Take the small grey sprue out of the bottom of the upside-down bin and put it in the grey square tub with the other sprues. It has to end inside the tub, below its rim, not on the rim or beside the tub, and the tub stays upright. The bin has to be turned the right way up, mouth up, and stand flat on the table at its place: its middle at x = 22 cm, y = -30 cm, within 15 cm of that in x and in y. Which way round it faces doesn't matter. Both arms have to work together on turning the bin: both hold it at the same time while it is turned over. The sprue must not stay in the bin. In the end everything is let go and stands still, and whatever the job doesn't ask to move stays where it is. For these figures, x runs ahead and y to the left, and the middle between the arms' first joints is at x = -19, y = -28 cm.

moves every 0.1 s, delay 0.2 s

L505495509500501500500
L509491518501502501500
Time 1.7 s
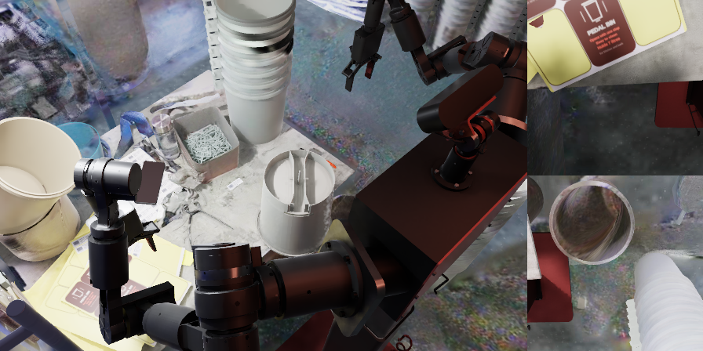C553 R578751536501600502577498564086e628718517 L421749372502600501575498567087e426722327

L517484532502505501500e490483522
L523479540503506501500e488477528
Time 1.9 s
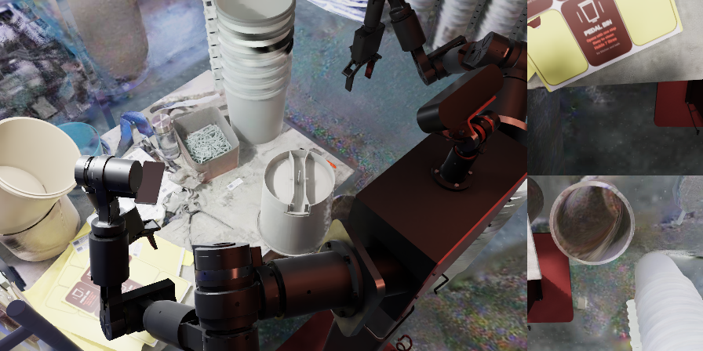C553 R578751536501600502577498564086e628718517 L422748374502600501575498566087e426721329

L529475545503508502500
L535473548503509502500
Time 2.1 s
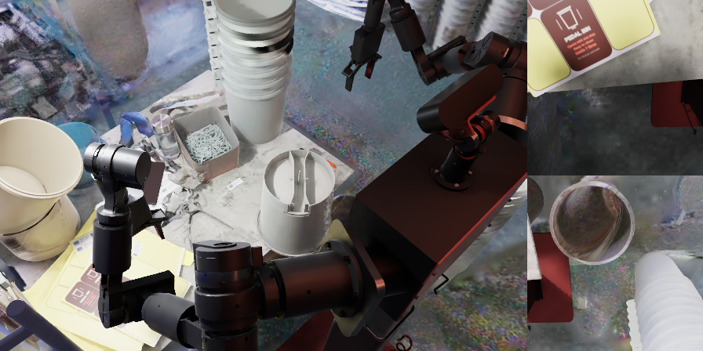C553 R578751536501600502577498564086e628718517 L426744381502600502578497563087e425718335

L542473549504510502500e503473546
L544473547505510502500e501469540
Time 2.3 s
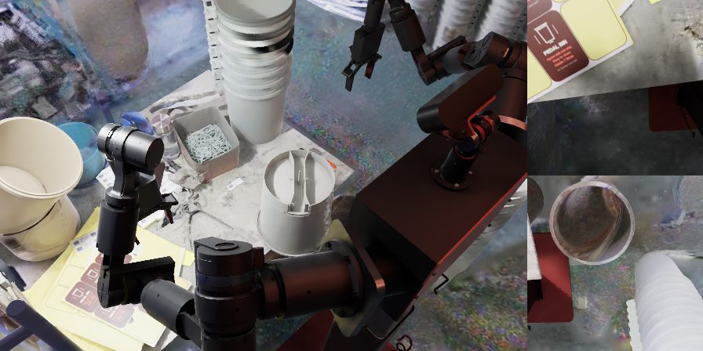C553 R578751536501600502577498564086e628718517 L434738393500600504582497557087e425712347

L545475541504511502500
L549477540504511502500
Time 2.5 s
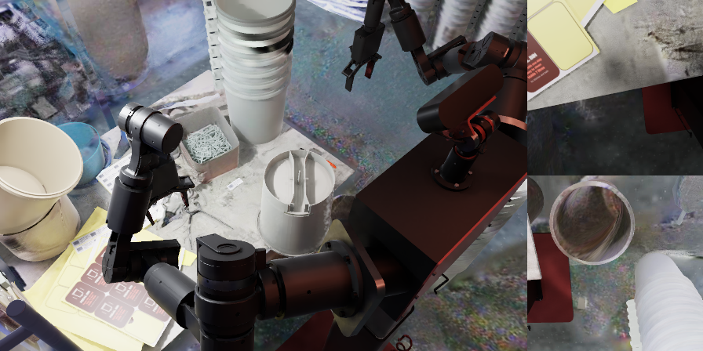C553 R578751536501600502577498564086e628718517 L441734400500600506585497553087e426708354

L554478537504511502500e516472539
L556479535504511501500e515469535
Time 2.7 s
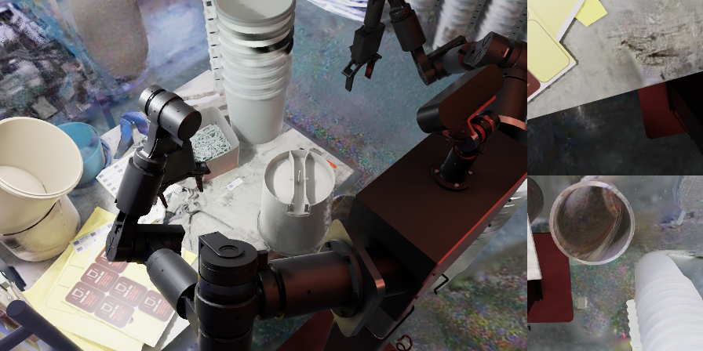C553 R578751536501600502577498564086e628718517 L451729409499600509589497546087e428703363

L556480531504511502500
L558482529505510502500
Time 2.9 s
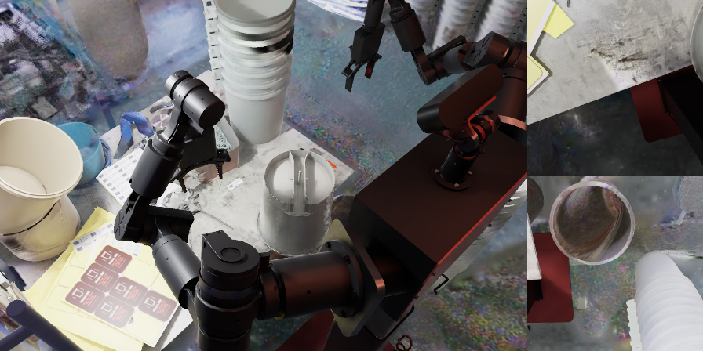C553 R578751536501600502577498564086e628718517 L462724416499599512592497539087e433697371

L562483526505512502500
L564484524504512502500e533474529
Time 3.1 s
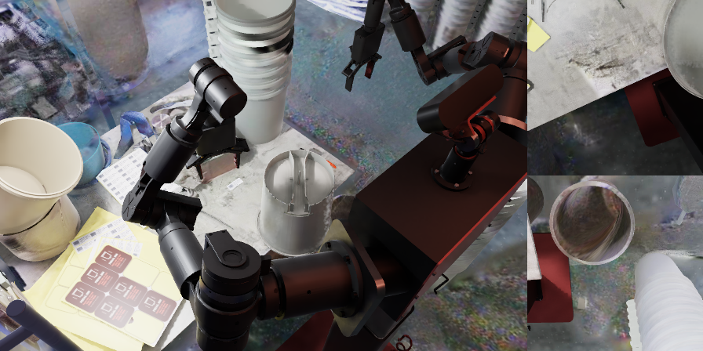C553 R578751536501600502577498564086e628718517 L474720423498599515595497532087e438692378

L565486521504511502500e534474526
L564487518504511502500
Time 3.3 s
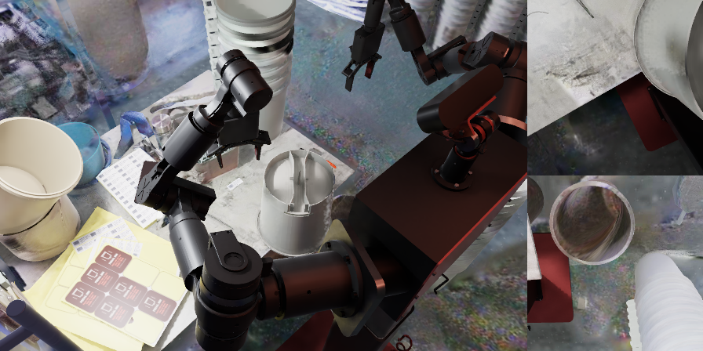C553 R578751536501600502577498564086e628718517 L486717428498598518597497523087e445688385

L559489514504510501500
L556490512504509501500
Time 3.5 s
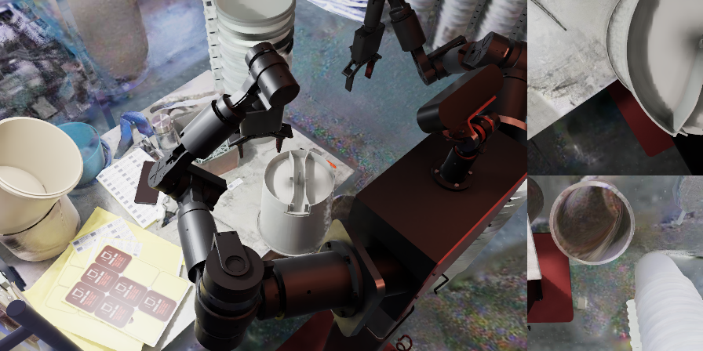C553 R578751536501600502577498564086e628718517 L503713433498598521599499513087e454682391

L543493509503508501500
L532495506502506501500e513481507
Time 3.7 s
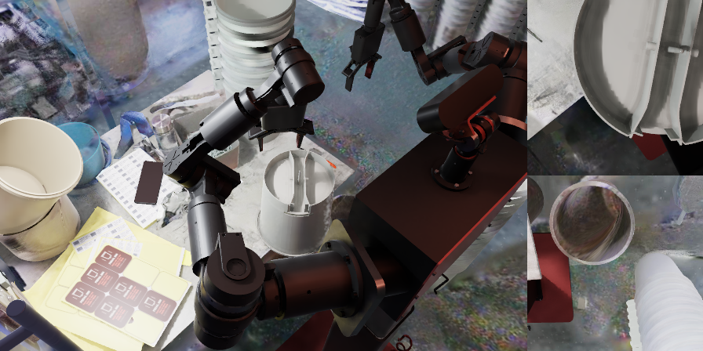C553 R578751536501600502577498564086e628718517 L511712435499597523600499508087e459679394

L516498503e503485503
L504499501
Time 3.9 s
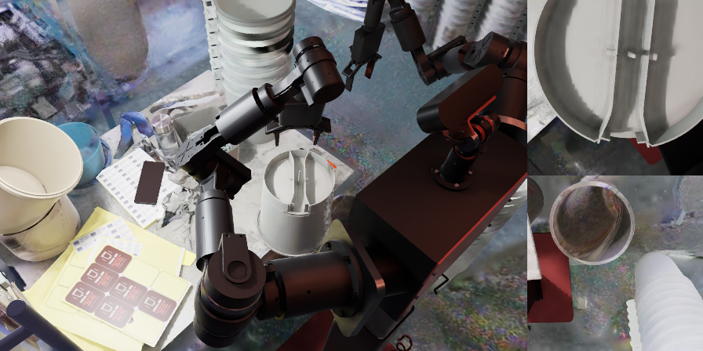C553 R578751536501600502577498564086e628718517 L521710437500597525600500501087e465675396

hold
hold
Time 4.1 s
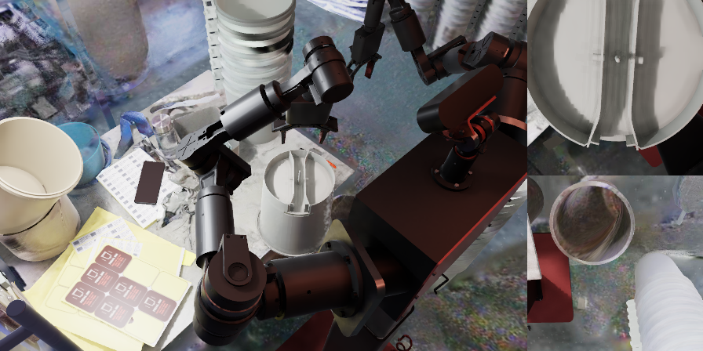C553 R578751536501600502577498564086e628718517 L523710437499597526600500500087e465673397

hold
L501511499500499500484
L501520498500499500484
L501533497499500499473
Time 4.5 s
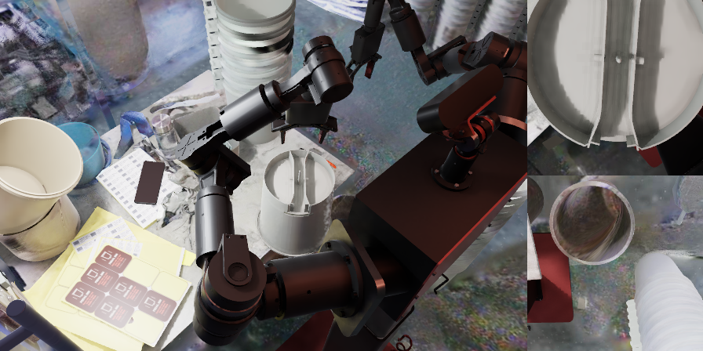C553 R578751536501600502577498564086e628718517 L522710437499597526600500501085e465673396

L501542496499500499487e485522490
L501545496500499500477e485522489
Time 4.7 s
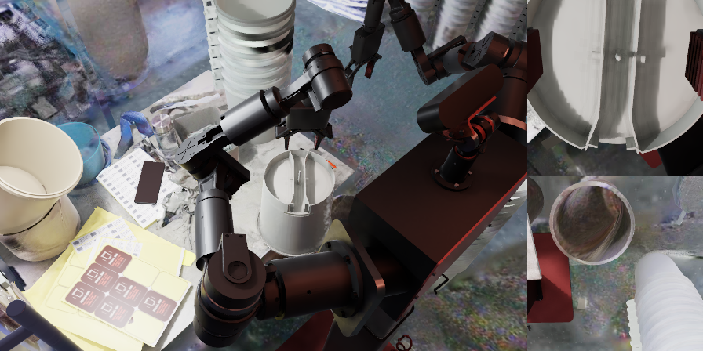C553 R578751536501600502577498564086e628718517 L523715436499597526600500502065e464677396

L499545496500499500486
L499537497500500500477
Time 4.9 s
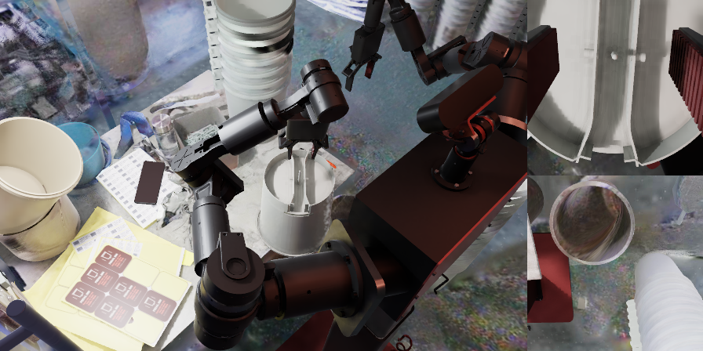C553 R578751536501600502577498564086e628718517 L523724436500597526600500502051e461682394

L500529498499500500487
L500519499499500500491
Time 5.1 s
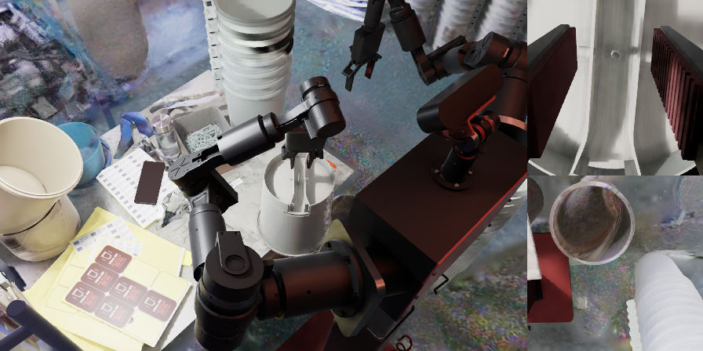C553 R578751536501600502577498564086e628718517 L523733435500597526600500502035e459686391

L500512499
L500506499500500500478
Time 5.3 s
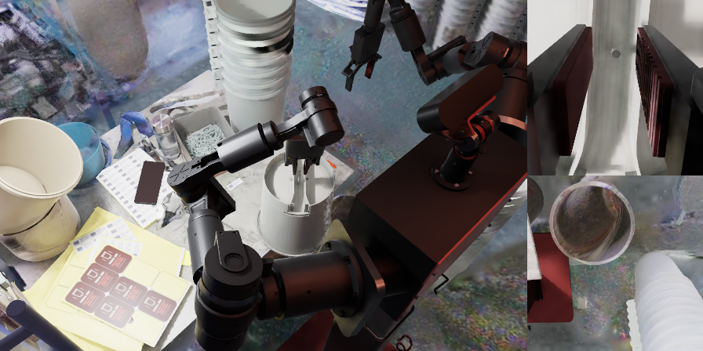C553 R578751536501600502577498564086e628718517 L523738435500597525600500502021e459690390

L500502500500500500478e496497500
L500500500500500500488e496496500
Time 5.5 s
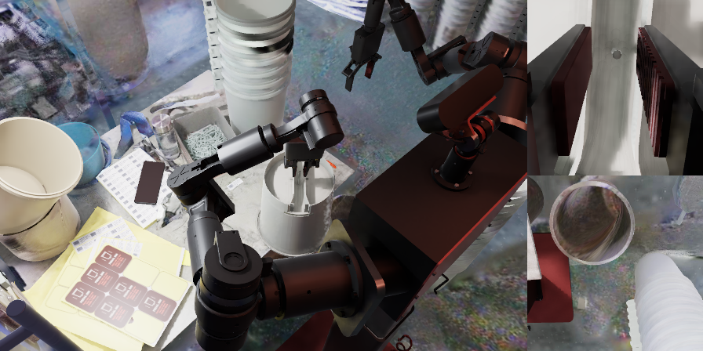C553 R578751536501600502577498564086e628718517 L523740435500597525600500502012e458691389

L500500500500500500495
L500500500500500500495
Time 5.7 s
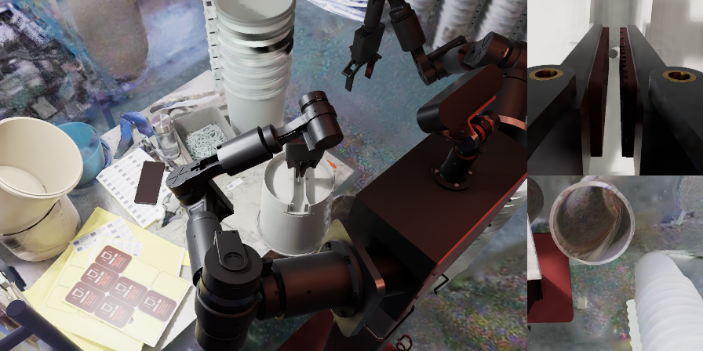C553 R578751536501600502577498564086e628718517 L523740435500597525600500502005e458690389

L500501500500500500495
hold
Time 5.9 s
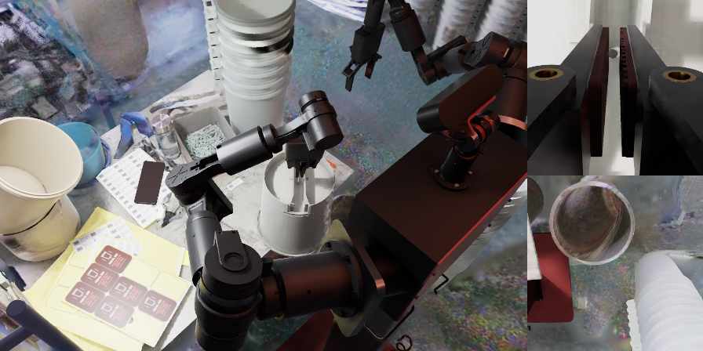C553 R578751536501600502577498564086e628718517 L523740435500597525600500502005e458690389

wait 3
L500496500
L500493500
L500486500
L500480500
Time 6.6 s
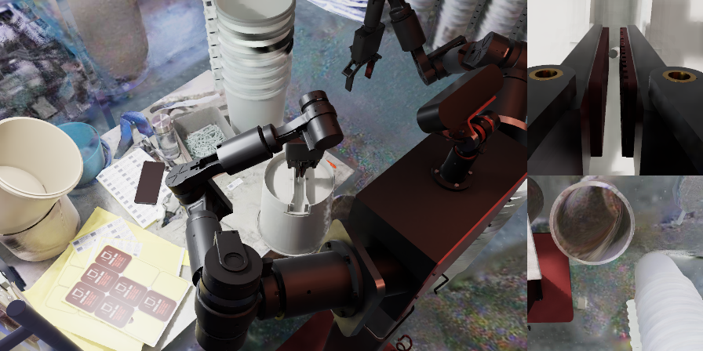C553 R578751536501600502577498564086e628718517 L523739435500597525600500502005e458689390

L500470501
L500462500
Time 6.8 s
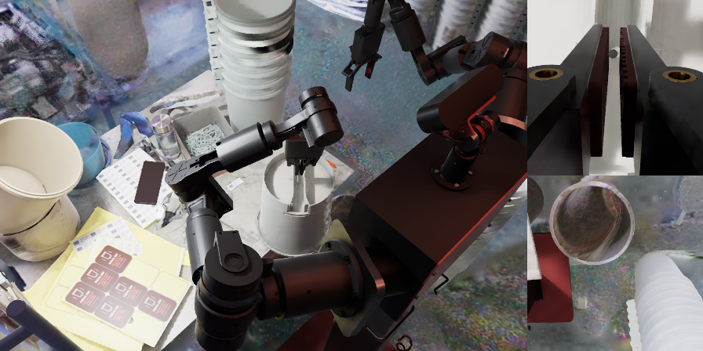C553 R578751536501600502577498564086e628718517 L523737435499597525600500502005e458687390

L485468515504500500495
L470477529508501500495e474487494
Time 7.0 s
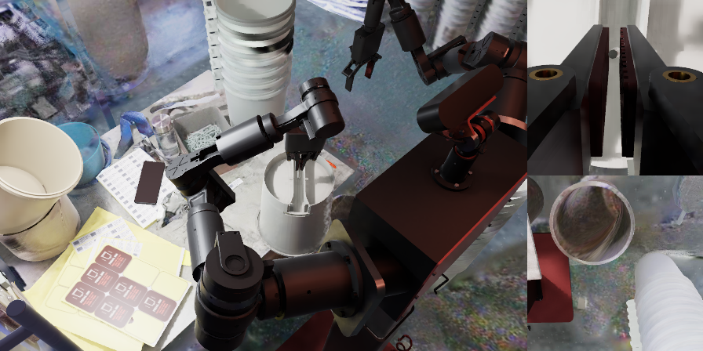C553 R578751536501600502577498564086e628718517 L522728435499597525600500502005e458683392

L456488539510501499495e463498485
L452496543511501499495
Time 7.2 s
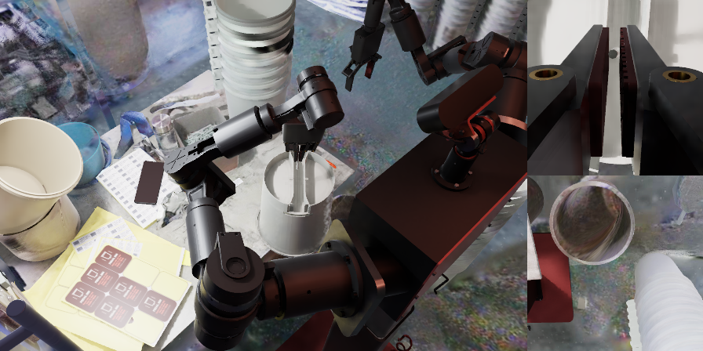C553 R578751536501600502577498564086e628718517 L519724438500596528600500501005e456680392

L450503544510500499495
L449506544510500500495
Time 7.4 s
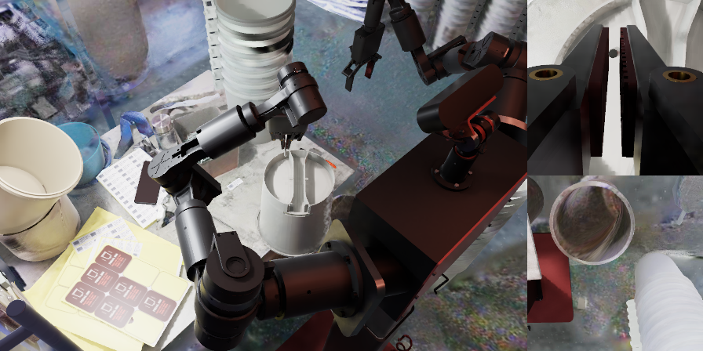C553 R578751536501600502577498564086e628718517 L510721447501593536600499499005e449680389

L449512543510500500495
L449516542510500500495
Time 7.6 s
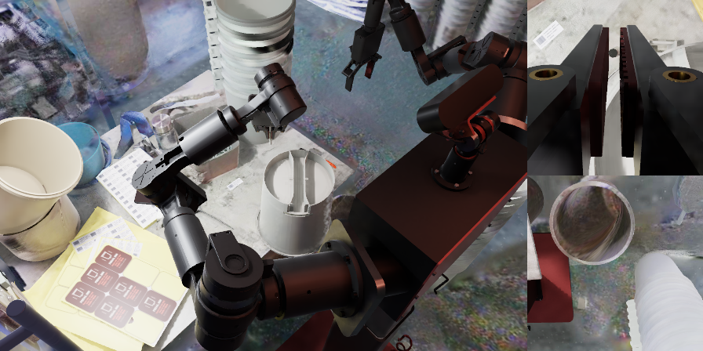C553 R578751536501600502577498564086e628718517 L501722457502590543600499497005e441683384

L450522541509500499495
L452526540508500499495e485526472
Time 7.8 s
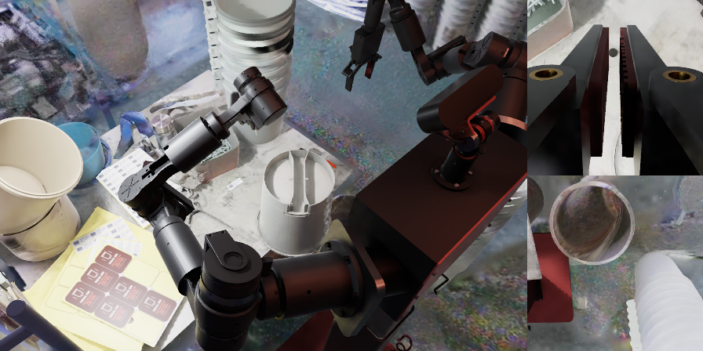C553 R578751536501600502577498564086e628718517 L491724466503586550600499496005e435686378

L454532538508500499495e491527475
L456536536507500499495
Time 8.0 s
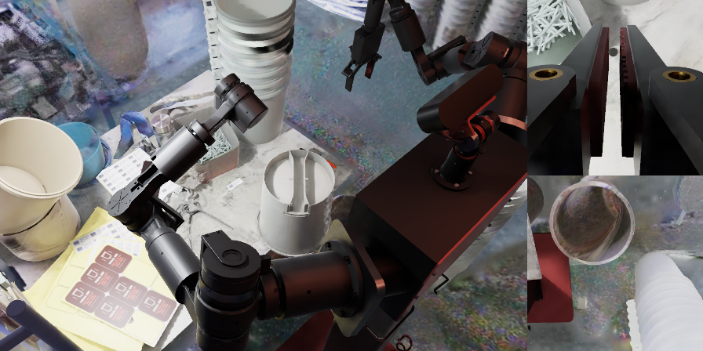C553 R578751536501600502577498564086e628718517 L481729475503583556600499495005e430690372

L460541534506500500495
L463546531506500500495
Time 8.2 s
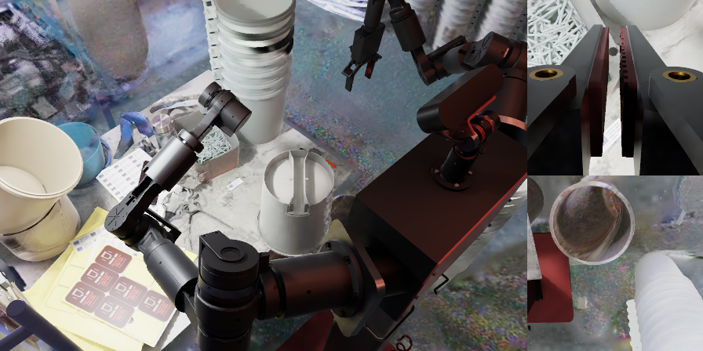C553 R578751536501600502577498564086e628718517 L472735484504579561600499494005e428696367

L468554527505500499495
L474557524504499499495
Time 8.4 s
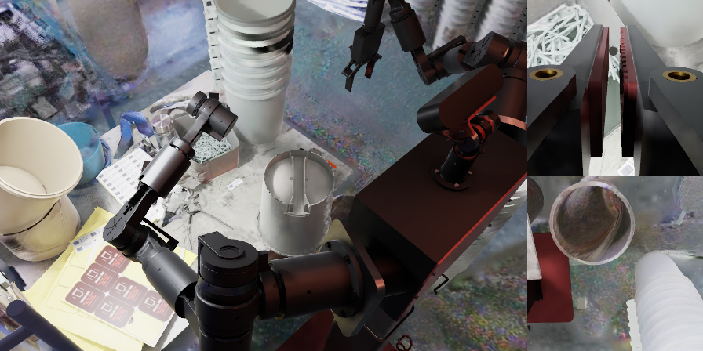C553 R578751536501600502577498564086e628718517 L464743491505576565600500494005e428700363

L481561519
L486564516501500500495
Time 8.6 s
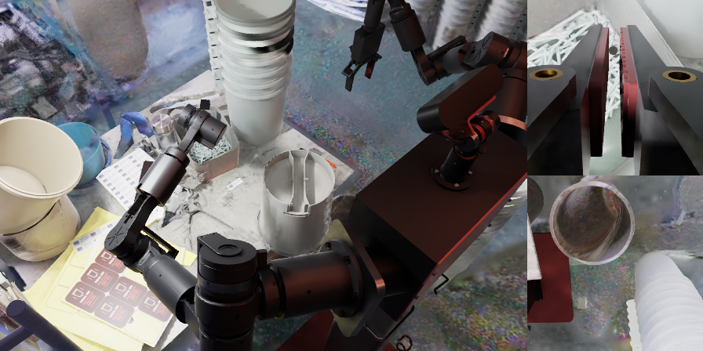C553 R578751536501600502577498564086e628718517 L457754497505573568600499494005e429704361

L492555511
L496545507e518517501
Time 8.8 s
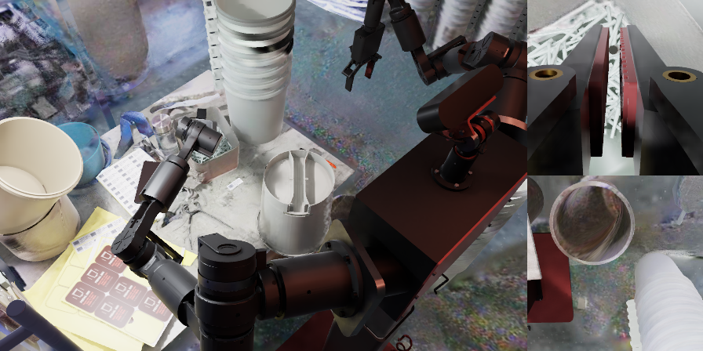C553 R578751536501600502577498564086e628718517 L453767501504572569600499494005e431708360

L498531504e514513501
L501521502
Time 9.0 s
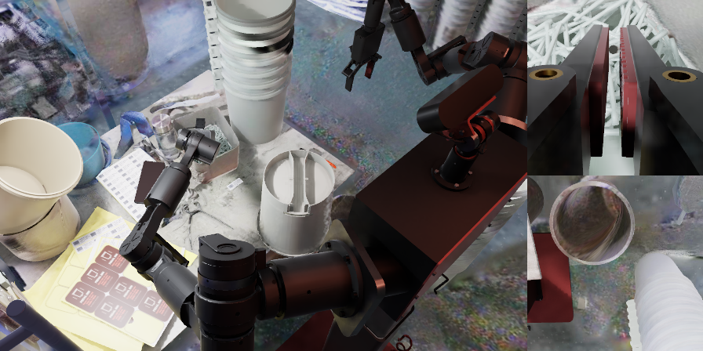C553 R578751536501600502577498564086e628718517 L451778503504572569600500494005e435711360

L501510501501500500525
L501503500501500500525
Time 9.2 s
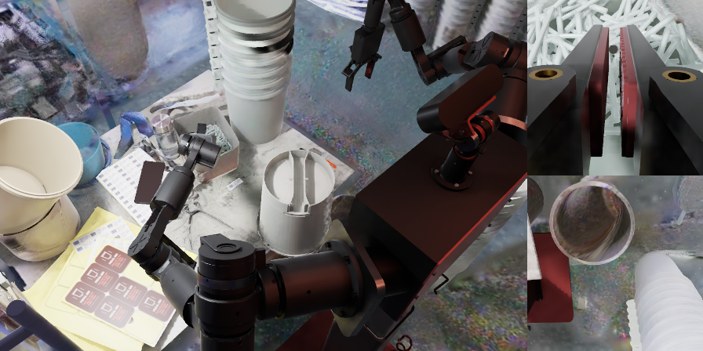C553 R578751536501600502577498564086e628718517 L451783504504572569600499494005e437713361

L500501499500500500521
L500500500500500500505
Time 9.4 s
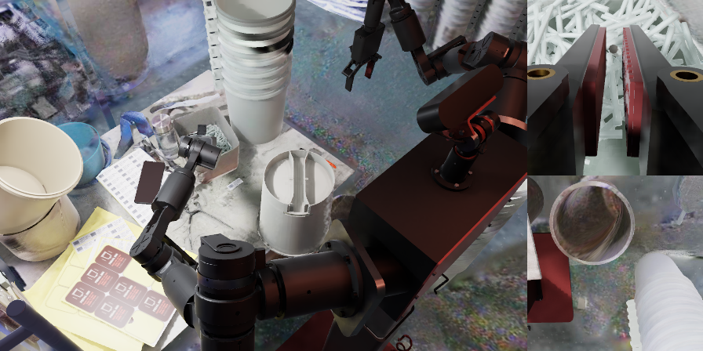C553 R578751536501600502577498564086e628718517 L451785504504572570600500494017e438714361

hold
hold
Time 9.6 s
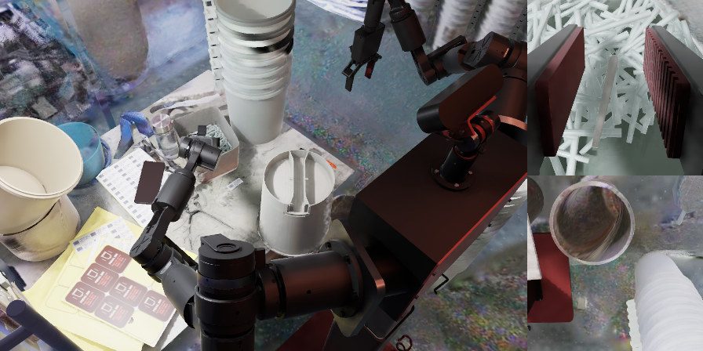C553 R578751536501600502577498564086e628718517 L451785504504572570600500494029e438714361

hold
hold
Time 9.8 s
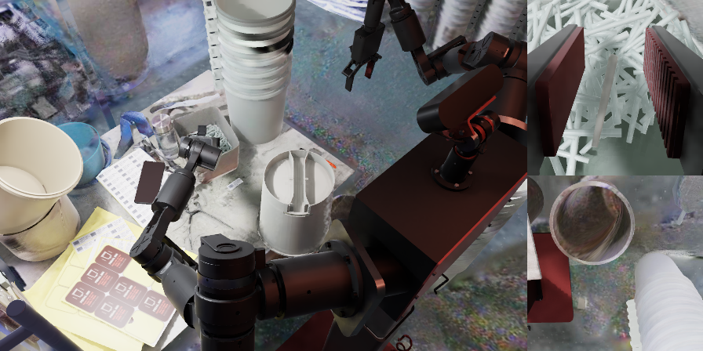C553 R578751536501600502577498564086e628718517 L451785504504572570600500494029e438714361

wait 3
Le510510499
Le521520498
L502501500e528523498
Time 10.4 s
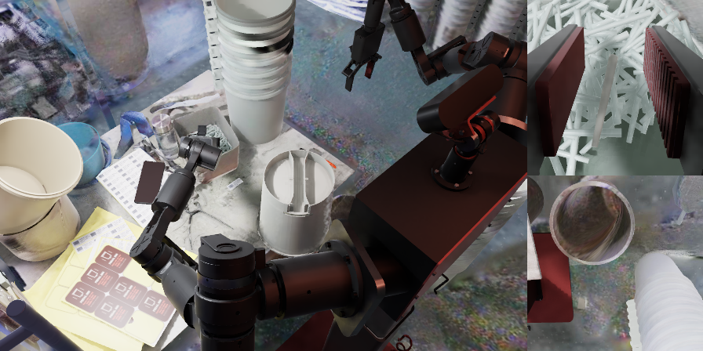C553 R578751536501600502577498564086e628718517 L451785505504571570600500494029e439715361

L501502499e531523500
L501505497e535523501
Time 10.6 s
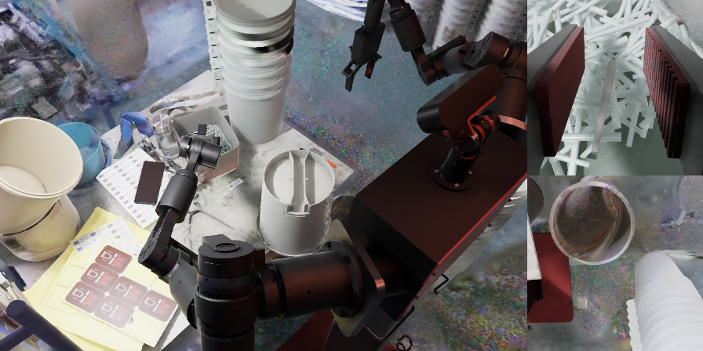C553 R578751536501600502577498564086e628718517 L451784505504571570600500494029e443718360

L502509495e540522502
L503510494e544521504
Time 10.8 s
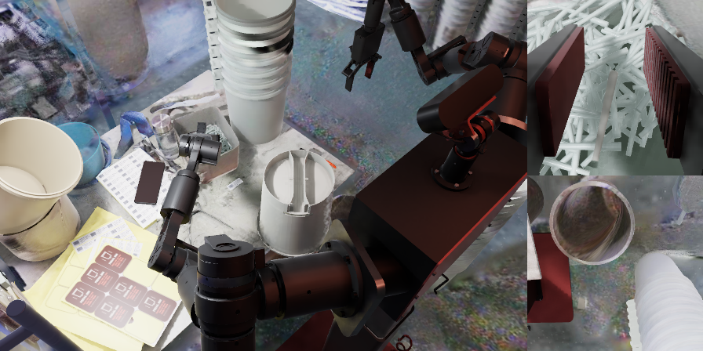C553 R578751536501600502577498564086e628718517 L451782506504570571600500494029e447722360

L501510493e546519505
L500511493
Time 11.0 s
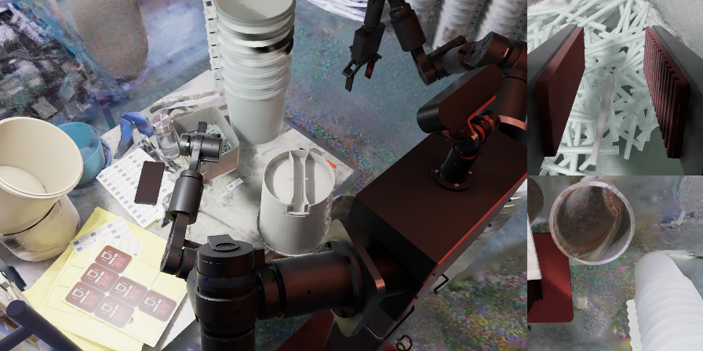C553 R578751536501600502577498564086e628718517 L451782506504570571600500494029e453725361

L500512493
L499508494e520507502
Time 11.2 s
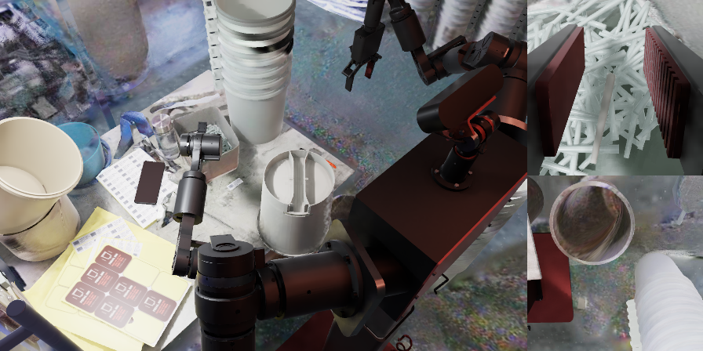C553 R578751536501600502577498564086e628718517 L452782506505570571600500494029e457727361

L499505496e517506502
L500504498
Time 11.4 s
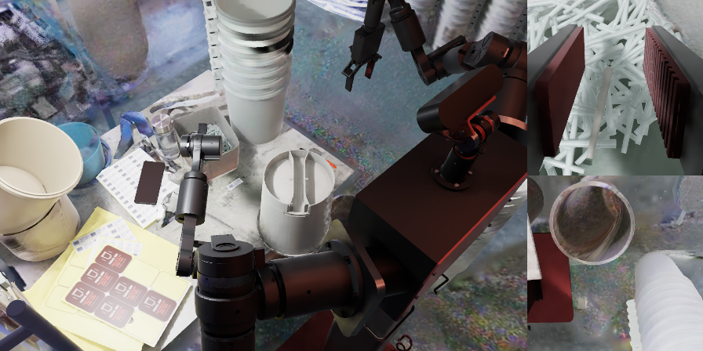C553 R578751536501600502577498564086e628718517 L452784505505571570600500494029e459727362

L499503498
L499502499
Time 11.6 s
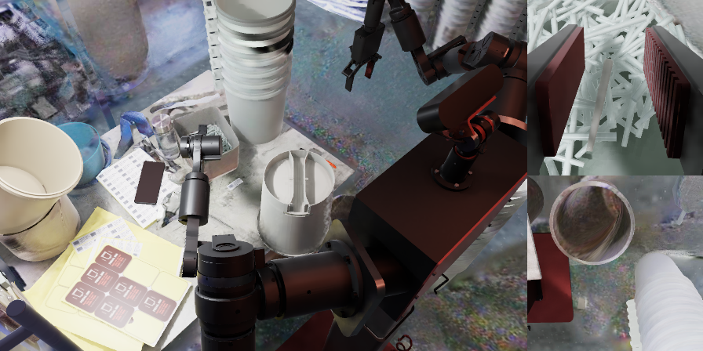C553 R578751536501600502577498564086e628718517 L452785505505571570600499494029e462728362

hold
hold
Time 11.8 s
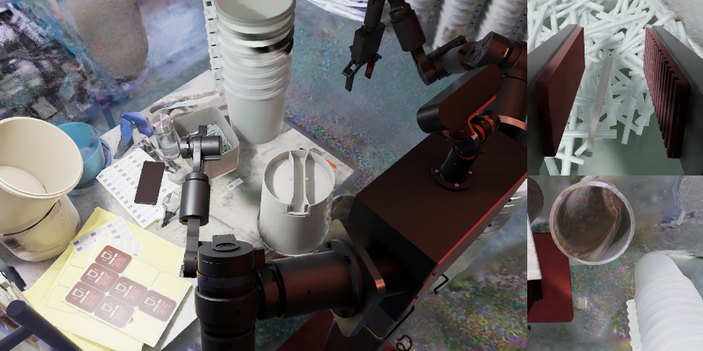C553 R578751536501600502577498564086e628718517 L452785504505571570600499494029e462729362

hold
hold
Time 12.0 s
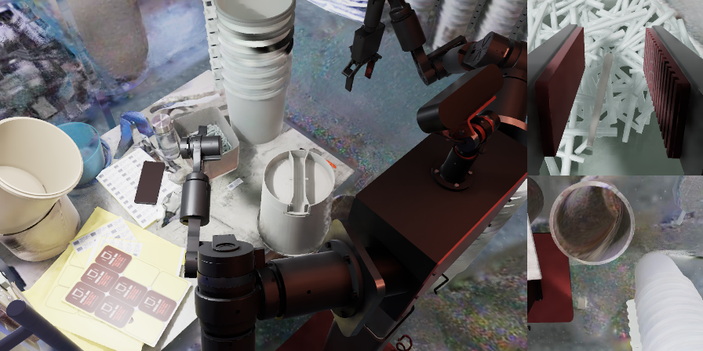C553 R578751536501600502577498564086e628718517 L452785504505572570600499494029e463729362

hold
R498502493498495501500 L500491496500502500500
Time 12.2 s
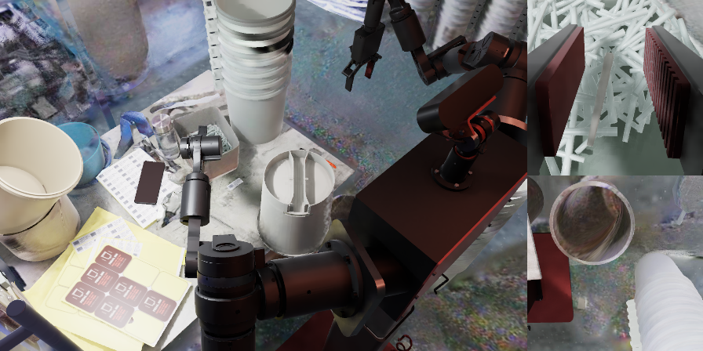C553 R578751536501600502577498564086e628718517 L452785504505572570600499494029e463729362

R496504487497490503500 L500482494500504500500
R494507477494484505500 L500471488501506499500
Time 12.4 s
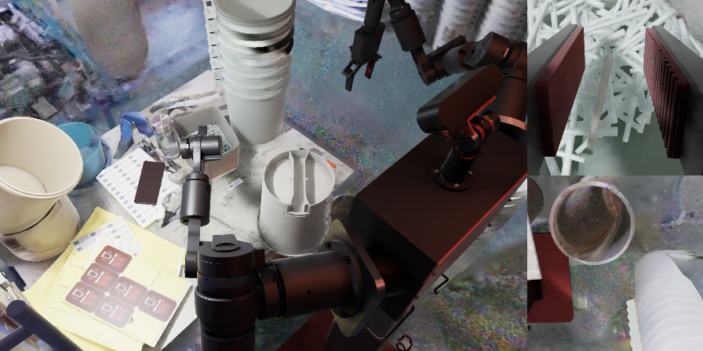C553 R578751535500600502576499565086e628719516 L452785504505572569600499493029e463729362

R493509471492479506500e518504499 L501464482501508499500e475497488
R491511465491475508500e523504500 L502462472502511499512e469499480
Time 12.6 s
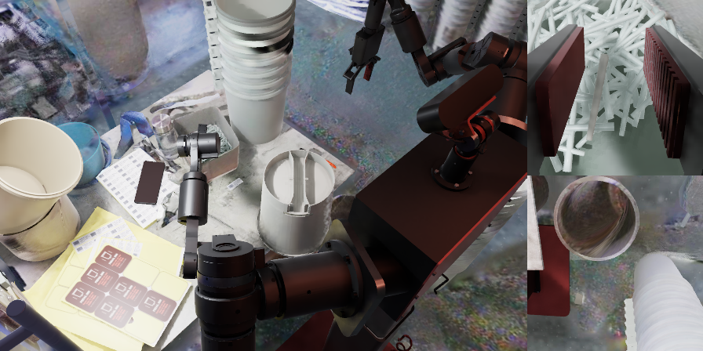C553 R577753531497600497567504574086e630720516 L453779502509571569599499487029e460729360

R491512461490472509500 L501462464503514499512
R491513461489472510500 L506470456504515497520
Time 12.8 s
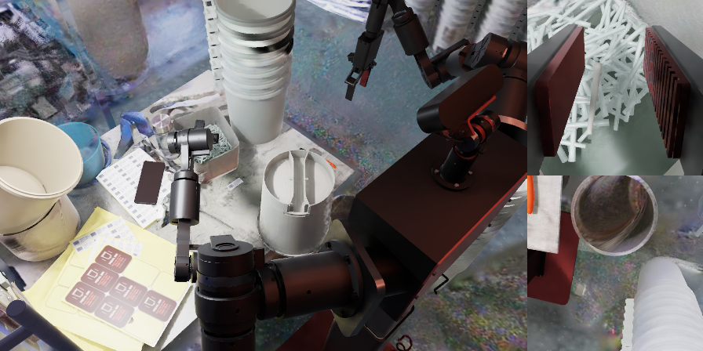C553 R575755524492599490552513585086e633721515 L454770497515570570598499479032e454728357

R490512460489473511500 L507477451505516497513
R490513458489474512500e518509491 L509488446505516496519
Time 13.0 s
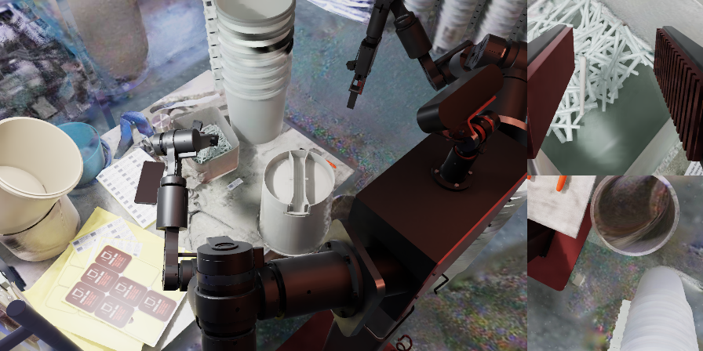C553 R573756518489598483536520591086e636723514 L455764490522568569595499470041e450729353

R489513459489474513500e517508491 L511495447505515495513
R489513459488476515500 L513501447506514495520
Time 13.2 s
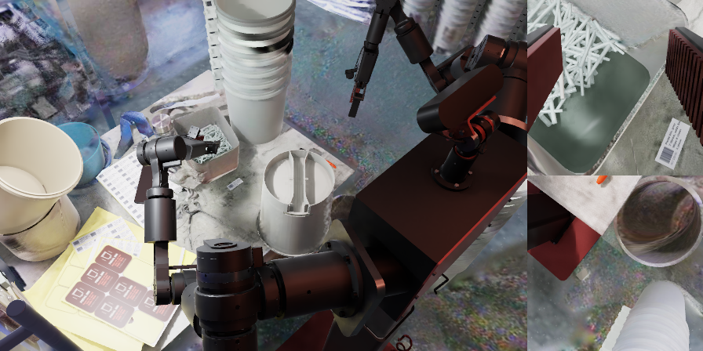C553 R571759509485595473514529595086e638725512 L457760480533565569591499458052e447731345

R488513458487478517500 L514505446507514495513
R488513458487480519500 L516509447506513494520
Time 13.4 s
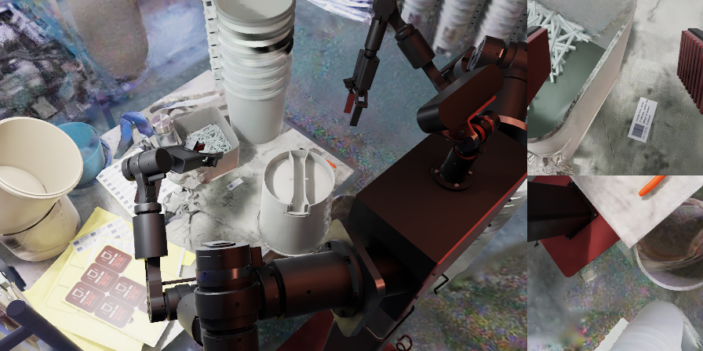C553 R568762501482591462491537593086e642727509 L460759469543561567585498447063e445733337

R487513457487482521500 L518510447506511493513
R487513459487486523500 L522511449507509492509
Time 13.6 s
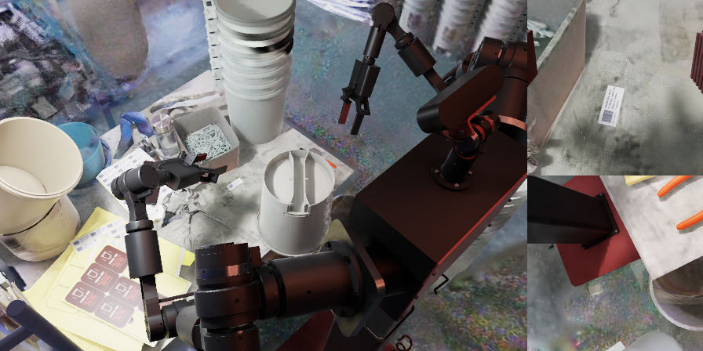C553 R565764492477584451470542586086e644730505 L463760458552555565579499438074e445735328

R488512459487489525500 L524513451507507492500
R488512462488493527500 L527513452507506491500
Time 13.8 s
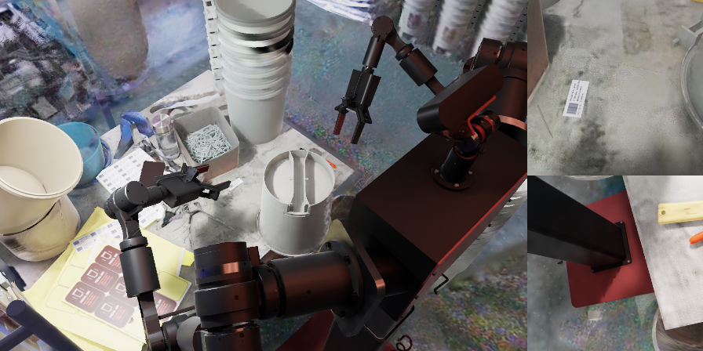C553 R561767481469572438448541574086e649735497 L468762444561548563572500431084e448738318

R488511465488497528500 L528513453507505491500
R489509471490503528500 L530513455508503490500
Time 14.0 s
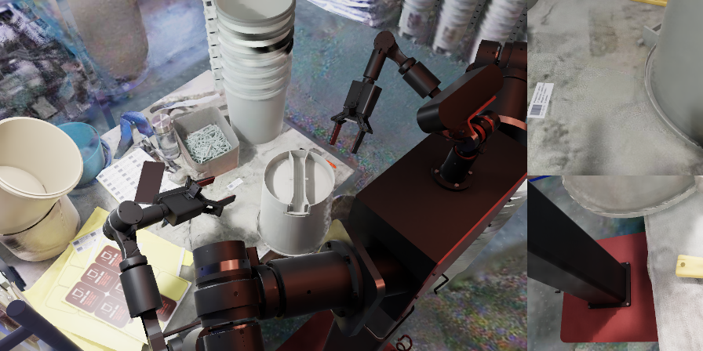C553 R559770473460560430434534567086e653739488 L474765435567540562568500427084e453740310

R489508475492507528500 L532514456508502489500
R490506481494509526500 L530514462507500490500
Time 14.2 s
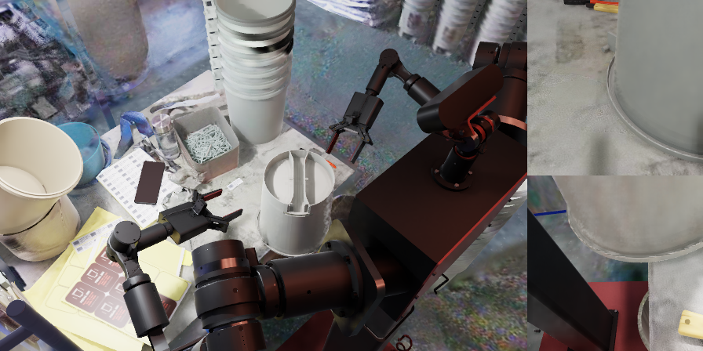C553 R557771468452548427428526565086e656742480 L478767428570534562566501425084e458741304

R491504487495511523500 L528513466506499491500
R494503491496510517500 L523510473504500492500
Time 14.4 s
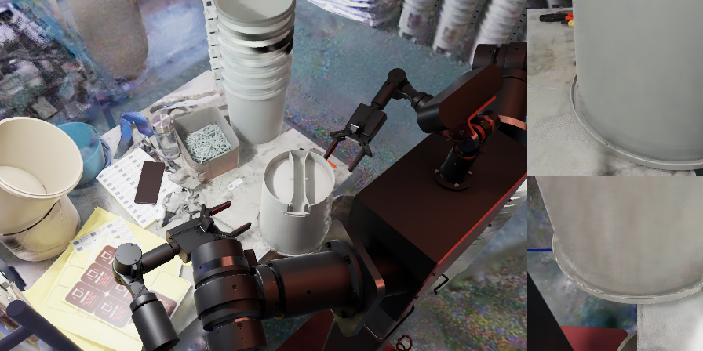C553 R554773463437530428427510568086e660744466 L486770417574523564565502424084e467743296

R496502494496508511500 L517508481502500494500e511497483
R498501497498504506500 L509504491501499497500e503497489
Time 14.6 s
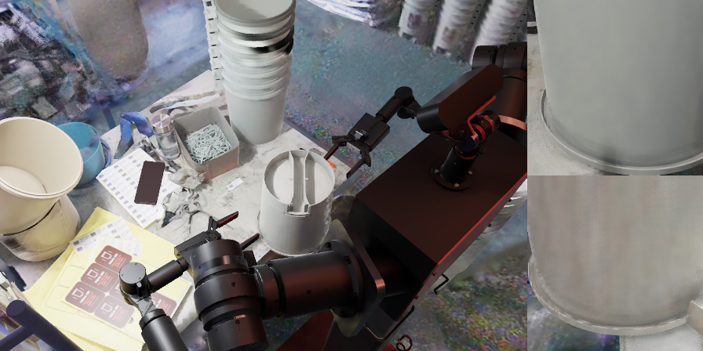C553 R553774461430522432430503572086e661745459 L491772412575518564565501424084e472743292

L503501497
hold
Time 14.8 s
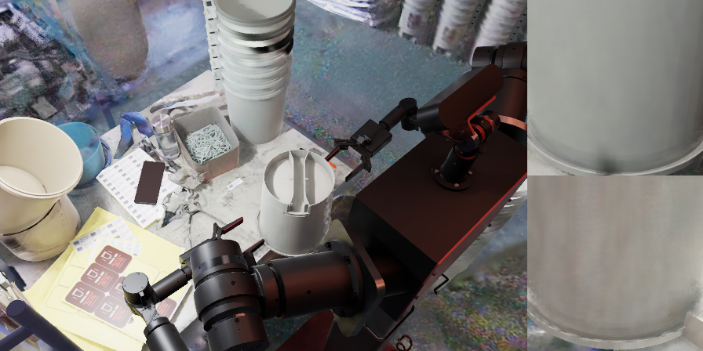C553 R552774460426515435434500575086e661745454 L494773409575514565565501424084e474742290

hold
hold
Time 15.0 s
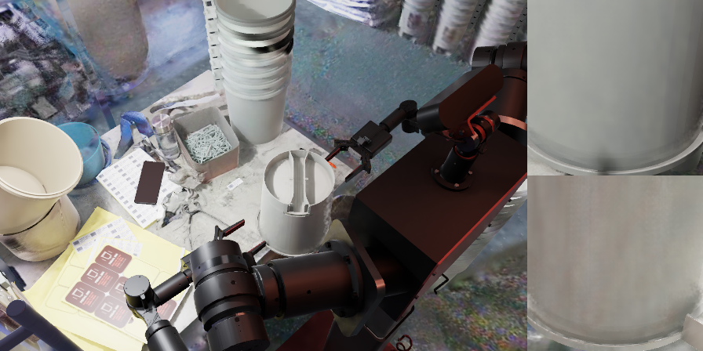C553 R552774460425514435434500575086e661745454 L494773409575513565566500425084e474742289

R492502493497500502500 L507503507503500497500
R484505486494500505500 L515505514506500494500
R475505477493500507500 L524506521505500492500
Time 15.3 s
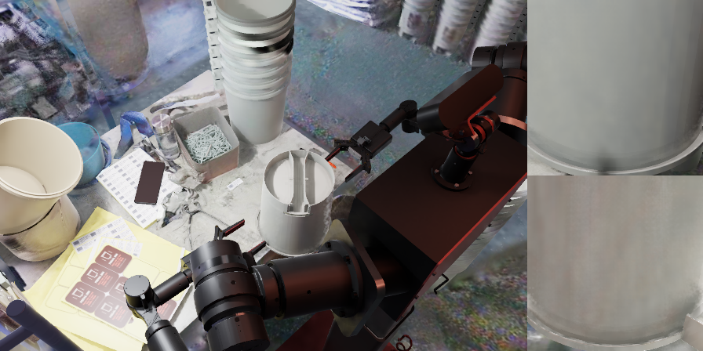C553 R551774460425512435435500576086e660746453 L494774410575512566566501425084e475743290

R470505473493500507500 L530506527505500492500e504506522
R477503479496500504500 L523503521504500495500e498502513
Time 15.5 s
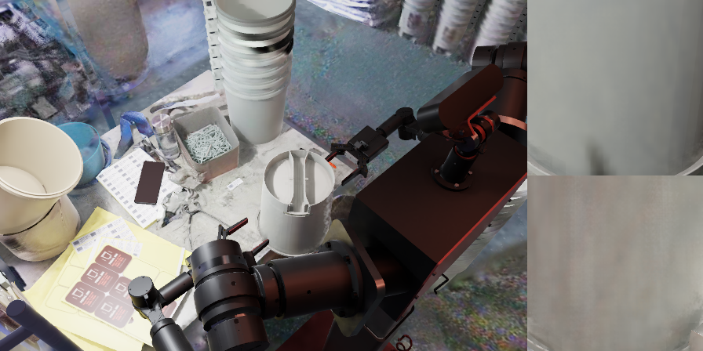C553 R548775457425507435435500576086e657746452 L498775412575507566566501425084e476743293

R485501486e498500500 L515501512
R492500493499500500495e505499505 L508500506500501500495
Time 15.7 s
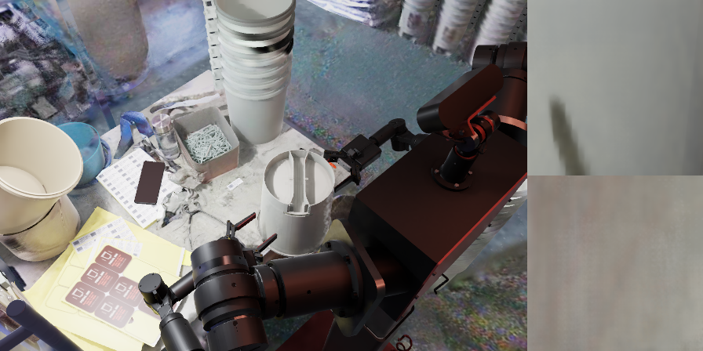C553 R542776451424501435435500576086e653746450 L504776417575500566566501425084e477744297

R496500496499499500495 L504500504500500500495
R498500498500499500495 L502500502500500500495e494498497
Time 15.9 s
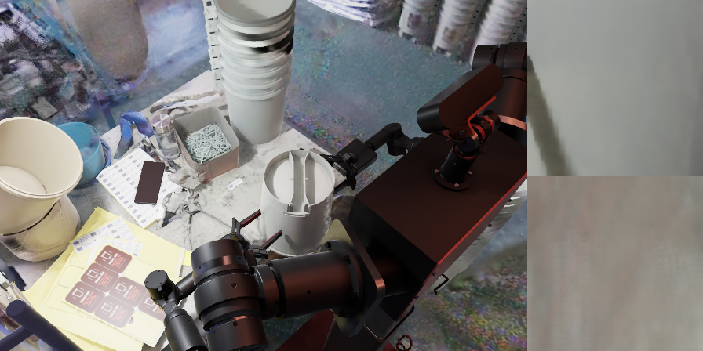C553 R539777449424501435435501576086e652746450 L506776420575499566566500425084e477745298

R500500499501500500494 L501500500500500500494e493498496
R500500499500500500495 L500501500500500500495
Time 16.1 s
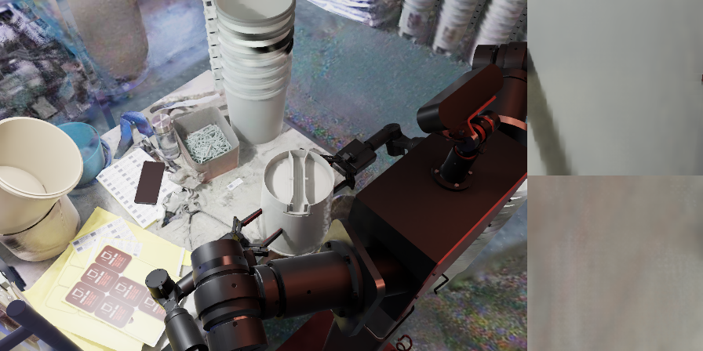C553 R539777449424500435435501576085e653746451 L506776420575499566566500425080e476745298

R500500499500500500495 L500501500500500500495
R499500499500500500507 L501500501500500500507
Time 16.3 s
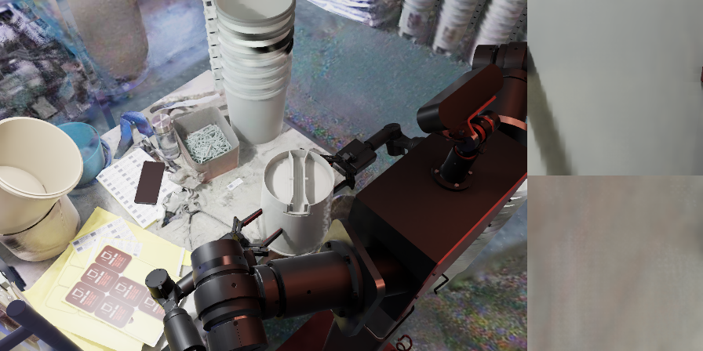C553 R539777449424500435435501576084e653746451 L506776420575499566566500425079e475744297

hold
R500493499498500499505 L501493500498500499505
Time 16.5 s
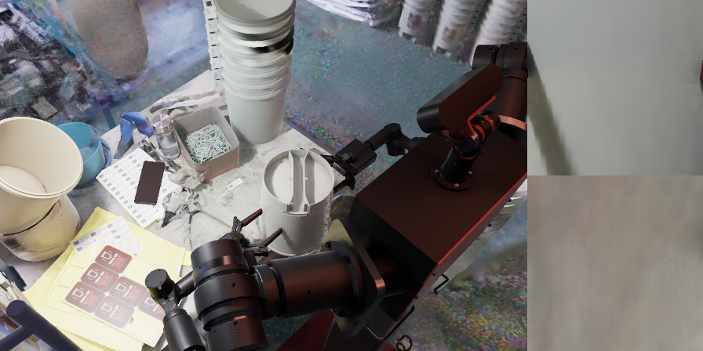C553 R539777449424500435435501576084e653746451 L506776420575499566566500425079e475744297

R500486499497500497500 L501486500497500498500
R493475511493500493500 L495475512493500494500
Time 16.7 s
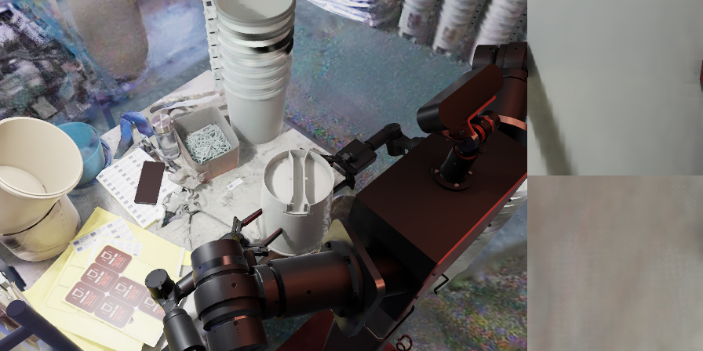C553 R539776449424501435435502576084e654746450 L506776420575500566566499425079e475744297

R487466522490499491500 L489466524490500490500e476497506
R488475521493499495500e497500522 L490475522494500494500e476497508
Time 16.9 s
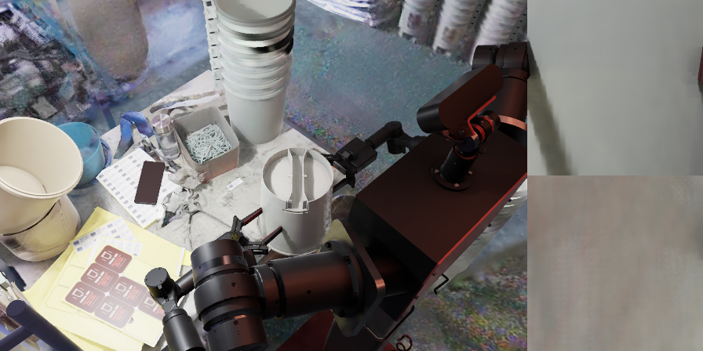C553 R539774450424502435435508576084e654746450 L505773421575500566566493425077e474744296

R491489514497500498500e499500518 L494490515496501497505
R493495510497500497500 L496495513496501497500
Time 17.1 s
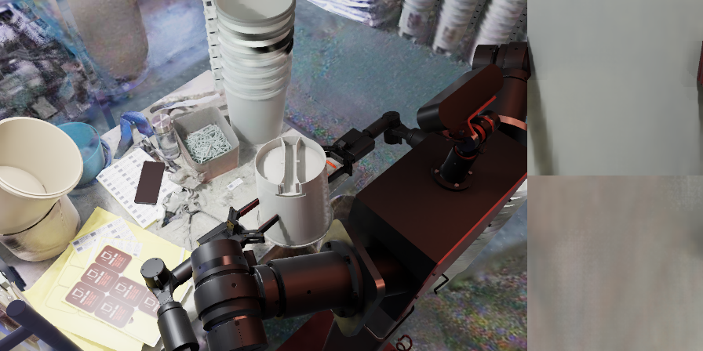C553 R536766456424501435436518575084e653746455 L502765427575500566566483426077e469743298

R493494511496500497500 L496495513497500497500
R493494511496500497500 L496494513497500496500
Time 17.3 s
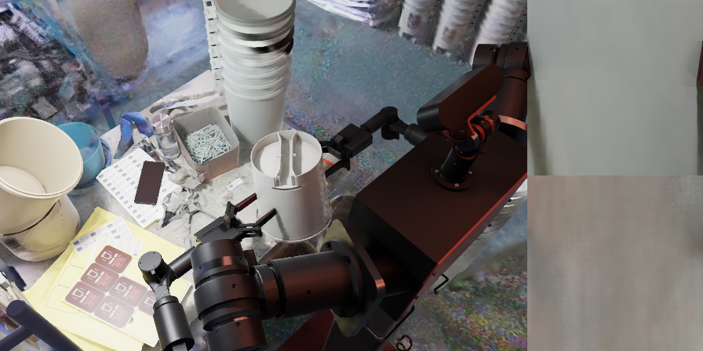C553 R535766458424502435437521574084e653746457 L501765429575501566565480427077e467743299

R493494511496499497500 L496494513496500496500
R493495511497499498500 L496494513497500497500e487498509
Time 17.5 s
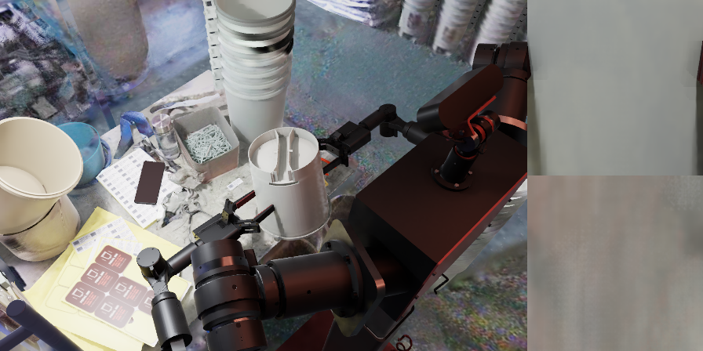C553 R534765460424501435437525574084e651746459 L500764431575500566564477427077e466743301

R494496509498500498500 L497495511498501498500e488497508
R495496507498500498500 L498496509498501497500
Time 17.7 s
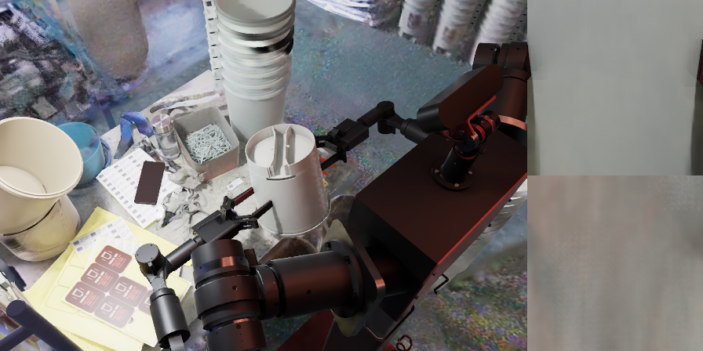C553 R532764463424501435438529573084e650746462 L499763434575500566564473428077e464743303

R495495507497500498500 L498495509498500497500
R495495507497500498500 L498495509497500497500
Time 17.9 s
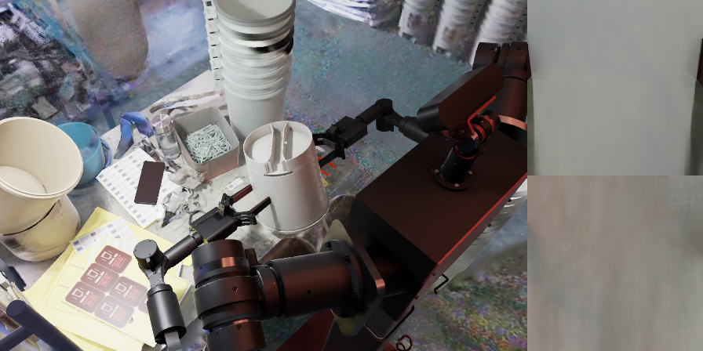C553 R531763465424502435439532572084e649746464 L497763436575500566563470429077e461743305

R495496506498499499500 L498495508498500498500
R495496505498499499500 L498495507498500498500
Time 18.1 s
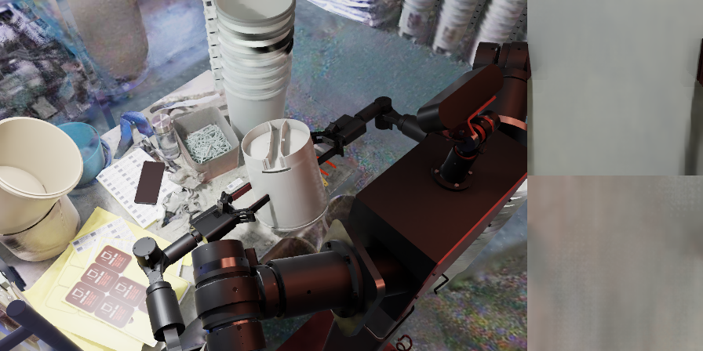C553 R530763467424501435440535572084e648746465 L497762438575500566562467429077e460742307

R496496505 L499496507
R496497504499500499500 L500496507499501499500
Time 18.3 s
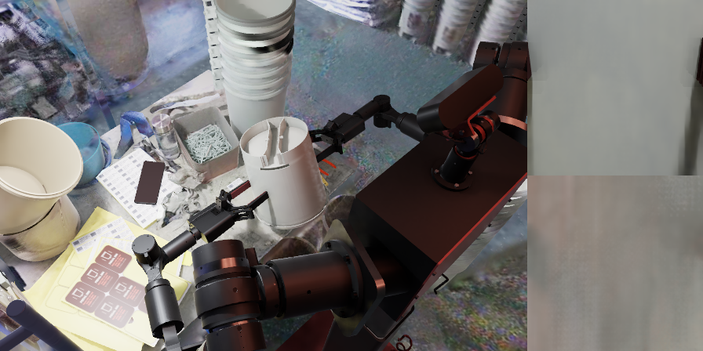C553 R529762469424501435440537571084e647746467 L496761439575500567562465430077e460742308

R496497503498500499500 L500496506499501498500
R497497503 L500497505499500498500
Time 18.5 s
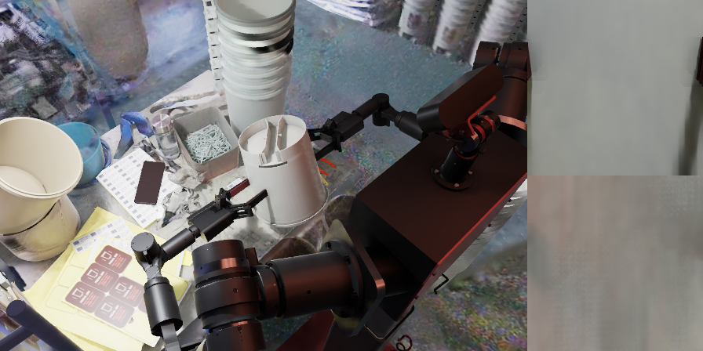C553 R529762470424501435440538571084e646746468 L495761440575500566562464430077e459742309

R497497502499500499500 L500497504
R497497502 L500497504499501499500
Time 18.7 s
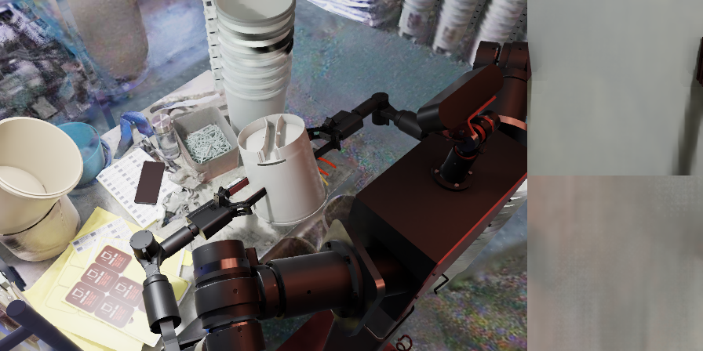C553 R528761471424501435441539570084e646746468 L495761441575500566562463431077e458742310

R498497502499499499500 L500497504
R498497501 L501497504499500499500
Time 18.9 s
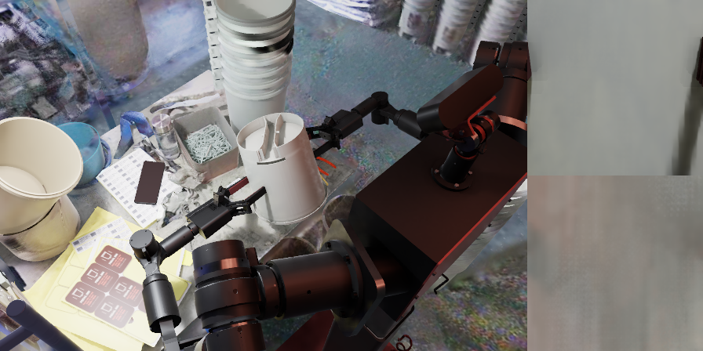C553 R528761471424501435441540570084e645746469 L494760442575500566561461431076e458742311

R498498501 L501497503
R498498501499500500500 L501497503
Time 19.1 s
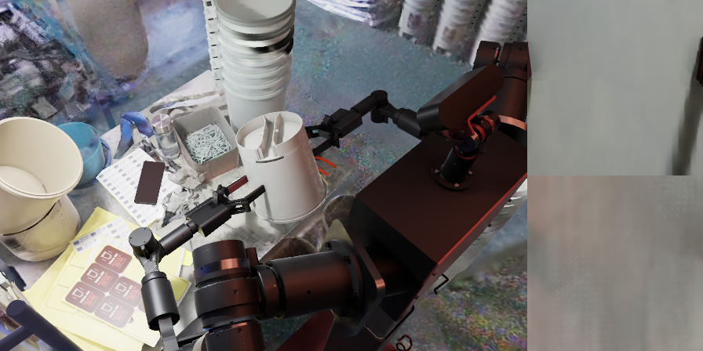C553 R527761472424502435441541570084e645746470 L494760443575500566561460431076e457742311

R498498501 L501497503499500499500
R498498501 L502498503
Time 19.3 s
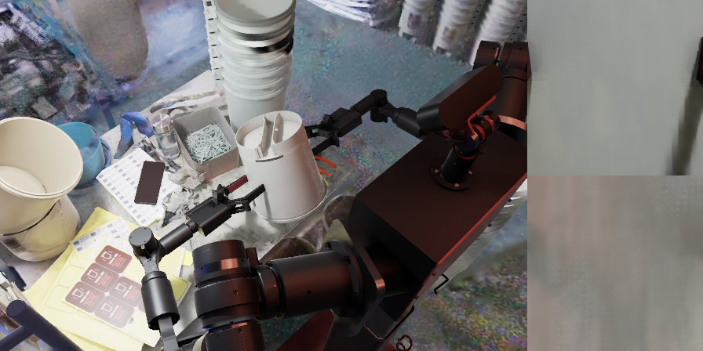C553 R527760472424501435441542569084e645745470 L494760443575500566561460431076e457742311

R498498500499500500500 L502498503
R498498500 L501498502500501499500
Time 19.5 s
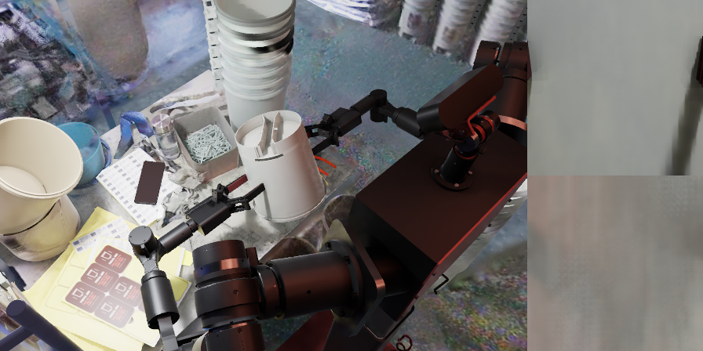C553 R527760473424501435441542569084e644745471 L493760444575501566561459432076e457742312

R498498500499499499500 L501498503499501498500
R498498500 L501497503
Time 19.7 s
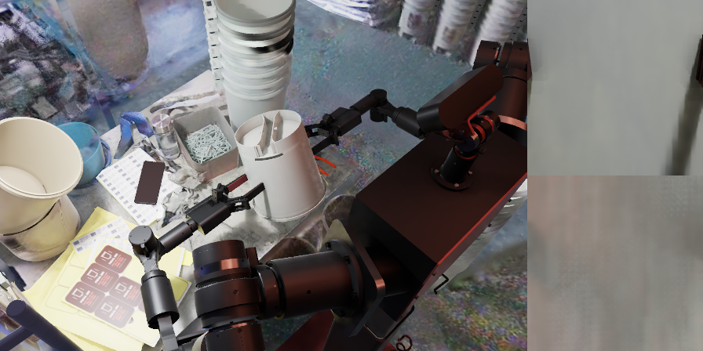C553 R527760473424501435442543569084e644745471 L493760444575501566561459432076e457742312

R498498501 L501497502
R499498500 L502498502
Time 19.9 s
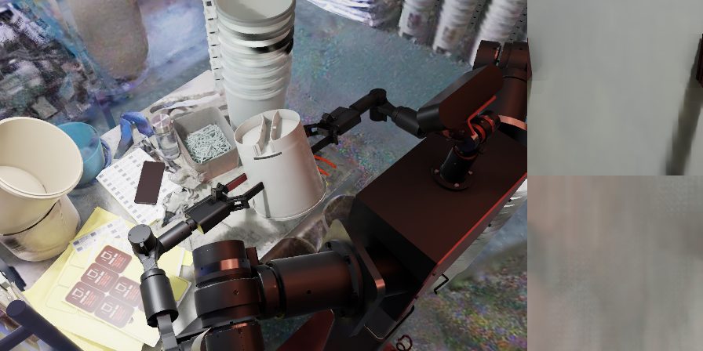C553 R527760474424501435442544569084e644745471 L493760445575500566560458432076e456741313

R499498499488500490500 L502498501488500489500
R499499498477500480500 L502498500477500479500
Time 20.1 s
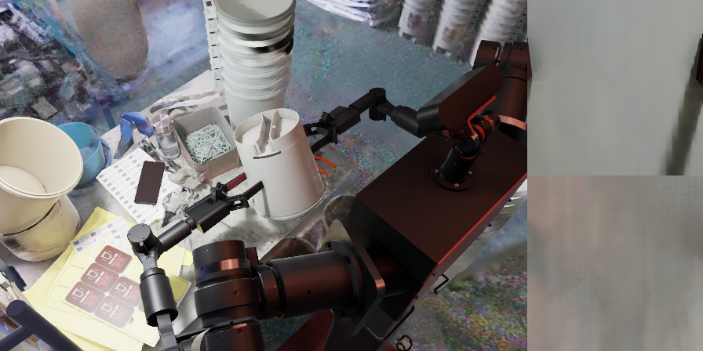C553 R526760474424501435442544569084e644745472 L493759445575500566560458432076e456741313

R499499498470500474500 L503499500470500473500
R499499498465499469500 L503499500465500469500
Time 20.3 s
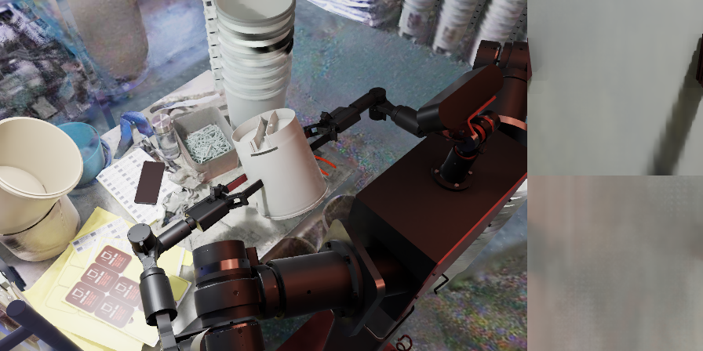C553 R526760474424501435451564559084e644745472 L493759445575500566552437442076e455741313

R499499498464499468500e495501497 L503499500464501468500
R499499498462500467500e494501495 L503499499462501466500
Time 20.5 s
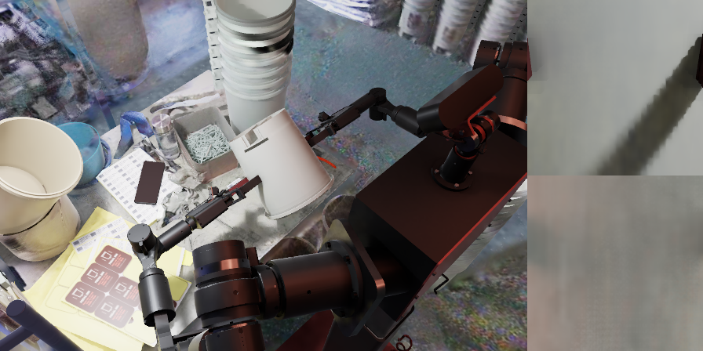C553 R527759474424501435470588537084e644745472 L493759445574500567533413464076e453740312

R499499499462500468500 L503499499462501467500
R499499498463500468500 L503499500463501467500
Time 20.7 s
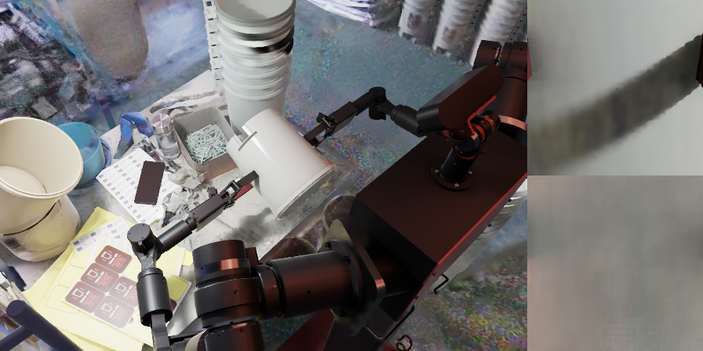C553 R526759475424501435488598515084e643745472 L492759445574500567514402484076e451739312

R499499498462500467500 L502498500462500466500e494497499
R499498498462500467500 L502497500462500467500e495497498
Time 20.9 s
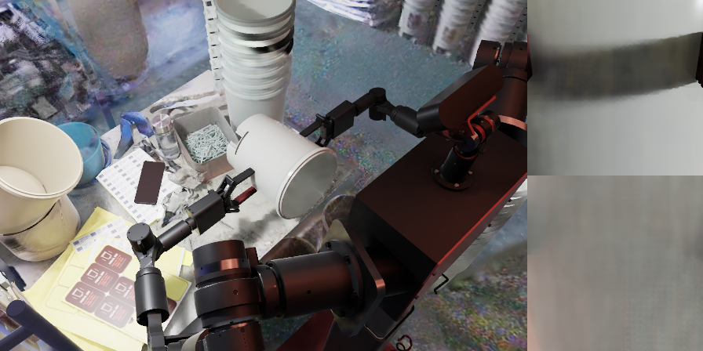C553 R526760475424501435514598485084e643745472 L493760445575501567488402514076e449738311

R499498499464499469500 L503497500464500468500
R499499499465499470500e494501498 L503497500466500469500
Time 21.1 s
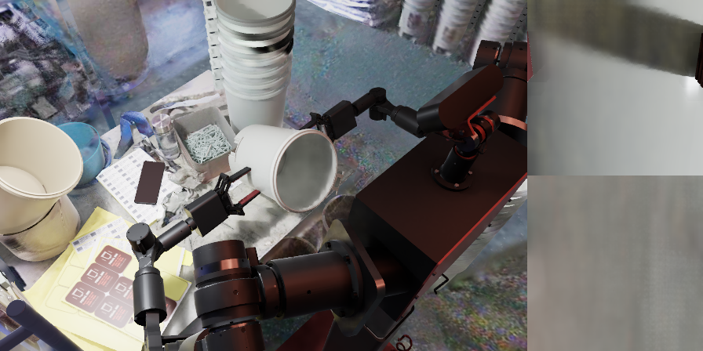C553 R527760474424501435538582457084e643745472 L493760445575501567463417542075e447737311

R499499498469500473500e494501496 L503498500469501472500
R498499498473500477500 L502499500473501476500
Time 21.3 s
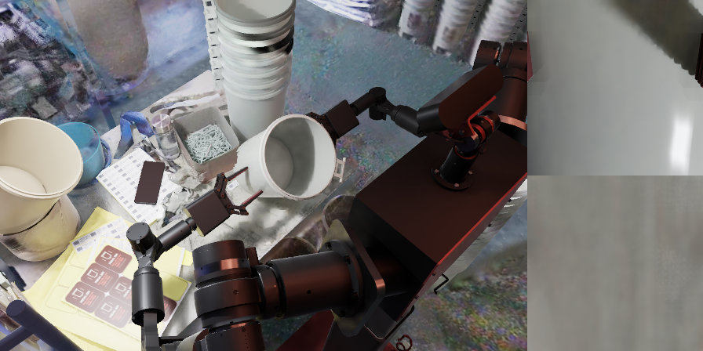C553 R527759475424501435555555437084e643745472 L493759445574501567445443561075e445736310

R499499499479500482500 L502498500479500481500
R499499499484500486500 L502498500484500485500
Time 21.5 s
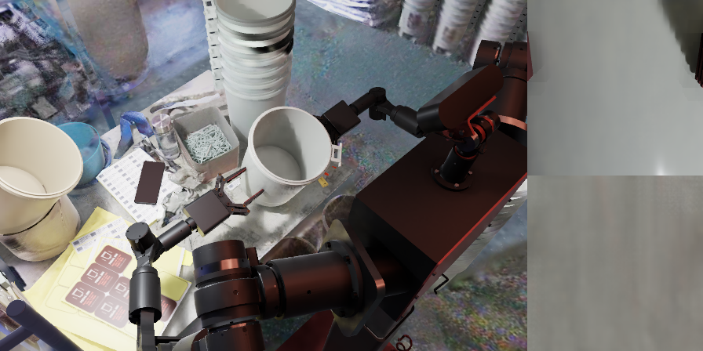C553 R527760474424501435563527428084e642745471 L493759445575501566437471572075e443735310

R498499499492500493500 L502498500492500492500
R498499499 L503498500
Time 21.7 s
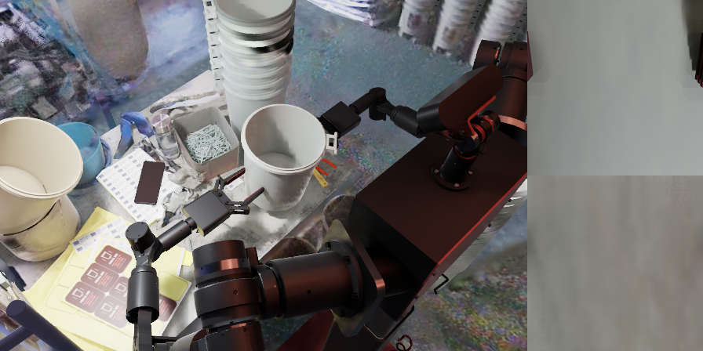C553 R527759474424501435565503424084e643745471 L493759445575500567434495575075e441734310

L503498501
L502498501
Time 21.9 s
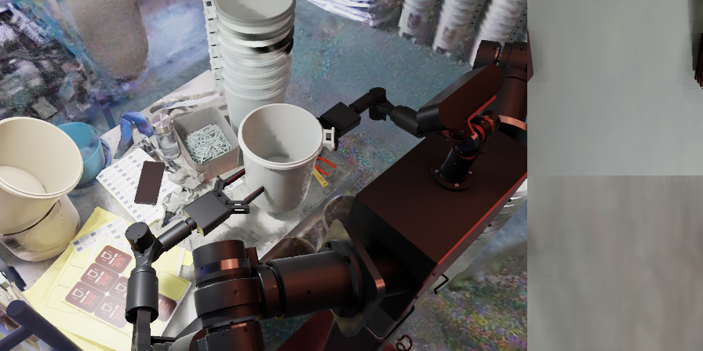C553 R527759475424501435565502424084e643745471 L493759445574500567433497574075e441733310

L502498500
L503498500
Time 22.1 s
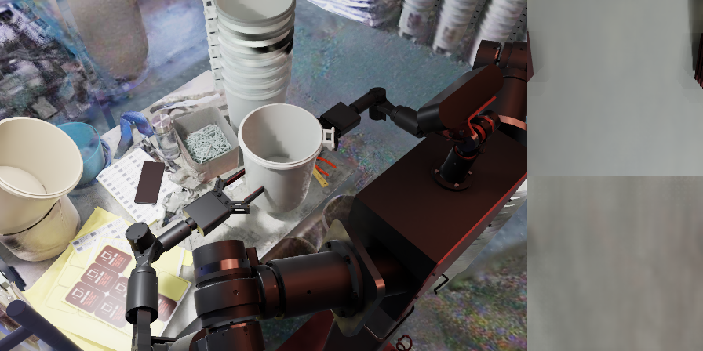C553 R527759475424501435565502424084e643745471 L493759445574500567433497574075e441733310

L503498501
L503499500
L503499500
L502498501
L503498501
L503498500
R495506497 L498505499
R492513496 L495512498
R488519495 L491519497500501500505
R486523494 L489522496
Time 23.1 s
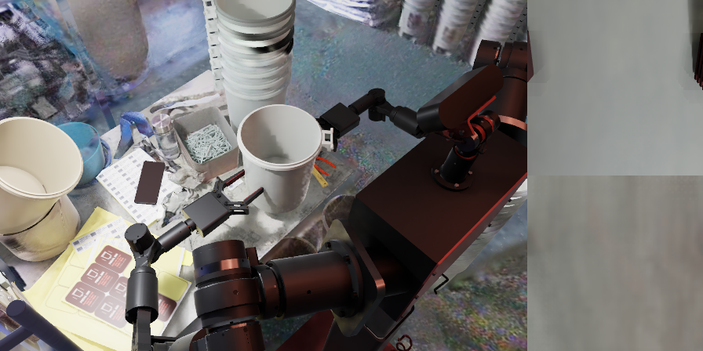C553 R526761474424500435565502424084e642745472 L492761444575500567433497575075e441734311

R488523495 L491522498
R490522496 L494521499500500499505
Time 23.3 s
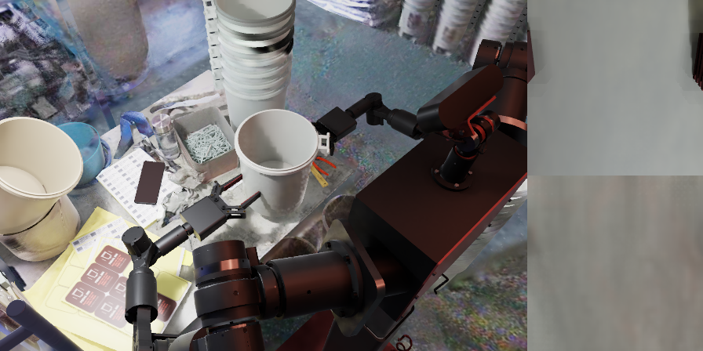C553 R523765474424500435565503424084e639745472 L489765443575501566434496575073e442734313

R494517498 L498516500
R498512499 L500511501
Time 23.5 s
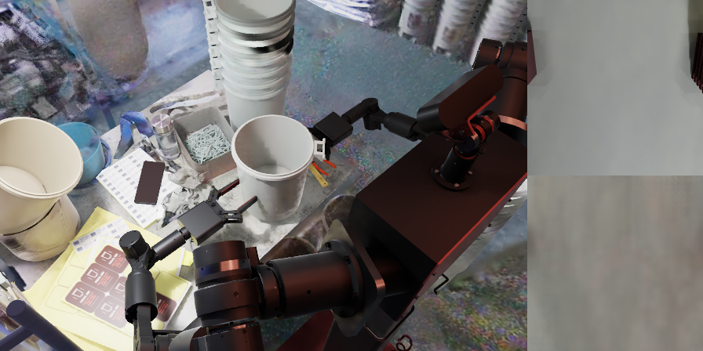C553 R521770473424500435565503424083e637745473 L487771443575501566434496575073e442734315

R499508499 L502506501
R499505498 L503503501500500499505
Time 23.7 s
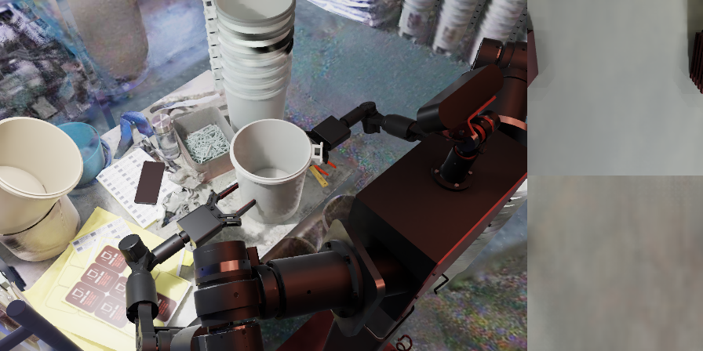C553 R520774473424500435565502424083e635744474 L486774443575501567434497575071e443735317

R499502498 L502501501
L503499501
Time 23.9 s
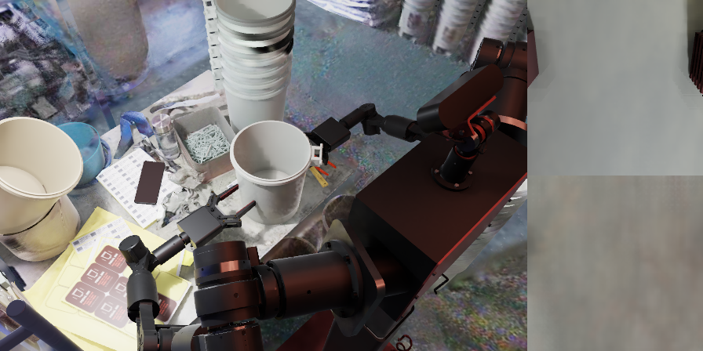C553 R520775473424500435565502424083e634744474 L486776443575500567433497575071e443735318

L502498500
L502498500
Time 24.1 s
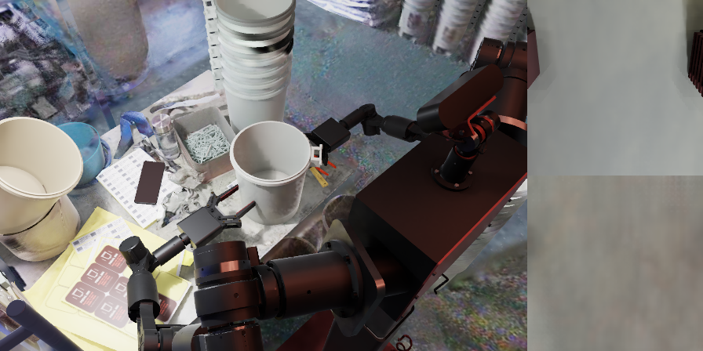C553 R520776473424500435565502424083e634744474 L486776443574500567433497574070e443735318

R499499499 L502498501
L502498501
R499499498 L502498501
R499499498 L502498500
R501500501500499500514 L500498498500500500516
R504500503 L497498496500500500516
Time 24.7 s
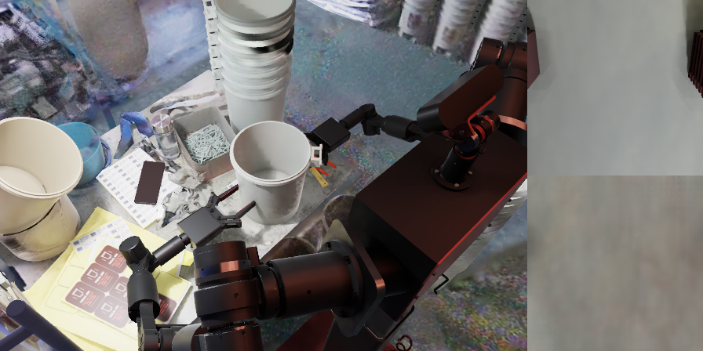C553 R520776473424500435565502424083e634744474 L486776443574500567433497574070e443735318

R511499509 L490498490500501500513
R518500515 L482500485
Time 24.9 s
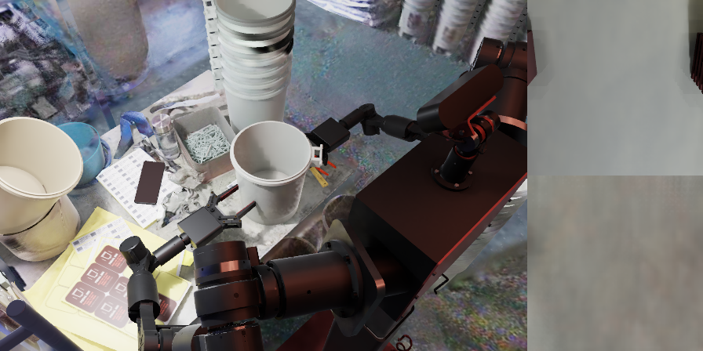C553 R521776473425501434566502425083e634744475 L487775442575499566434497575082e443735318

R518500516 L481501485
R515501514 L484501486
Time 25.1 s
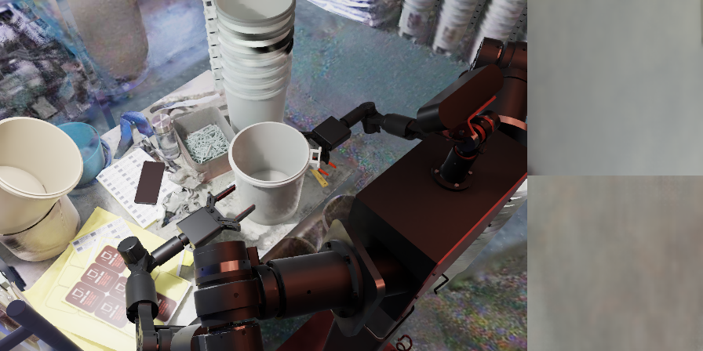C553 R523775474425500434566502425083e635744476 L485774440576499565435497576085e442734317

R509501508 L491500492
R503500503 L497500498
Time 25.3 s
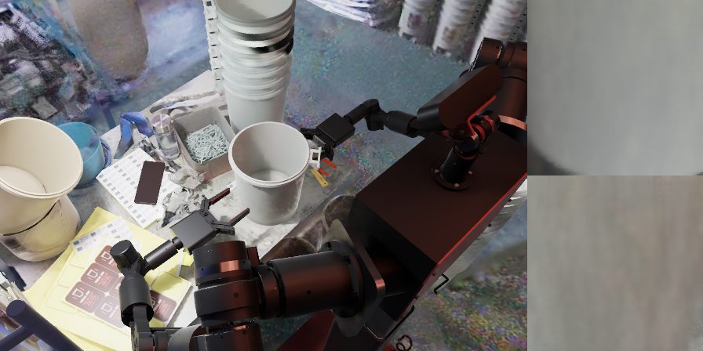C553 R527775478425500434566503425083e636743478 L481774436576500565435497576085e441734316

hold
hold
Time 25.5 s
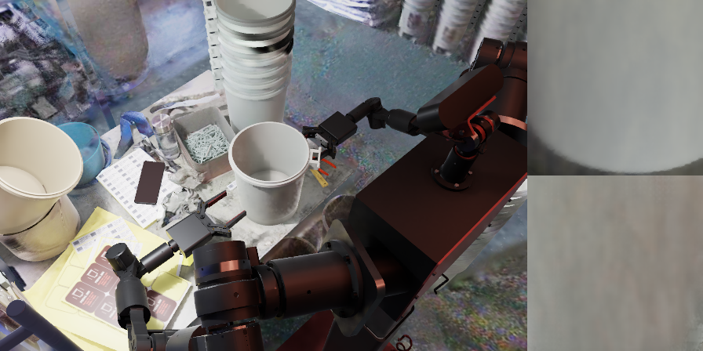C553 R528775479425501434566503425083e637743479 L480775436575500566434497575085e440733315

hold
hold
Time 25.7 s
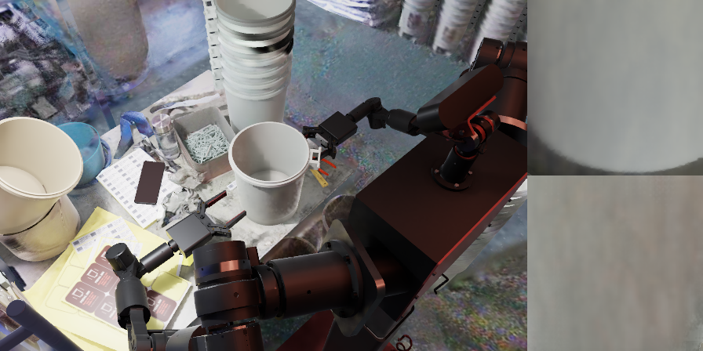C553 R528775479425501434566503425083e637743479 L480775436576500566434497575085e440733315

hold
hold
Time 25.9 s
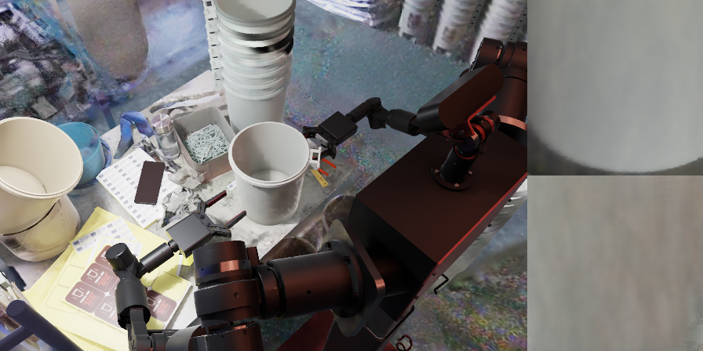C553 R528775479425501434566503425083e637743479 L480775436576500566434497575085e440733315

hold
hold
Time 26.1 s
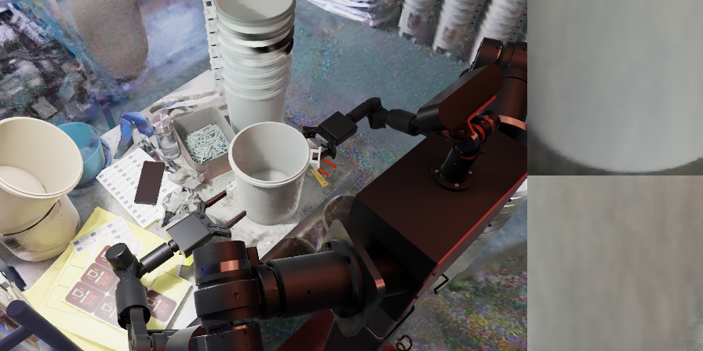C553 R528775479425501434566503425083e637743479 L480775436576500566434497575085e440733315

hold
hold
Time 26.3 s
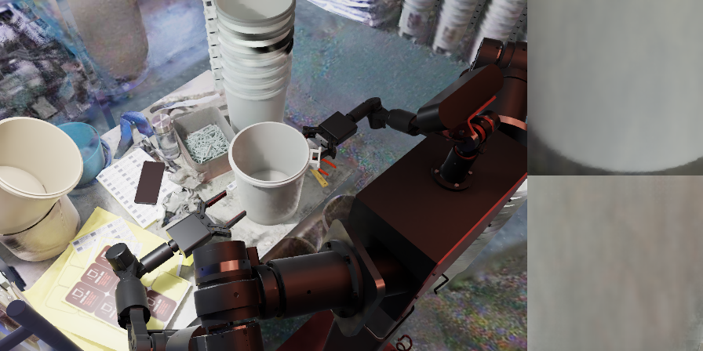C553 R528775479425501434566503425083e637743479 L480775436576500566434497575085e440733315

hold
hold
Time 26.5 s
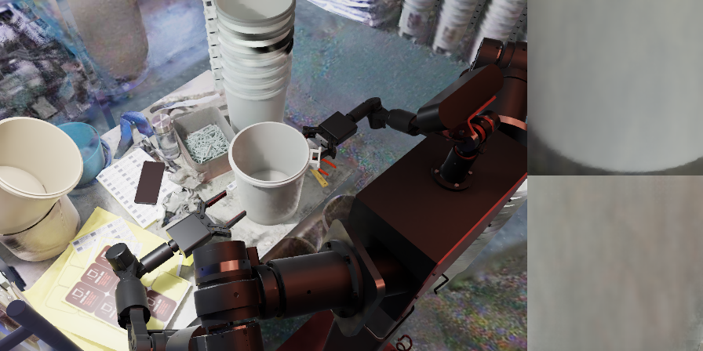C553 R528775479425501434566503425083e637743479 L480775436576500566434497575085e440733315

hold
hold
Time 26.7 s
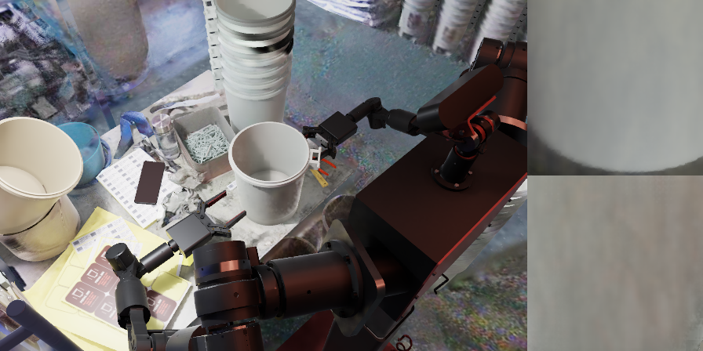C553 R528775479425501434566503425083e637743479 L480775436576500566434497575085e440733315

done
